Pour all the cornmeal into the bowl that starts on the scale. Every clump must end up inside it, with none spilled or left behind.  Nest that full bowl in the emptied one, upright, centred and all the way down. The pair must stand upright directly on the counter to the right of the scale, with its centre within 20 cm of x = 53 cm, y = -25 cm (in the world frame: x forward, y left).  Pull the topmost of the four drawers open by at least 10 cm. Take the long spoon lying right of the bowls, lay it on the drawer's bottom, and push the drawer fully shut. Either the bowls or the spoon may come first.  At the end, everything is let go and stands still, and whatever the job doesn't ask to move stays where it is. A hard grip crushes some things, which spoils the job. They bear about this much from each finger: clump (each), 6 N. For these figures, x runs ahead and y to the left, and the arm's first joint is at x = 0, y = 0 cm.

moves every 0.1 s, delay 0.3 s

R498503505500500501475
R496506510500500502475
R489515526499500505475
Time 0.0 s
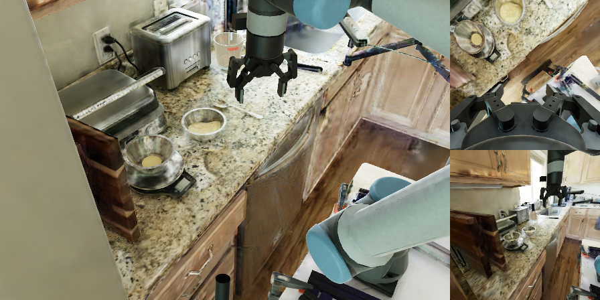C542 R520626424499600500596501526085

R483524539498501507490
R477534555497501510483
R472542567497501512500
R472548575496502515500
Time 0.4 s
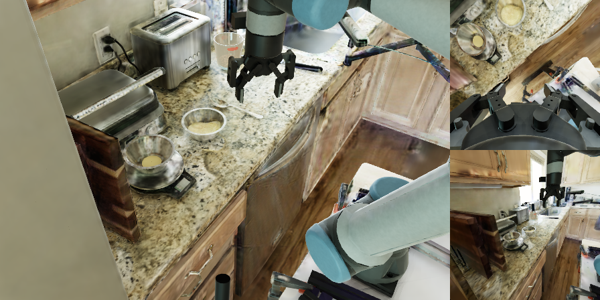C542 R519627427497600500596503527070

R473553580496502517500
R478557581495502520500
R484561582495502522500
R492564580494502525500
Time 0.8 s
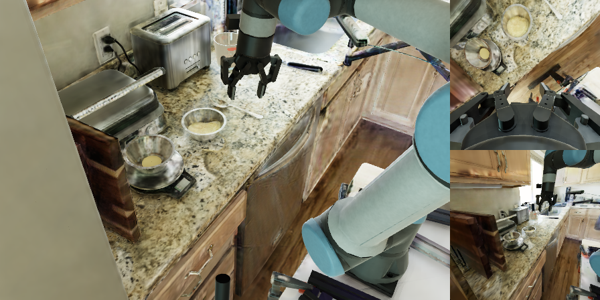C542 R512636442487599498596513525060

R500567578494503528500
R507569576493503530500
R513570574493503532500
R515566567493503531500
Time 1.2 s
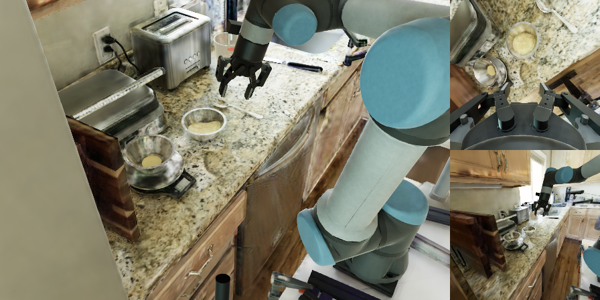C542 R507649462470595494592531523060

R516561561494503529500
R514549547495503523500
R511538536496502518500
R508526522497502512500
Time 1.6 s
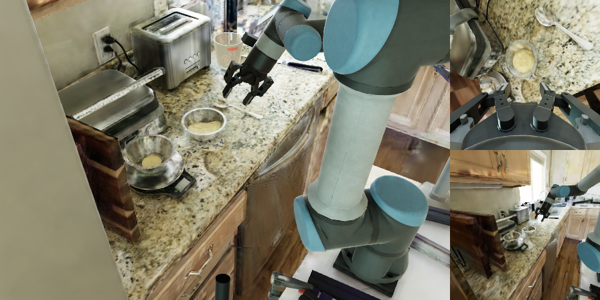C542 R508665480447584489582554518060

R505516512498501507500
R502509506499501504500
R501505503
R501503501
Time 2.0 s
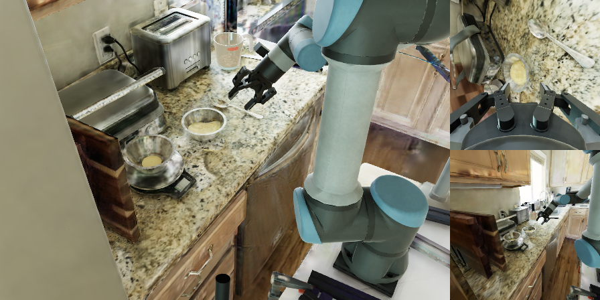C542 R511675490434574487572567515060

R500503500
R500502499
R500502499
hold
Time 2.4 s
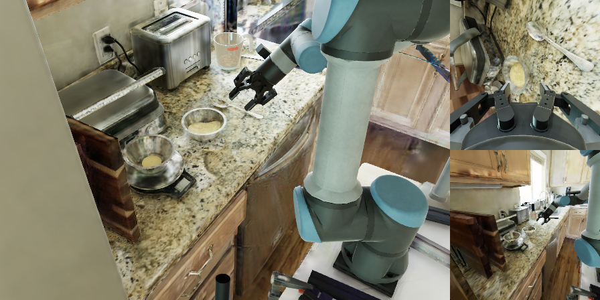C542 R511676491432572487571569514060

hold
hold
hold
hold
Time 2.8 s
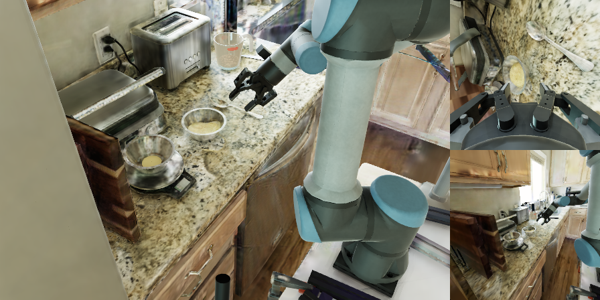C542 R511677491432572487571569514060

R497503499500500500470
R493507498500500500470
R484517496500499500470
R476525494
R473529493499499500478
R472529493499500500493
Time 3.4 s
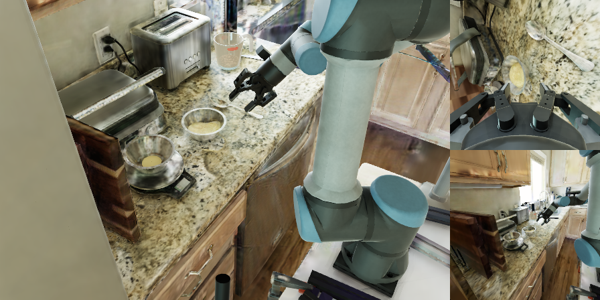C542 R511677491432572487571569514056

R475525493
R478521494
R482517495
R484514496
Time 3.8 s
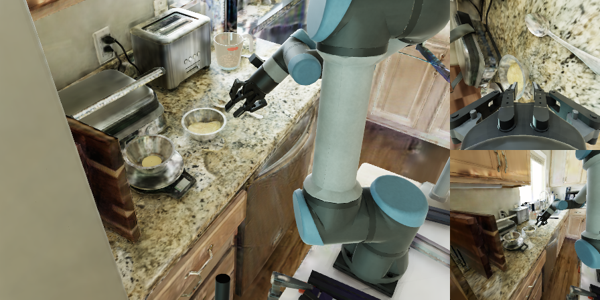C542 R505684490432572487571569514030

R488510497
R492507498
R495504498500499500470
R496502498500499500470
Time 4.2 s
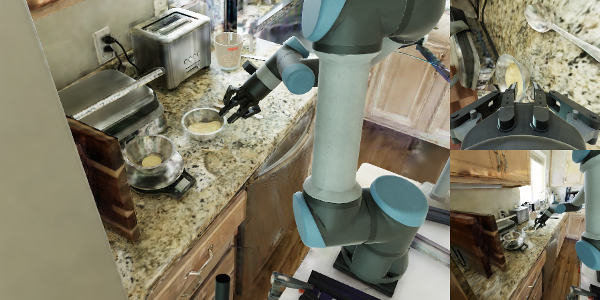C542 R501688489432572487571569513030

R497501499500499500470
R498501499
R498500499500500500478
R499500500500500500492
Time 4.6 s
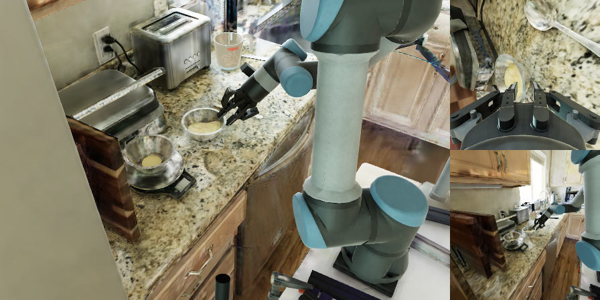C542 R500690488432572486571569513026

R499500500500500500492
R500500500500500500492
hold
R500494500
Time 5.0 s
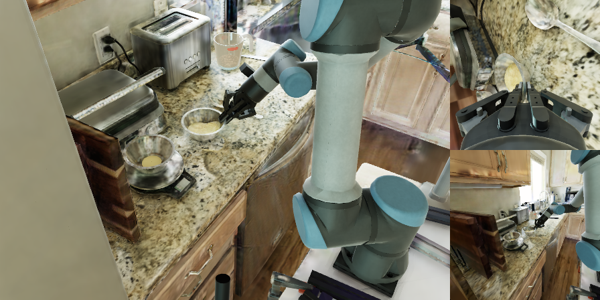C542 R499690488432572486571569514008

R500487501
R495477494
R490468489
R480462478
R473459470
R473464470
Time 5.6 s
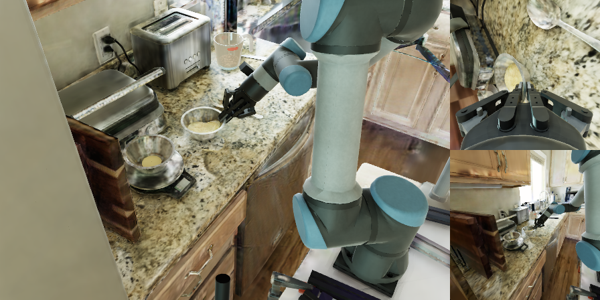C542 R499688487432572486571570513008

R476470473
R484479481
R490486488
R495491493
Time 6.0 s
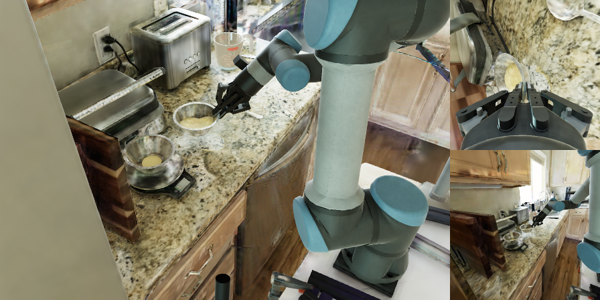C542 R493679481432572486571569513008

R497494496
R499496498
R499496499
R500497499
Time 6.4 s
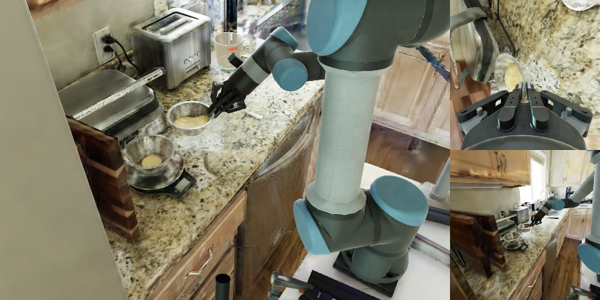C542 R490676478432572486571569513008

R500498500
hold
hold
hold
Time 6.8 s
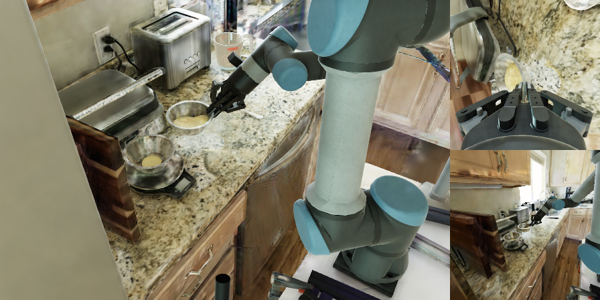C542 R490675477432572486571569513008

hold
R498497497503501497492
R496494495505501495492
R490485487513503487492
R484477480519504481492
R474467473527502476492
R466459470531499474492
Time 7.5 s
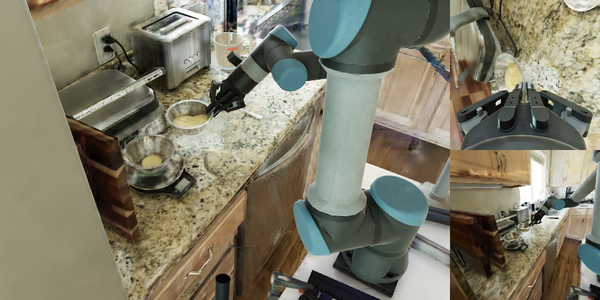C542 R490674477433573488572568515008

R458455469534494474492
R453453470535489475492
R454459472536485477492
R455466474536482479492
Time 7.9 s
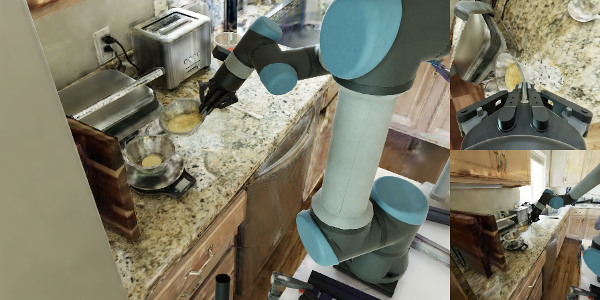C542 R484668471448585504583550526008

R461474478535481481492
R465480480533481483492
R470487483531481486492
R474491485530482487492
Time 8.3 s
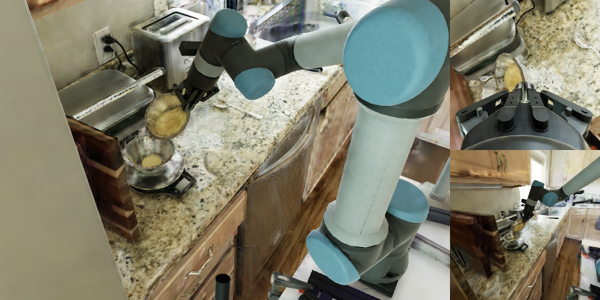C542 R474659463463589525586523546008

R478494487527483490492
R482496488524485491492
R486497489521486493492
R488498489520487494492
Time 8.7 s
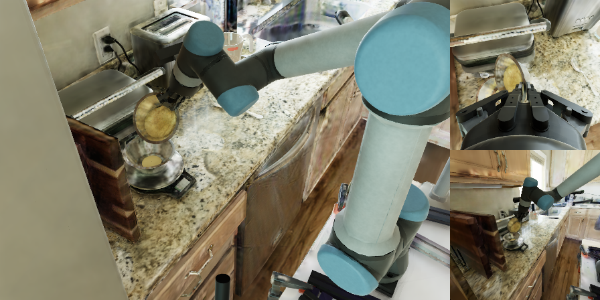C542 R466654459468584543578498562008

R490499490519488495492
R491499490518488495492
R492499490518488495492
R492499489517488496492
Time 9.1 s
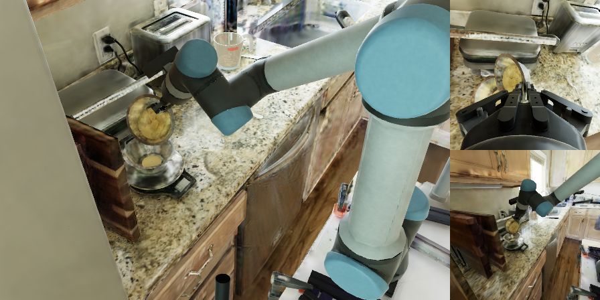C542 R462653456466576555569481569008

R493499489517488496492
R494499488517488497492
R495499488518488498492
R495499488518488498492
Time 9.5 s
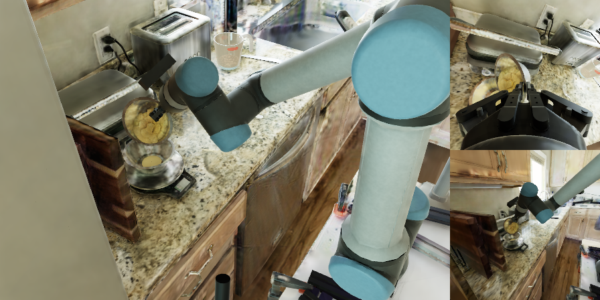C542 R460652453462568562561468572008

R496499487518488498492
R496499487518489499492
R497499485520488499492
R498499483522488500492
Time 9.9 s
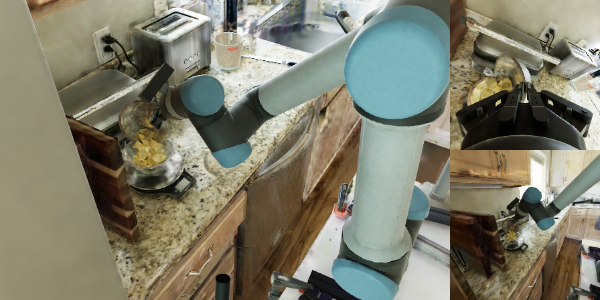C542 R459651450456559568553457573008

R499499483521488500492
R500499483520489500492
R501500487514493500492
R501501492509495500492
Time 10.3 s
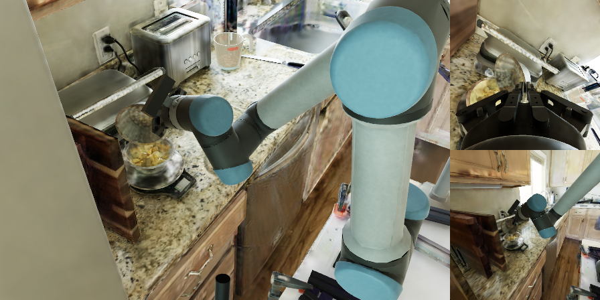C542 R458650447449547571546445570008

R501502495505498500492
R501503498
R500503499
R500504500
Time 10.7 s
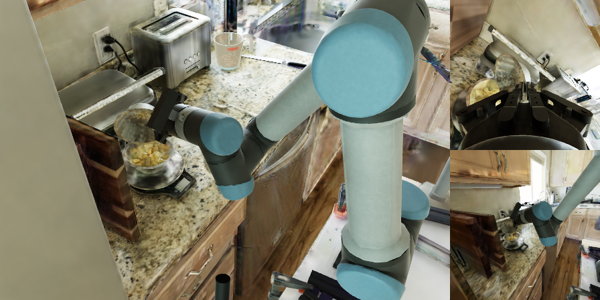C542 R458649443443537573542436565008

R500503500
R500503500
hold
hold
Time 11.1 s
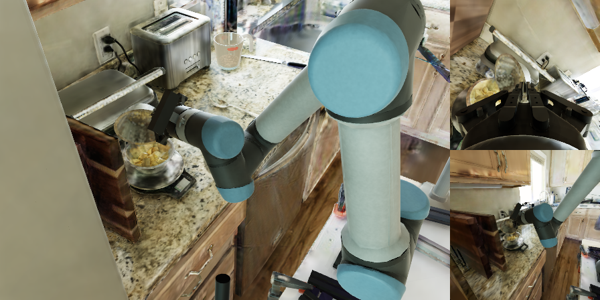C542 R458649443443536574542436564008

hold
hold
hold
R502499504496502500492
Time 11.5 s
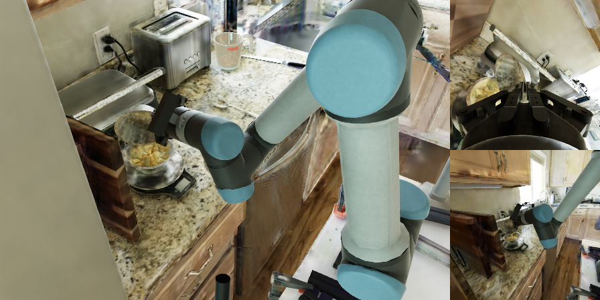C542 R458650443443536574542436564008

R503499508492505501492
R508497519481512502492
R511495530472518503492
R516494539463525504492
R519492546456529505492
R524494549452531507492
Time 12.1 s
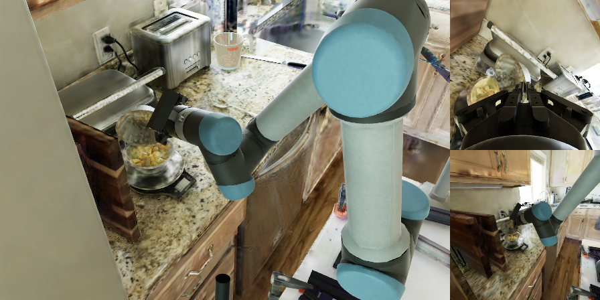C542 R459651445446542573544440567008

R527495551449533508492
R536502550448531512492
R544510550447529516492
R552517549447527520492
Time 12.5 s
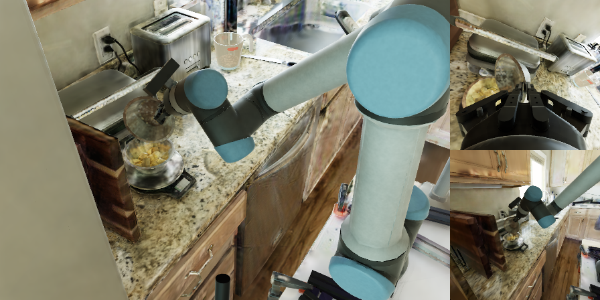C542 R462651455460565565561466572008

R557523549447525524492
R560532548447523526492
R562539547448521528492
R560551544452515528492
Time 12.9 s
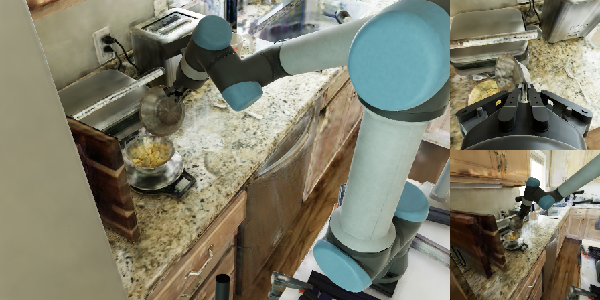C542 R472655468466585539579503562008

R559562541455511527492
R552564535462507525492
R547564530467504523492
R534556522477503517492
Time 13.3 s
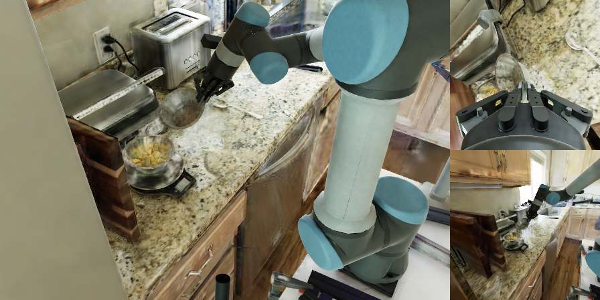C542 R486665479452588507583542537008

R523549516485502512492
R514537510492502507492
R508527507496501504492
R504517504498501502492
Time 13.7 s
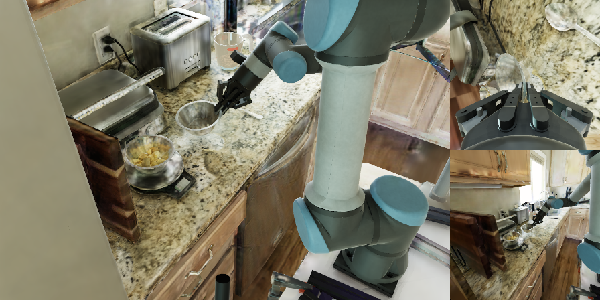C542 R497681486438577485574564518008

R503510503
R502505502500500501522
R501503502500500501522
R501502501500500501522
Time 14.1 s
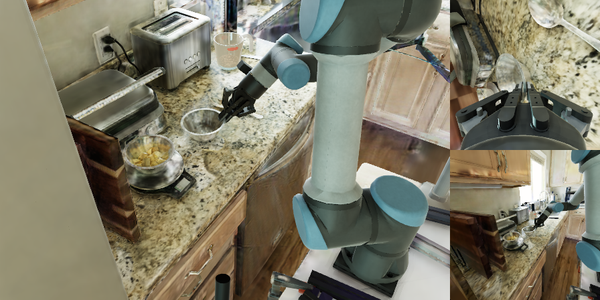C542 R499688487434573481572568514008

R501502501500500500522
R502502501500501500518
hold
hold
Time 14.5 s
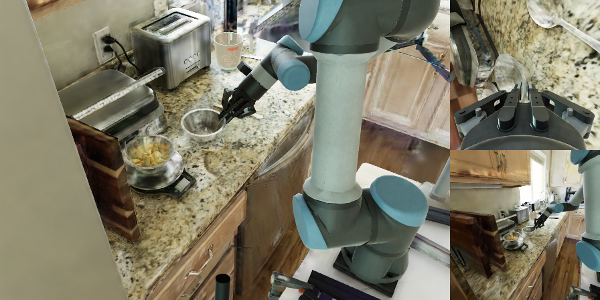C542 R499689488434573481571569514020

hold
hold
hold
hold
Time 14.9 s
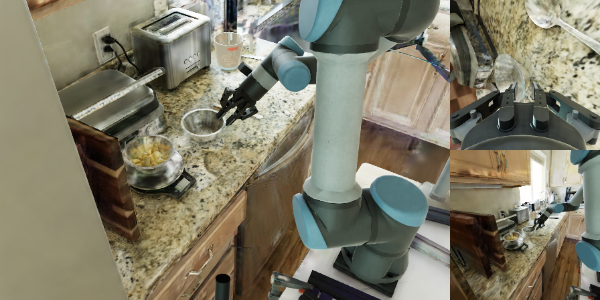C542 R499689488434573482571569514030

hold
R504494501
R509488502
R513477500
R516466498
R502459483
R488455468
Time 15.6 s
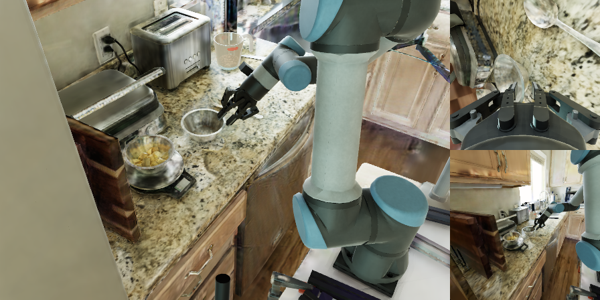C542 R501688488434573481571569513030

R469458449501500501530
R455463434502501502530
R445469423502501503530
R440473416503502504530
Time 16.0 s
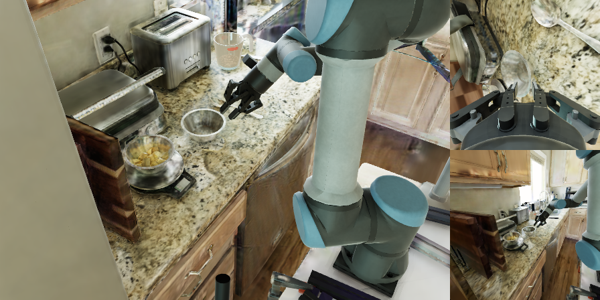C542 R502681485434573482571569513030

R440476417503502504522
R442479419502502504507
R452483434502501503500
R462486447
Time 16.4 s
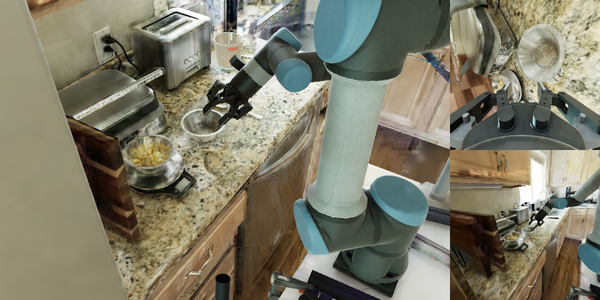C542 R490673468432572483570570513057

R475490465
R485493478
R492495488
R496497493
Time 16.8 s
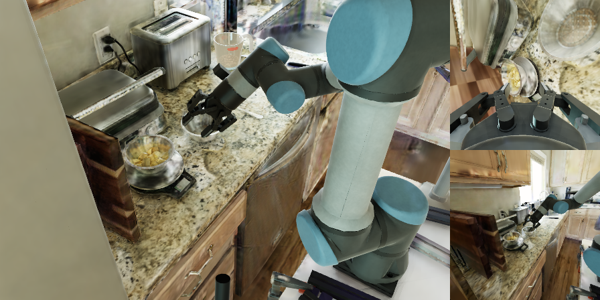C542 R479669451430570485569571513060

R498498497
hold
hold
R501500502
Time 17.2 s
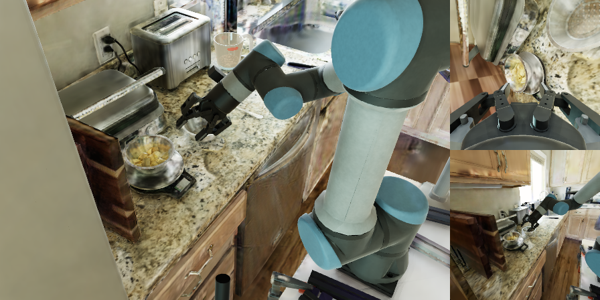C542 R476668447430570486568572513060

R502500502
R501500502
R501500502
R501500502
hold
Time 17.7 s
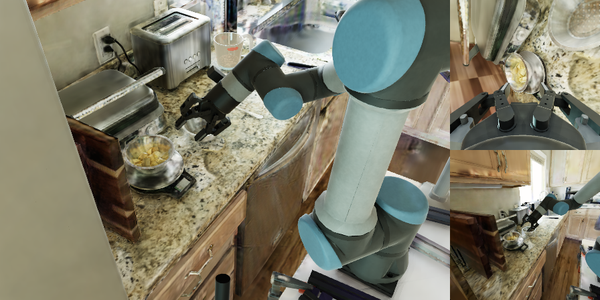C542 R475668446430570485568572514060

hold
hold
hold
hold
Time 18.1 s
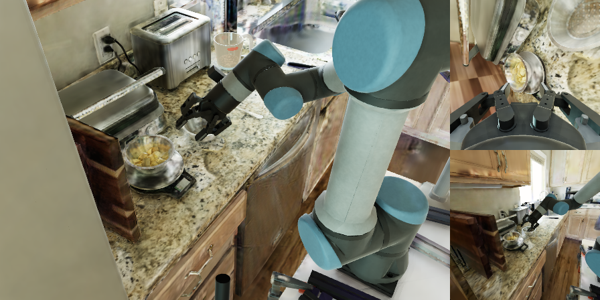C542 R476668447430570486568572514060

hold
R498505502500501500468
R496510504500501500468
R488519502500501500468
R479527499
R475530496500500500476
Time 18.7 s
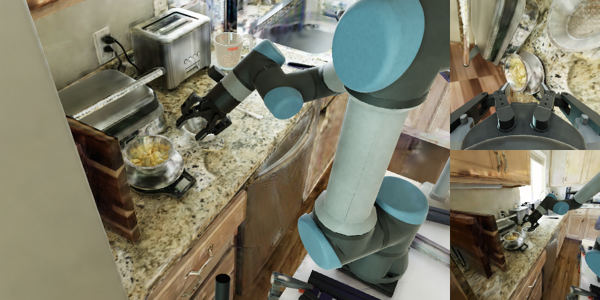C542 R476668447430570486568572514060

R473530494500500500491
R475527494
R478523494
R482519495
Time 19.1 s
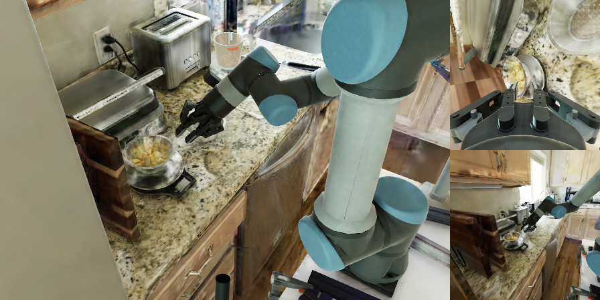C542 R472673448429570487568572513028

R485516496
R489511496
R493508497
R495505497500499500472
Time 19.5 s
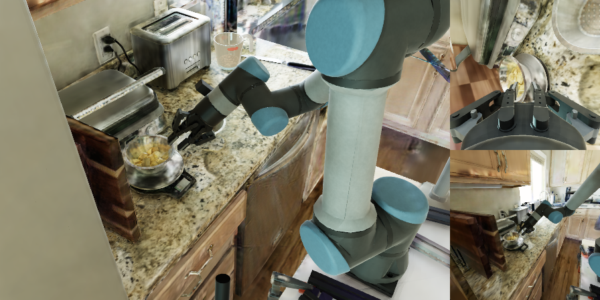C542 R467678447429569487568572513028

R497504498500499500472
R498503498500499500472
R499502498
R499501498499500500480
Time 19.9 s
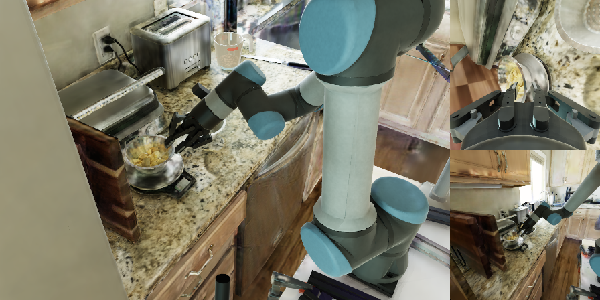C542 R465680446429569487568572513028

R499501499499500500492
R500501499499500500492
R500501499500500500492
hold
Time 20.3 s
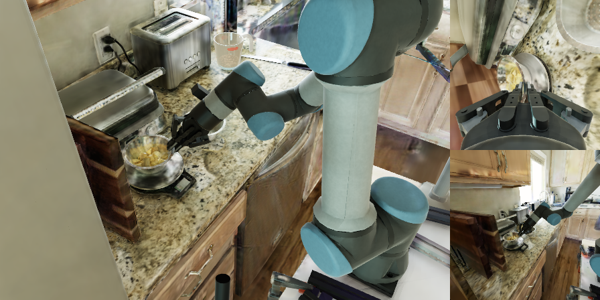C542 R464681446429569486568572514008

hold
R502494500
R502488500
R506475501
R508462504
R518462517
R527465529
R538474544
R547481555
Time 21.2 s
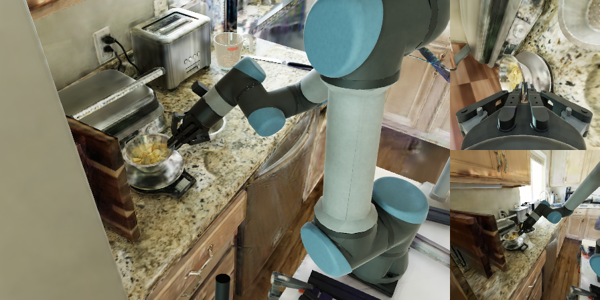C542 R465677445430570486568572513008

R553486563
R556489567
R558491569
R558491570
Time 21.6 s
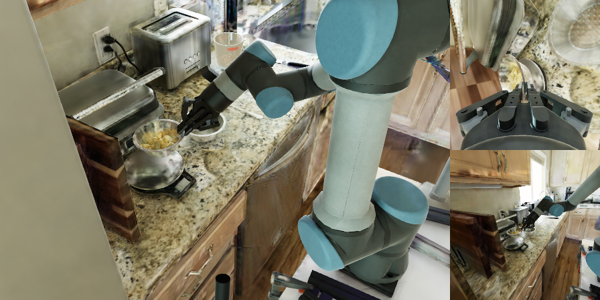C542 R473671454430570485569572513008

R556493568
R554494566
R545495554
R536495543
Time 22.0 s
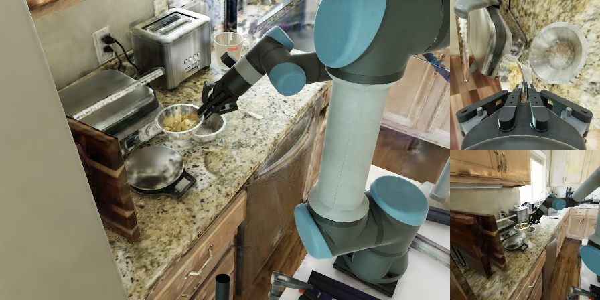C542 R486669470430570486568572513008

R524496529
R515497518
R509497511
R505498507
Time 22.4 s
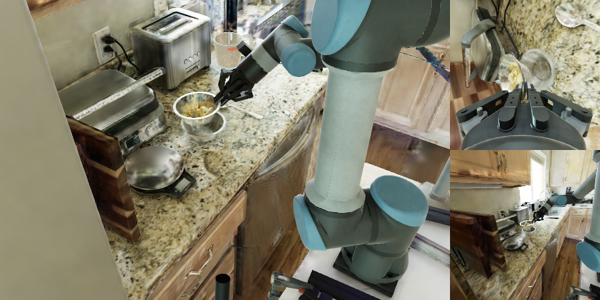C542 R496669484429569486568572513008

R503498505
R502498504
R502498503
R502498502
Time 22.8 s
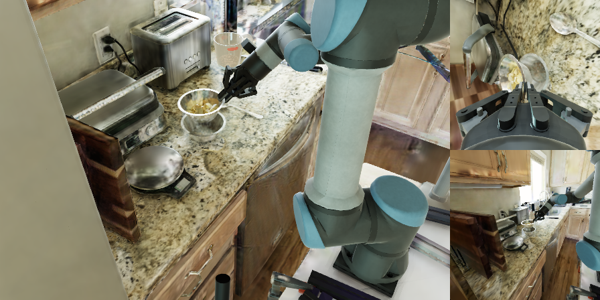C542 R499668486429569486568572513008

hold
hold
hold
hold
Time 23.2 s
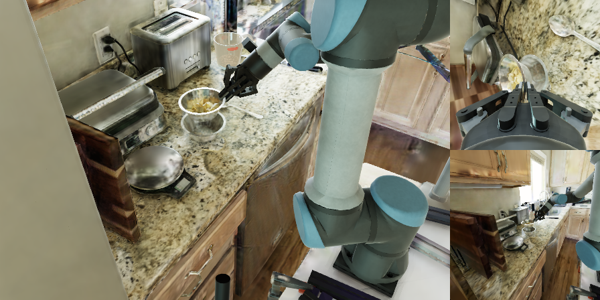C542 R499668487429569486568572513008

hold
R499505499
R499511499500500499493
R500524499501501498493
R500537498501501497493
R500540498501501497493
R499539497501501496493
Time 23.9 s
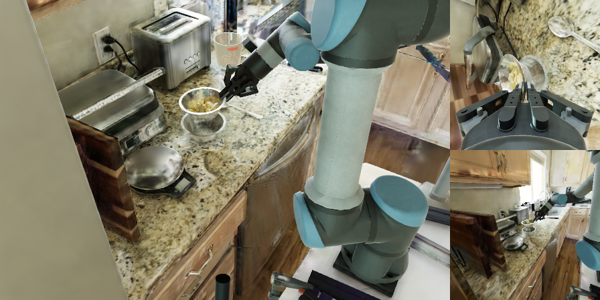C542 R500669488429570487568572514008

R499532497501501496493
R499527497500500496493
R498519497500500497493
R498514497
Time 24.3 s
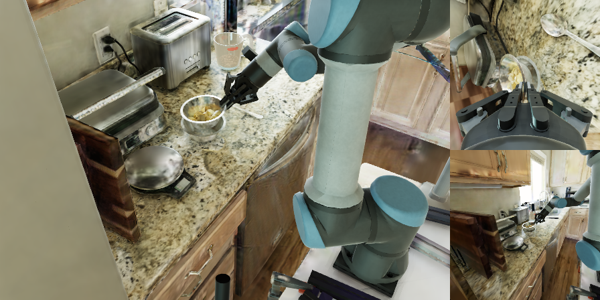C542 R500676488431572489570570514008

R498510497499500498514
R498507497499500499510
R499506497499500499510
R499505497499500500510
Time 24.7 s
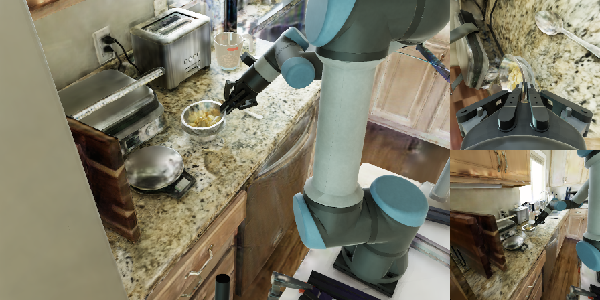C542 R500681488433573490572568515008

R499504497499500500507
R499503498
R499501499
hold
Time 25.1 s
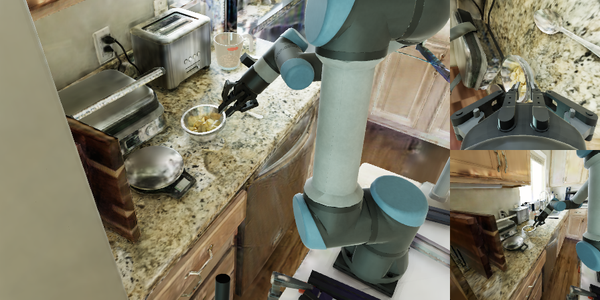C542 R500682488433574489573567514019

hold
hold
hold
R504499501
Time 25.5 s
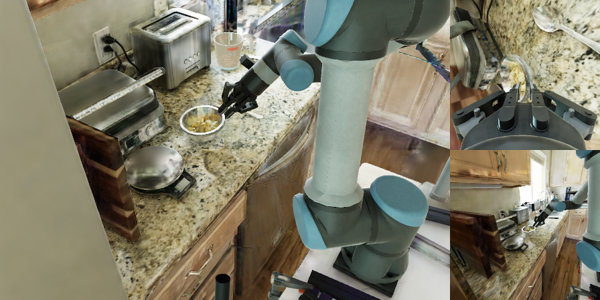C542 R499683487433574489573567514018

R508499502
R515498503
R520498504
R527488504
R532478504
R529474491501500496528
R523473479502500492528
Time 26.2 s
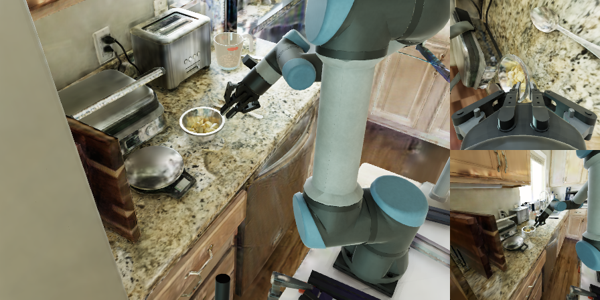C542 R502683487433574488572568514018

R514475456503500485528
R506478436504499479528
R500480419504500475520
R496481407504501472505
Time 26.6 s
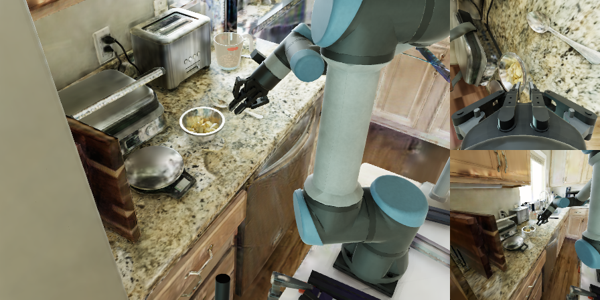C542 R508678486435575489574566514022

R492484401505505472500
R488487398505508473500
R483492398506515476500
R479496399507520479500
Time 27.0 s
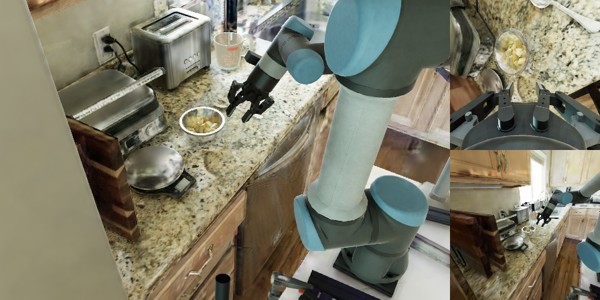C542 R509673468451587491585550516046

R473502401508528483500
R468507402509535487500
R464511404510540490500
R461514406511543493500
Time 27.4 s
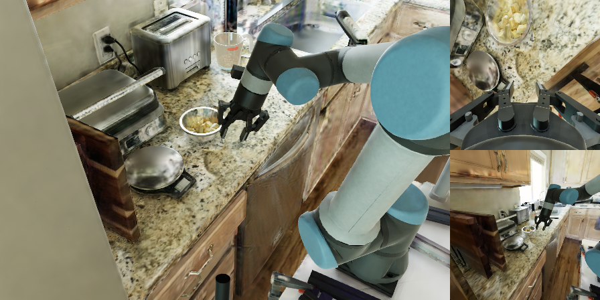C542 R505671443470595498595530508046

R462519406514544496500
R464525405515543498500
R470533404519539502500
R476541404522535504500
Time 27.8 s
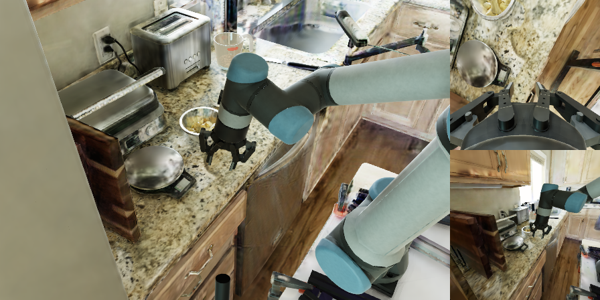C542 R497673420482598513596520480046

R486548406526528508500
R494554409528522510500
R502559413530516512500
R506561416531512513500
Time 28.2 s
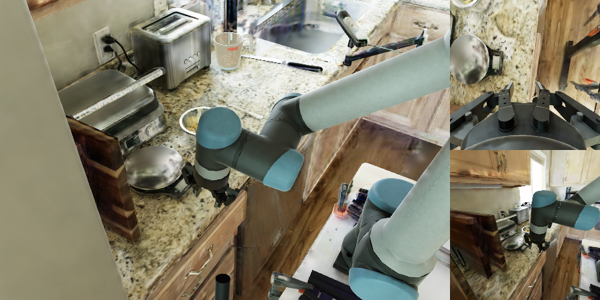C542 R490681397490595530585524453046

R507561429530510512500
R507559442528508512500
R501557470526507511500
R496556495523507510500
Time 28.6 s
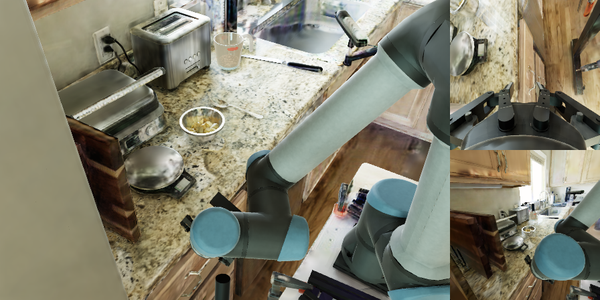C542 R490697374489582556573545449046

R493547509518506508500
R493538517514505507500
R494525514509504504500
R496515510506502503500
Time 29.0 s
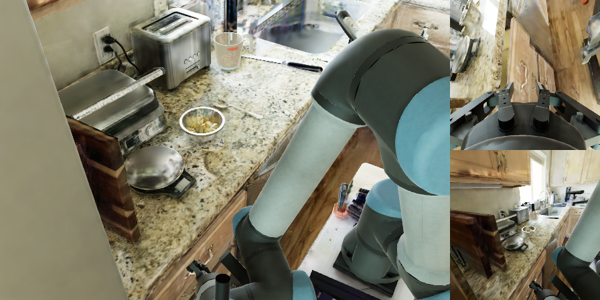C542 R491709367487569571567559455046

R497507506503501502500
R498503504
R498501503
R498500502
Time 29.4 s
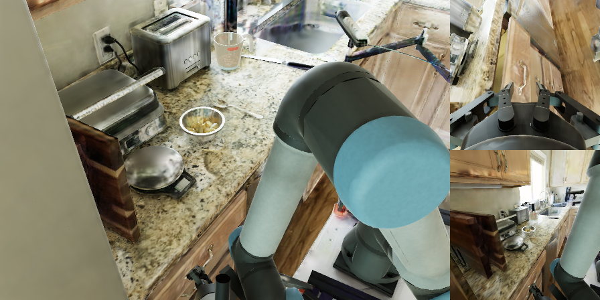C542 R490717370487562577563566458046

R499499502
hold
hold
hold
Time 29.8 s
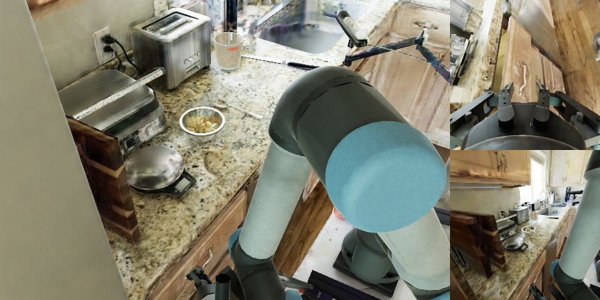C542 R489718370486561578562567458046

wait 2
R499503504500500500471
R499507509500500500471
R499513518500500500471
R499520526
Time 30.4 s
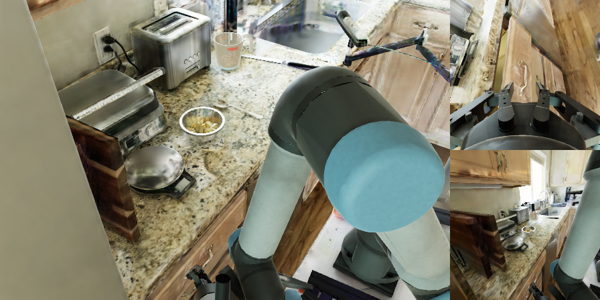C542 R489717371486561578562567459046

R499523530500500499479
R499525532500500499494
R500521527
R500517522
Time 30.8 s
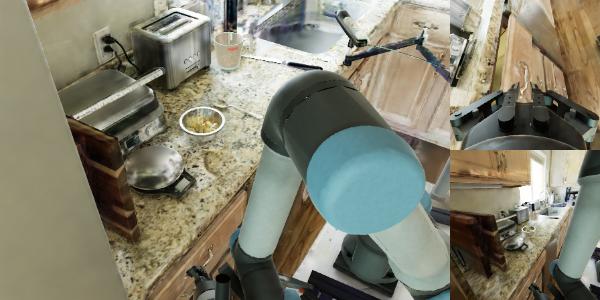C542 R488720374486561578562567459020

R500514517
R500512514
R500510512
R500509510
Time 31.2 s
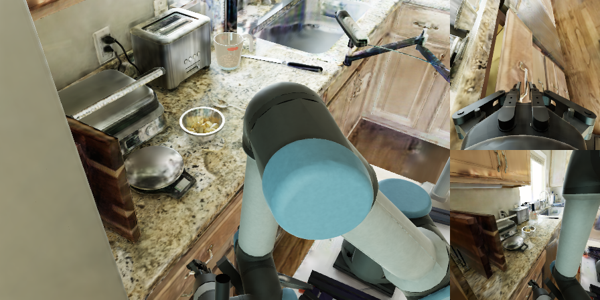C542 R488725381486561578562567459016

R501507507
R501505505
R501504502
R501503501
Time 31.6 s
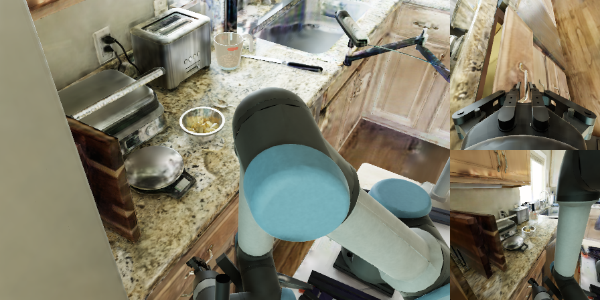C542 R487727384486561578562567459016

R501502500
R501502500
R501502500
hold
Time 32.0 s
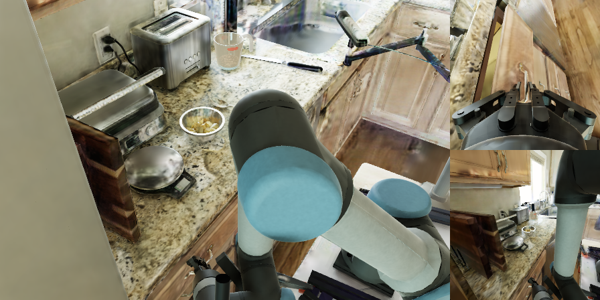C542 R487728385486561578562567459016

hold
R503500498500500500494
R504500497500500500494
R510500493500500499494
R515499489499500498490
R523499482497500496500
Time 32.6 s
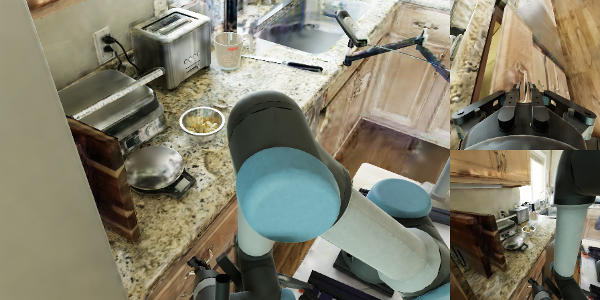C542 R488728385487561578562566458016

R531499477496500494500
R538499472495500493500
R542499469494500492500
R545500467494500492500
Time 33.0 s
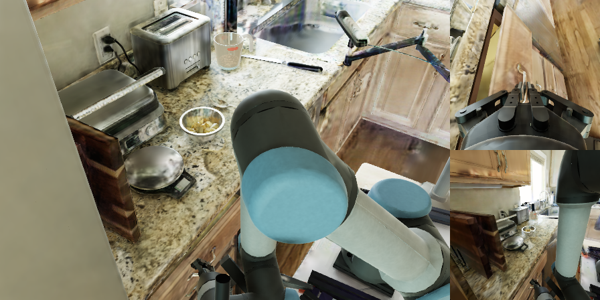C542 R491728383488562578563565458010

R546500467493500491500
R540500471494500492500
R533500475495500493500
R523500483497500495500
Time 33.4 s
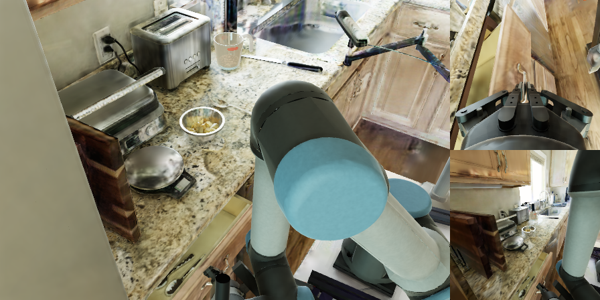C542 R500728377492566575567560455008

R515500489498500497500
R509500493
R505500496
R503500497
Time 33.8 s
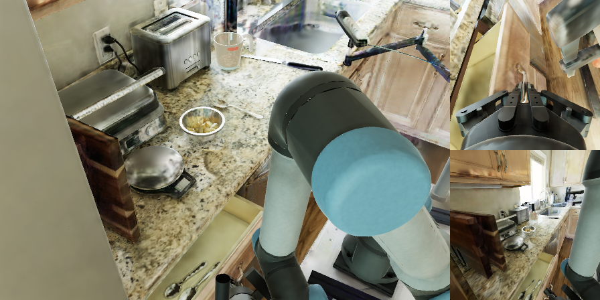C542 R508728371496569573570554453008

R503500497
R502500498
R502500498
R502500498
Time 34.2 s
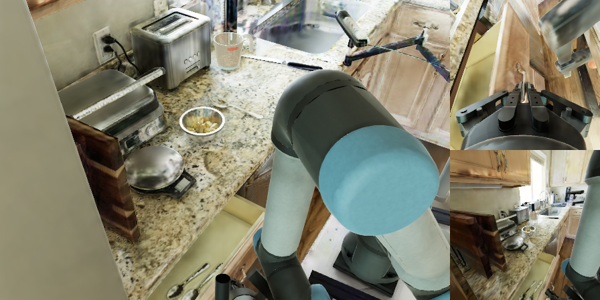C542 R509728370496569572570553453008

R502500498
R502500498
R502500498
R502500498
R502500498
R502500498
R502496497499499500509
R502492496499499500509
R502488495499499500509
R500484495500499500509
R498473496500499500505
R498465496
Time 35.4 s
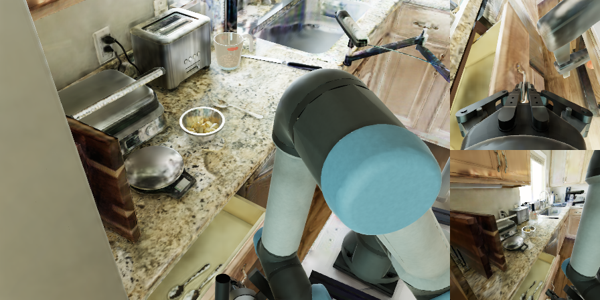C542 R510728370497570572570553452010

R495451501497499500500
R492439505494498500500
R485431518483495499500
R479426530473491498500
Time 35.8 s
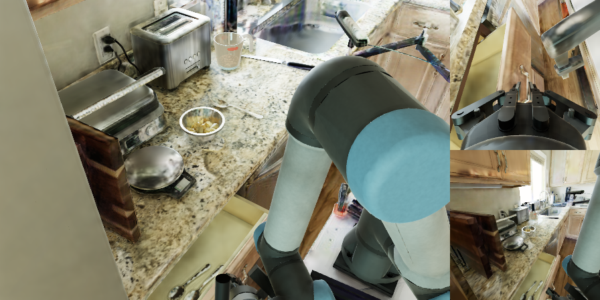C542 R510723369497570572571552452017

R500500500500500500500
R500500500500500500500
R501503498
R500501498
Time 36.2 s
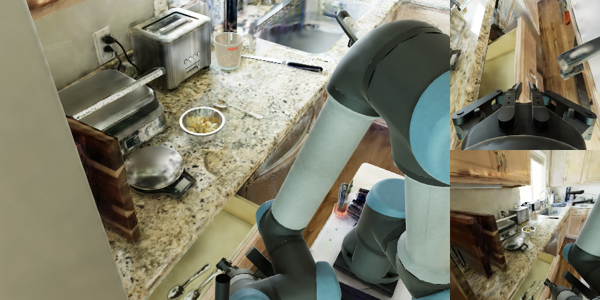C542 R508712370497574567572548450017

hold
R499498499
R499498499
hold
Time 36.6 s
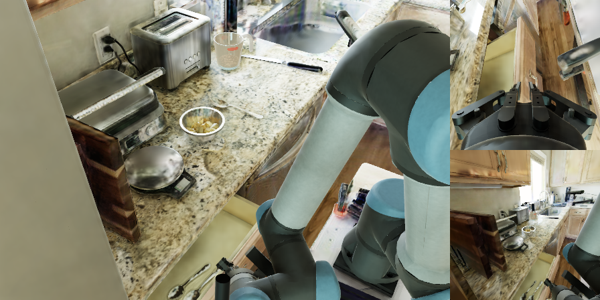C542 R509713370497574567572548450017

hold
hold
hold
R500492499
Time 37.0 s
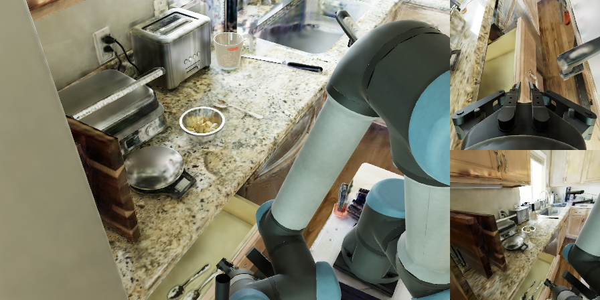C542 R509713370497573568572549451017

R500486499
R499472501497499500500
R498460504495498500500
R490453516485495499500
R483450528475492498500
R481450544467497499500
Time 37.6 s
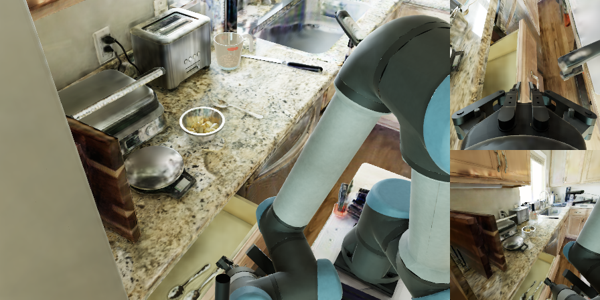C542 R508709370496574567572549451017

R480451556462502501500
R490456568464518506540
R498460576467533509540
R507465582470548511540
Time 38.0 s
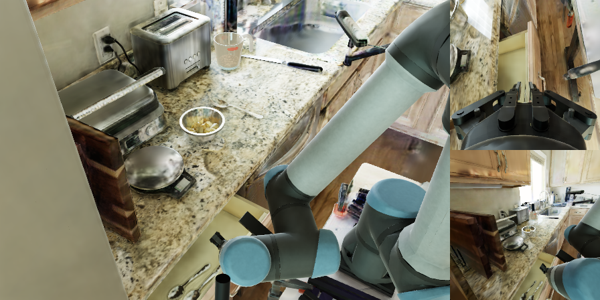C542 R505698376496585553575538445017

R514468585473558511540
R520471589476561510535
R524473592478562510520
R528475595482556509505
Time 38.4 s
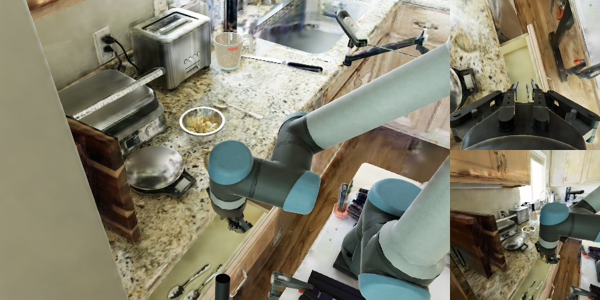C542 R503688393500596527558522421033

R531477597486550509500
R535480598490542508500
R537482598494535507500
R538485599497529506500
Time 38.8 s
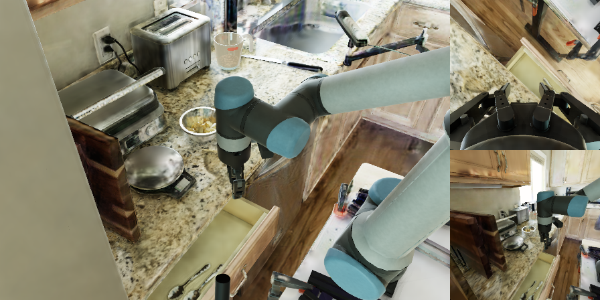C542 R507681415502600508511508401060

R538488599499524506500
R536492601500520506500
R533495602501516506500
R528500604502513507500
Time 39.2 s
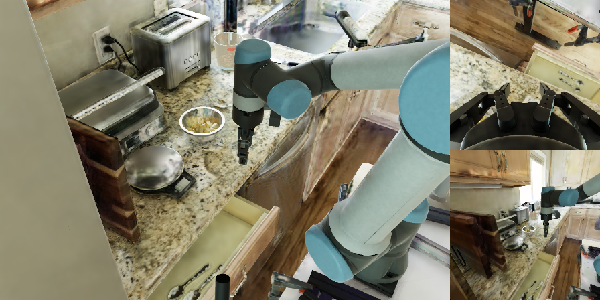C542 R515676439497600502479501402060

R524504605502510508500
R519508606503506508500
R516511607503504508500
R513512602503502508500
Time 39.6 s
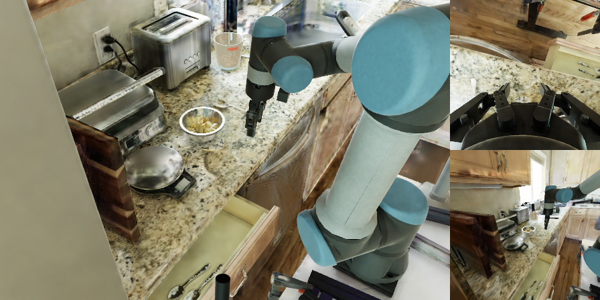C542 R522674463493600503465500406060

R511513596503501508500
R509512578502501507500
R507510561502500505500
R505508540501500504500
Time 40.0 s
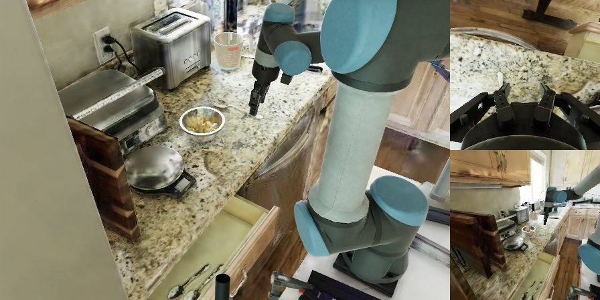C542 R525676488486599506462500408060

R503506524
R502504513
R502504507
R501503504
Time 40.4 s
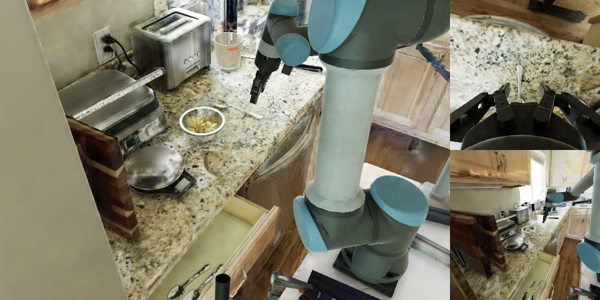C542 R526678504482598508462500408060

R501503503
R501502501
hold
hold
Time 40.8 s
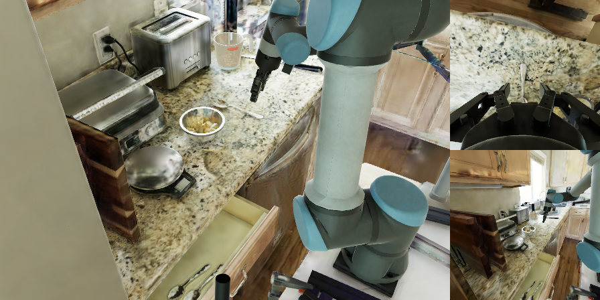C542 R526679506481598508462500408060

hold
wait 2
R499506500500501499476
R498511500500502499476
R497526502500503499476
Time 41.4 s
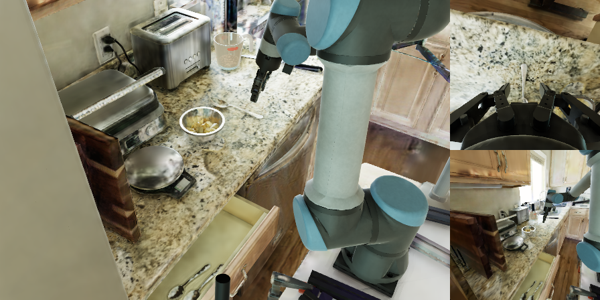C542 R526679507480598508461499408060

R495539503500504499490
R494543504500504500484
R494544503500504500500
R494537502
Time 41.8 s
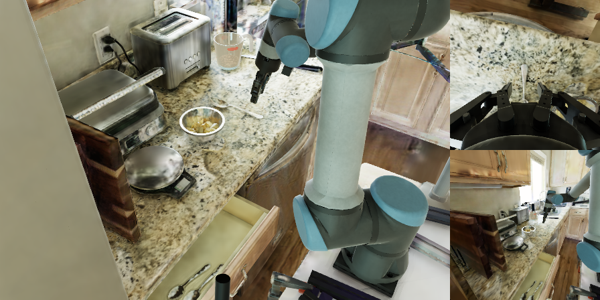C542 R526682507481598508460500408037

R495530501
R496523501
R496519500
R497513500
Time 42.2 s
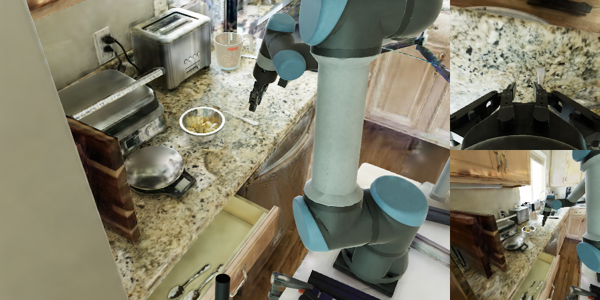C542 R525691508481598509457500410036

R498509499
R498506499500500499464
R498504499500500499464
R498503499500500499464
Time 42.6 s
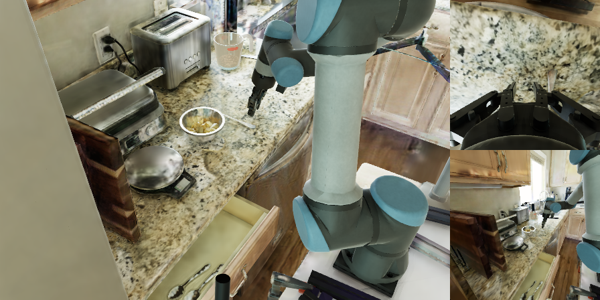C542 R524696509481598509456500410036

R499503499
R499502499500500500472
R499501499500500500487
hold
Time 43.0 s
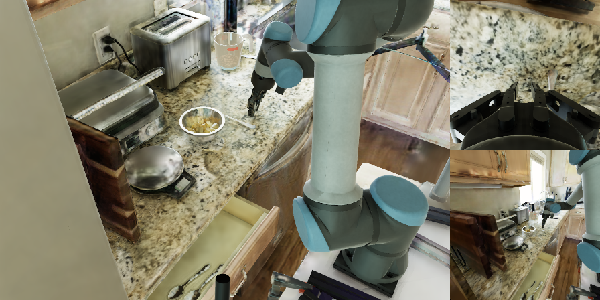C542 R524696509482598509456500410021

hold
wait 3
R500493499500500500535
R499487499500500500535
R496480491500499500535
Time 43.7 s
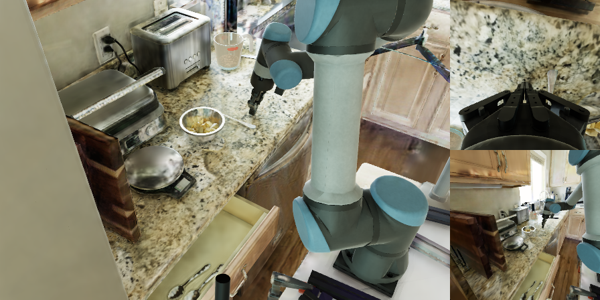C542 R524697508482598509456500410002

R493473485500499500535
R488477472500498500527
R484482460500498500512
R483494462
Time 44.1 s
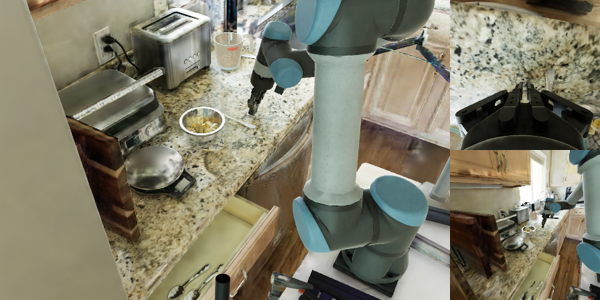C542 R524695507482598509456500410017

R485504467
R488511478
R491514488
R494514495
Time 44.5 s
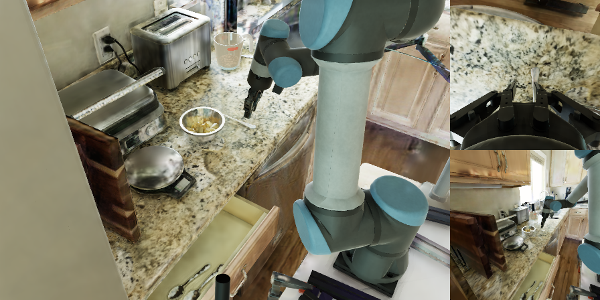C542 R520691499482598508458500409036

R496514498
R497511500
R498508500
R499505500500499500464
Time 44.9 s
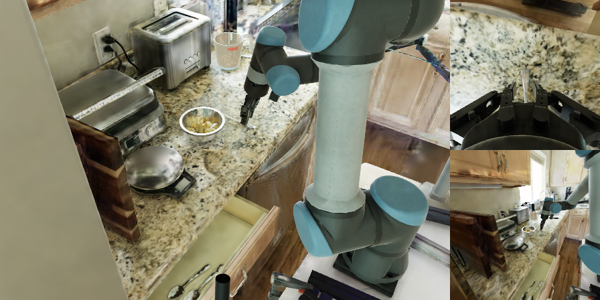C542 R518694495482598508458500409036

R500503500500499500464
R500502500500499500464
hold
R500500500500500500472
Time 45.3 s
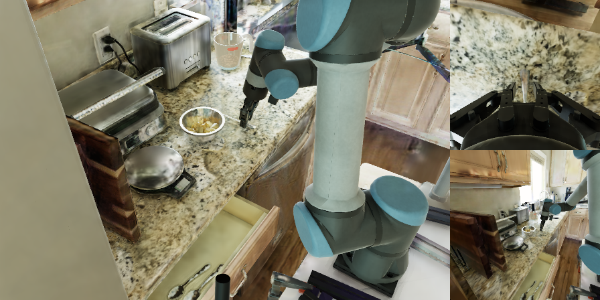C542 R517697495481598508458500409036

R500499500500500500485
R501497499500500500493
R500497499
R500497499
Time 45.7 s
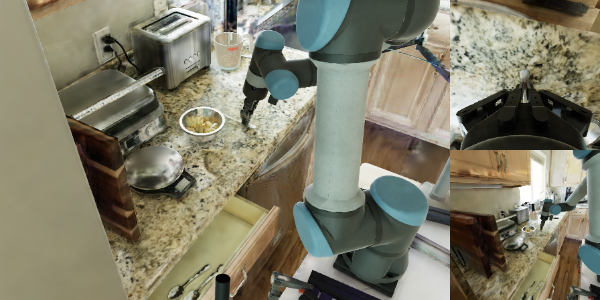C542 R517697495481598508459500409004

R500497500
R500497500
R500497500
R500497500
R500497500
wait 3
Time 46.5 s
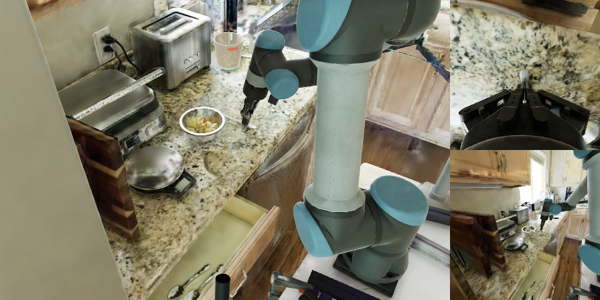C542 R518696495481598508459500409002

hold
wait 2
R500500500500500500531
R500500500500500500531
R500500500500500500531
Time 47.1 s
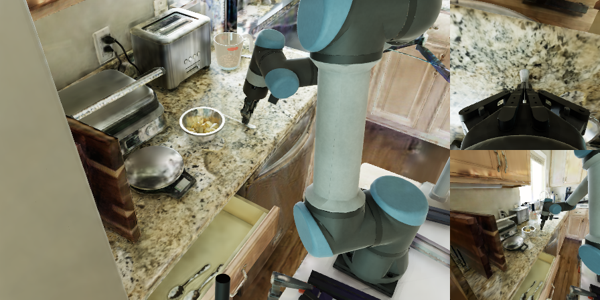C542 R518696495481598508459500409002

R500499500500500500531
R500499500500500500523
R500499500500500500508
hold
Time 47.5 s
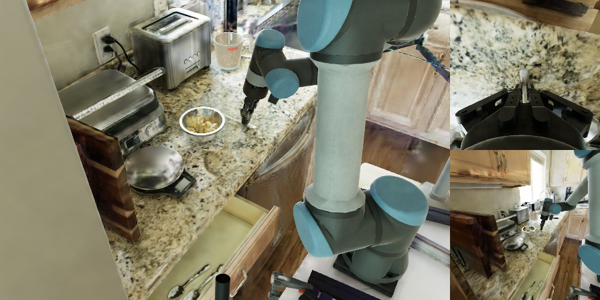C542 R518696495481598508459500409024

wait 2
R500501501
R500503501
R500505502
R500507502
R500506502
R500505501
R500505500
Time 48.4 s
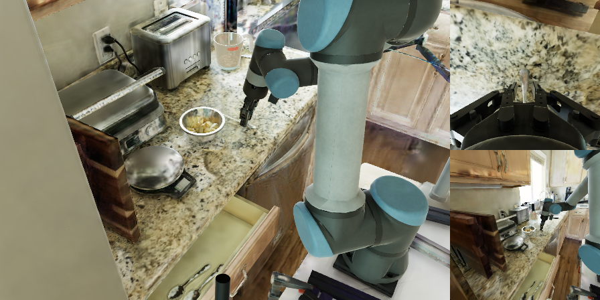C542 R517696495481598509459500409032

R500504500
R500504500500501500468
R500504500500501500468
R500503500500501500468
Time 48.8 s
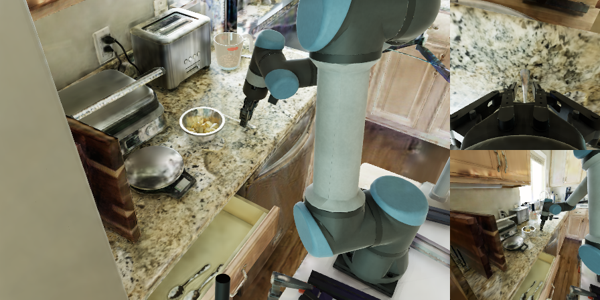C542 R517696495481598509459500409032

R500502499
R500502499499500500476
R500501499499500500485
R500501498499500500485
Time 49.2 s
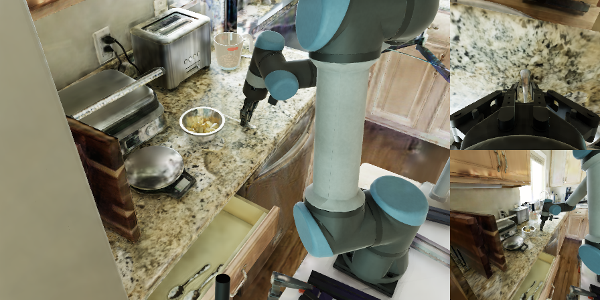C542 R517697496481598509458501409020

R500501498499500500485
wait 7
R502494500
R503487501
R508472501
R512457502499500499490
R520443497499500498490
R526433493499500496490
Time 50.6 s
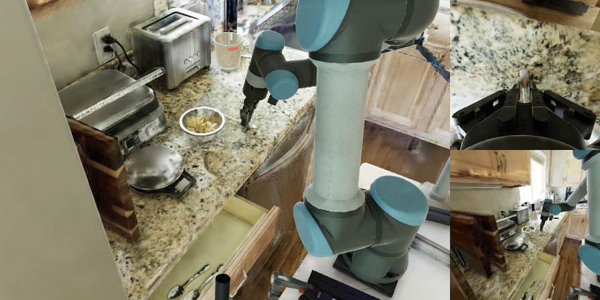C542 R518697495481598508458500409016

R526439491499500496490
R523447491499500496490
R517462494
R511475497
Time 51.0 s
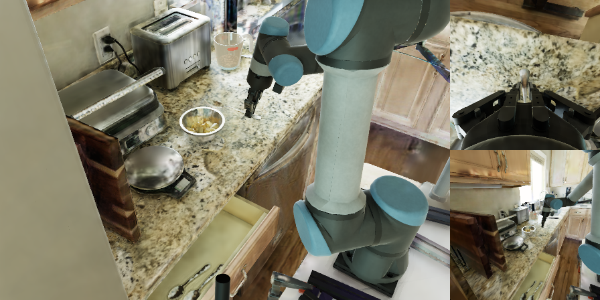C542 R521686495483598507458499409016

R507484499
R504489501
R503492501
R502493502
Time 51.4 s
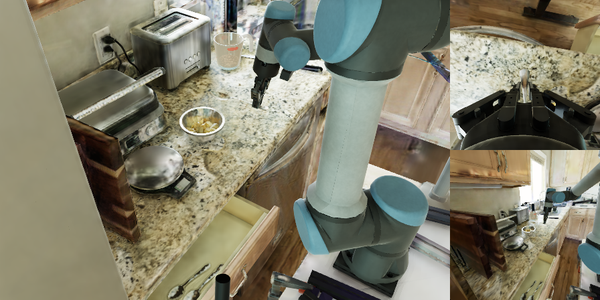C542 R526677493486599506458499409016

R501494502
R501496502
R500498501
hold
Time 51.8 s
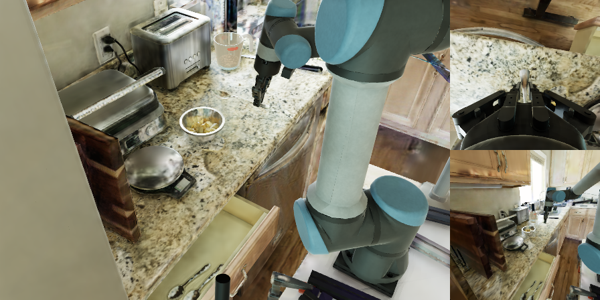C542 R526675493486599506458499409016

hold
hold
hold
R503500494500498500490
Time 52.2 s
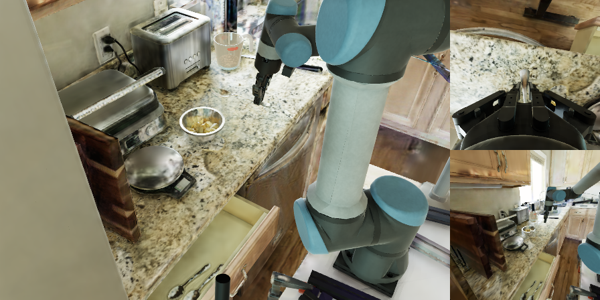C542 R526674493486599506458500409016

R507499488500496499490
R517496471500491499490
R525494456499487498490
R534492437499481496490
R539491422498476495490
R534495409499471491490
R527499401499467489490
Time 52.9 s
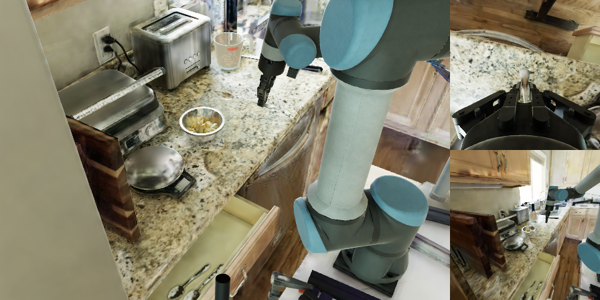C542 R530673488487599506464501407016

R513505397500464486490
R502510395501462484490
R493514394501461482490
R487516393502460481490
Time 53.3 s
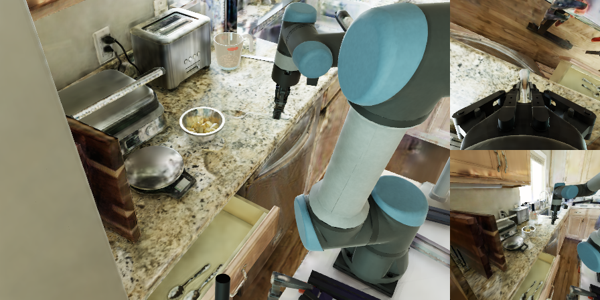C542 R539671465493600503490502401016

R485520395502463480490
R484522396502466480490
R485529404502477481490
R487534411502488482490
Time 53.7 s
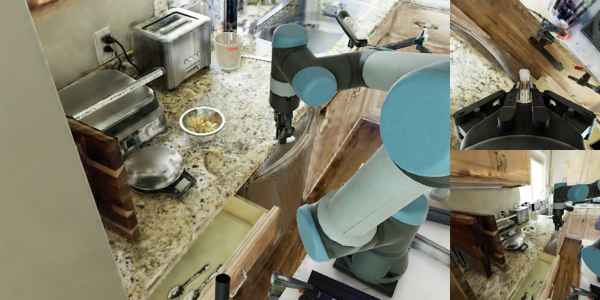C542 R538673443505600504518503402016

R488541420502501484490
R490547427503512485490
R488551436503521487490
R486554445503527488490
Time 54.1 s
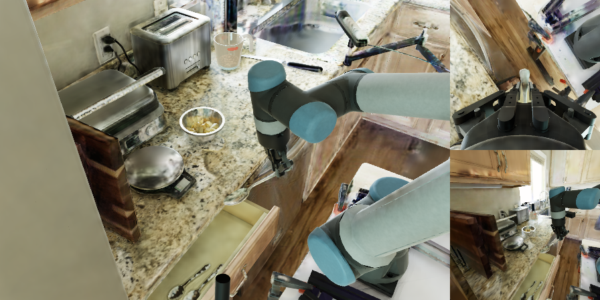C542 R534679420519598509539501408016

R481549463502531490490
R477544480501533492490
R472537498501534494490
R468531512500534496490
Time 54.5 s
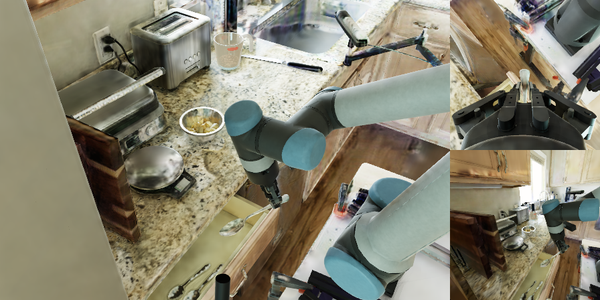C542 R530692403532594507522500402016

R465527521500534498490
R464525527500534499490
R464526528501533503490
R464528528502531507490
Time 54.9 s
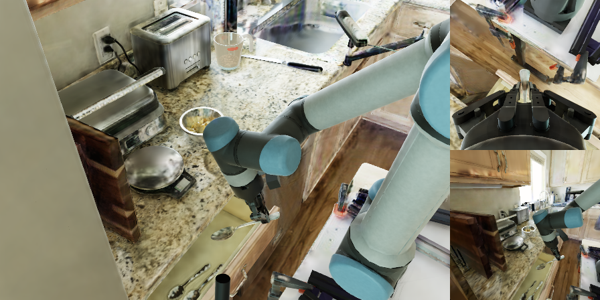C542 R525700402537593499497500400016

R468529522505525514490
R472531516508520520490
R476530509511514525490
R480530504513510527490
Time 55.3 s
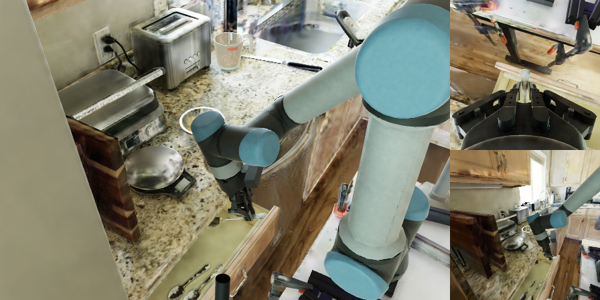C542 R516706408533594490470501405016

R483529501514508529490
R484529499515506529490
R485530498515506529490
R486531497515505528490
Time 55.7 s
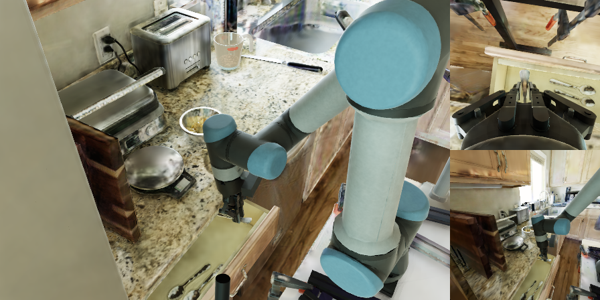C542 R509713412513599495457501410016

R490533495511505522490
R494534494508505515490
R498535492503504507490
R502537491499504501490
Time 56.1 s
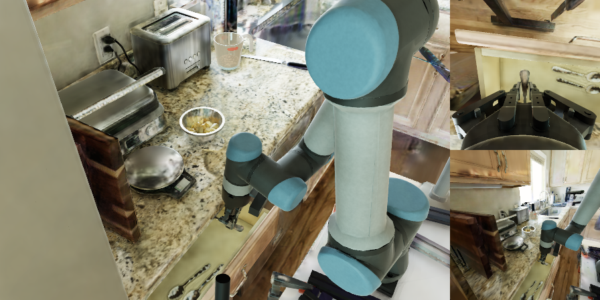C542 R505720412489599508452501412016

R503535491497503497490
R504532491496503496490
R503523493497502496490
R502516495498501497490
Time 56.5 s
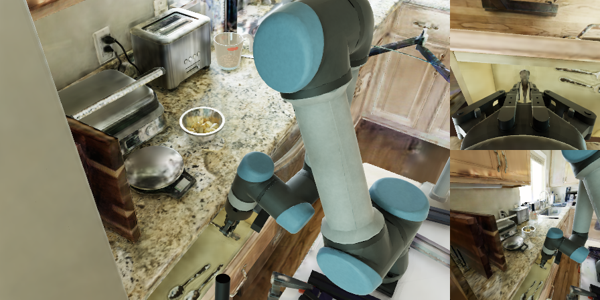C542 R503728411480597513449501414016

R502510496499501498514
R501506497499500499514
R501504498499500499514
R501503498499500500514
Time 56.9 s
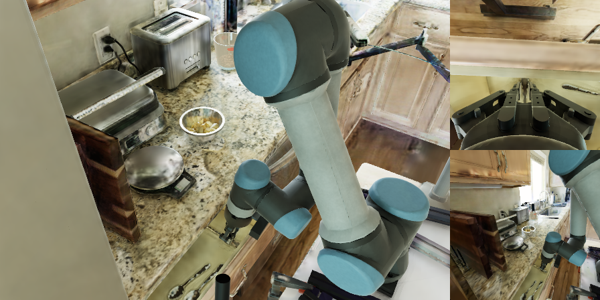C542 R504734410483598511447500415016

R501502498500500500514
R501501498
hold
hold
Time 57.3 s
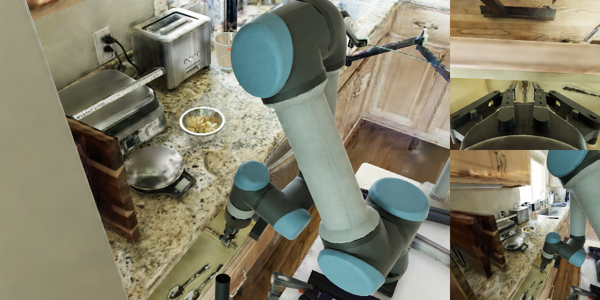C542 R504735410484598510447500415030

R502494498
R503487498
R505475497
R507464496
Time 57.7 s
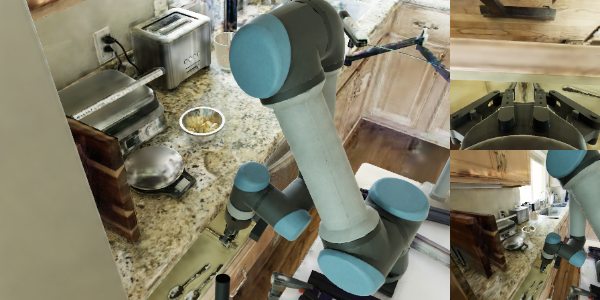C542 R504735409484598510447500415031

R509449493499500499500
R511438491498501497500
R513430487496502495470
R514426484495503492470
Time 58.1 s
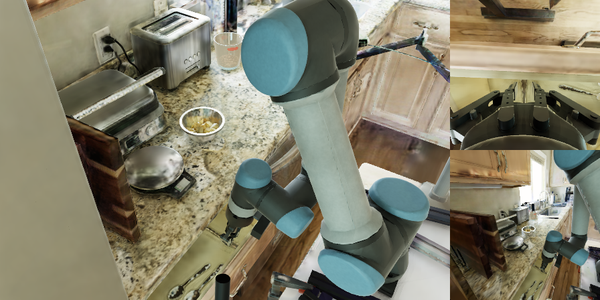C542 R505731408484598510447500415031

R512436486495503493470
R510447488496503493490
R507464492498502496478
R504477496499501497493
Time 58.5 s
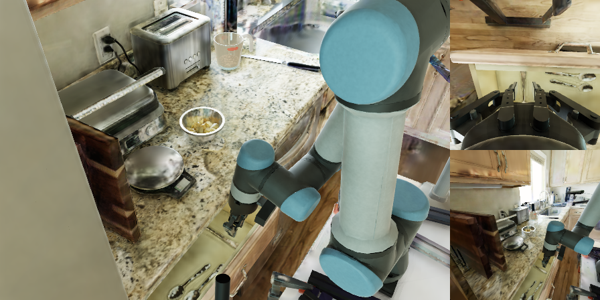C542 R508715406488599507446500416027

R502486498
R501492500
R500495501
R499496501
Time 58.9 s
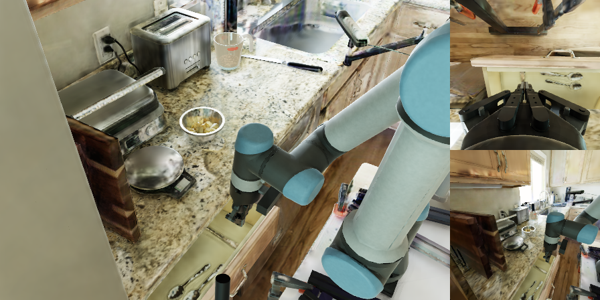C542 R510706403493600505445500417002

R499497501
R499498501
hold
hold
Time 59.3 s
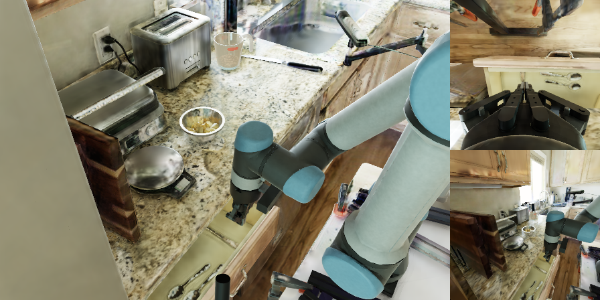C542 R511705403493600505445500417002

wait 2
R502501493
R505501486499500499499
R512501467498500497499
R519501449496500496499
R523506438496500494499
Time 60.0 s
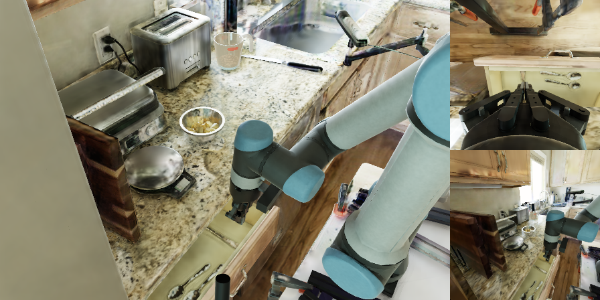C542 R510704403493600505445500417002

R525511433495500494499
R521529446496500495499
R517544460497500496499
R510546476498500497499
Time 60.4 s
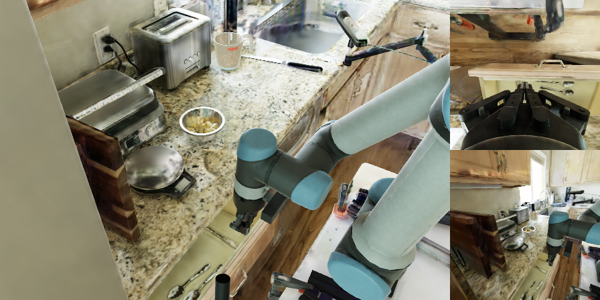C542 R514704393496600503445500417002

R504543488
R499532496
R495522501
R493513504
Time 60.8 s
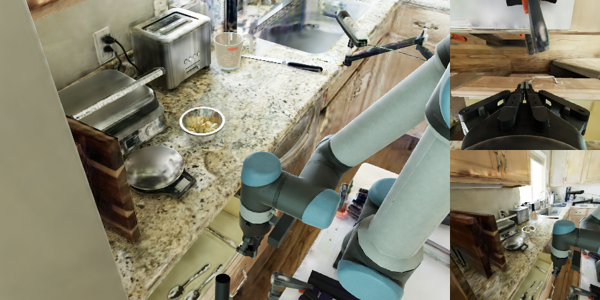C542 R518712383499600501445500417002

R491508506
R489504508501500502499
R487503510503500504499
R482503513505500508499
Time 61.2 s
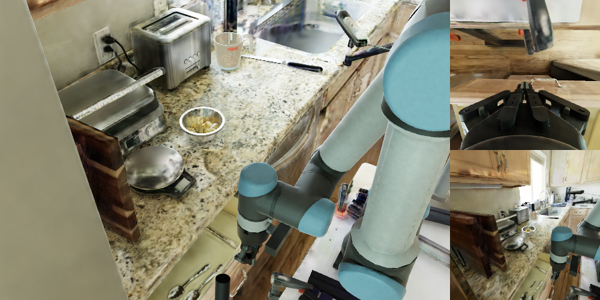C542 R516718382500600500445500417002

R477502517508501511499
R471503521511501516499
R467503525513501519499
R464503526514500520499
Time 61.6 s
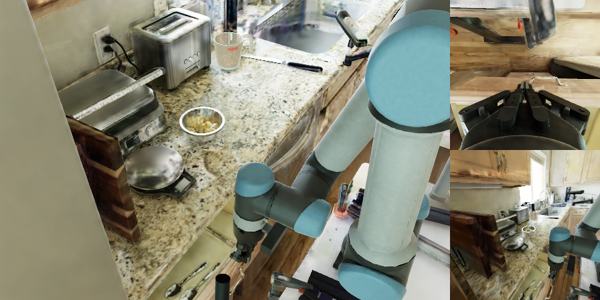C542 R513719385497600502445500417002

R464503526515500520499
R467503524512500517499
R470502522510500514499
R477502517507500509499
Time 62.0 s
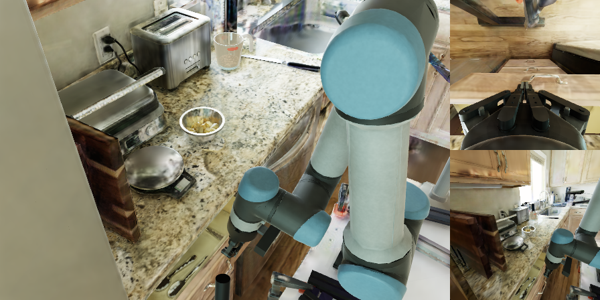C542 R505720390482598512444500417002

R482502513504500506499
R487501510503500504499
R490501508502500503499
R493501506
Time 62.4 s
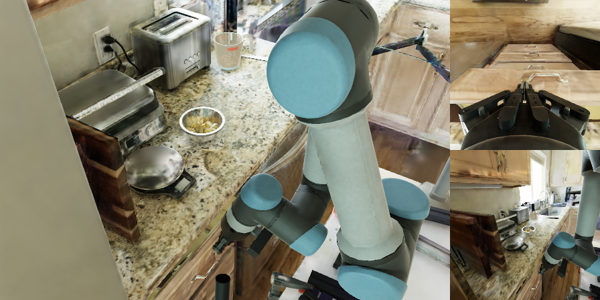C542 R497720395470593520444500417002

R494501506
R495501504
R497501503
R498501502
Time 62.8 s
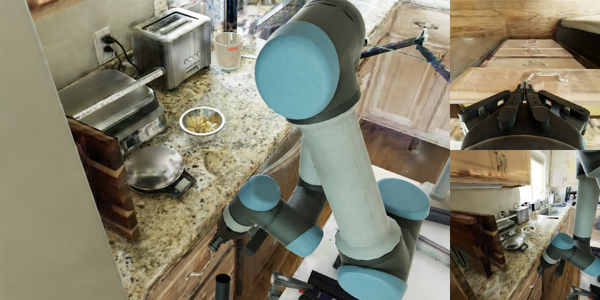C542 R494720397467592522444500417002

R499501502
R499501502
R499501502
R499501502
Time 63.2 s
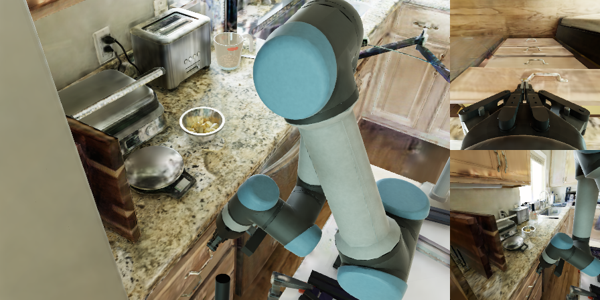C542 R494720397466592522444500417002

R499501502
R499501502
R499501502
R499501502
R499501502
R499501502
R503498499
R507495497499500499499
R514487493497500496499
R521479490495500494499
R523463492492500489540
R523449494490500486540
R521442497489500484540
R519438499489500484540
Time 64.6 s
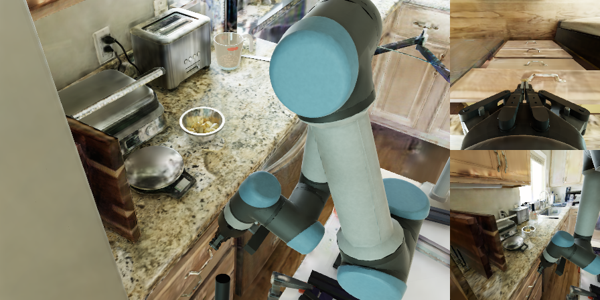C542 R496717396469593521444500417002

R516446500490500487540
R513456500492500489540
R509471500495500493540
R505482500497500496540
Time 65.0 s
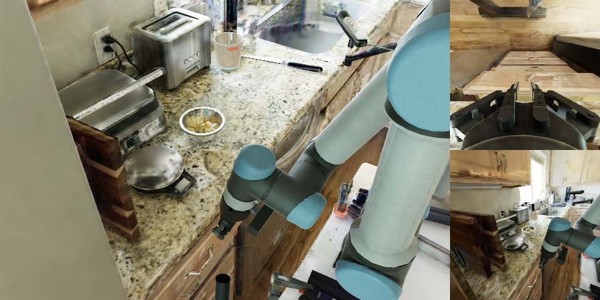C542 R501705396481597513445500417032

R503491500498500498540
R501496500499501499528
R501498501499501500514
R500499501499501500505
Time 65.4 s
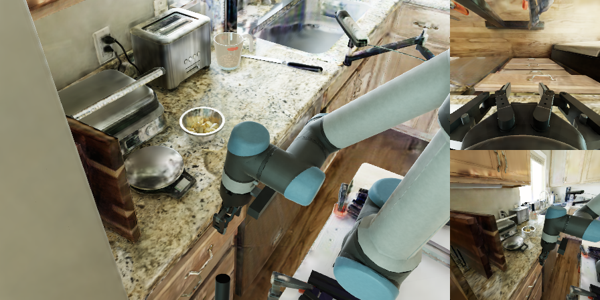C542 R503696396488599508445500417064

hold
hold
hold
hold
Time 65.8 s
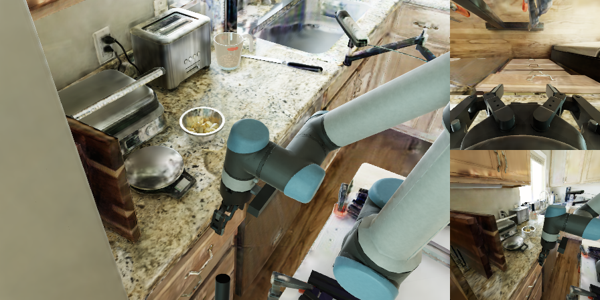C542 R503696396488599508444500417085

hold
hold
hold
hold
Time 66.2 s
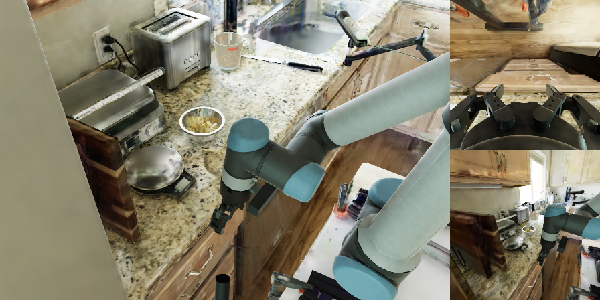C542 R503696396488599507444499417085

hold
hold
hold
hold
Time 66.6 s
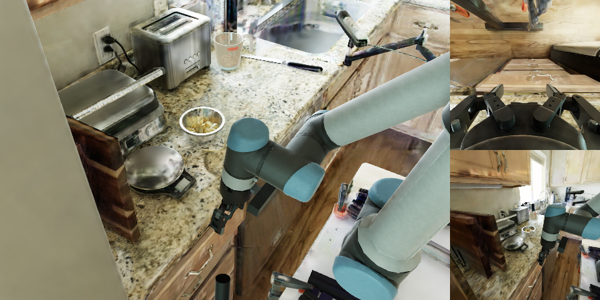C542 R503696396488599507444499417085

hold
hold
hold
hold
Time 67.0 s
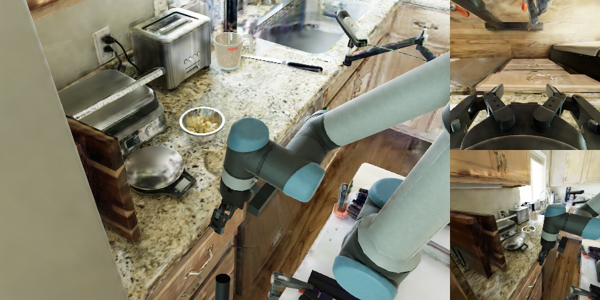C542 R503695396488599507444499417085

done
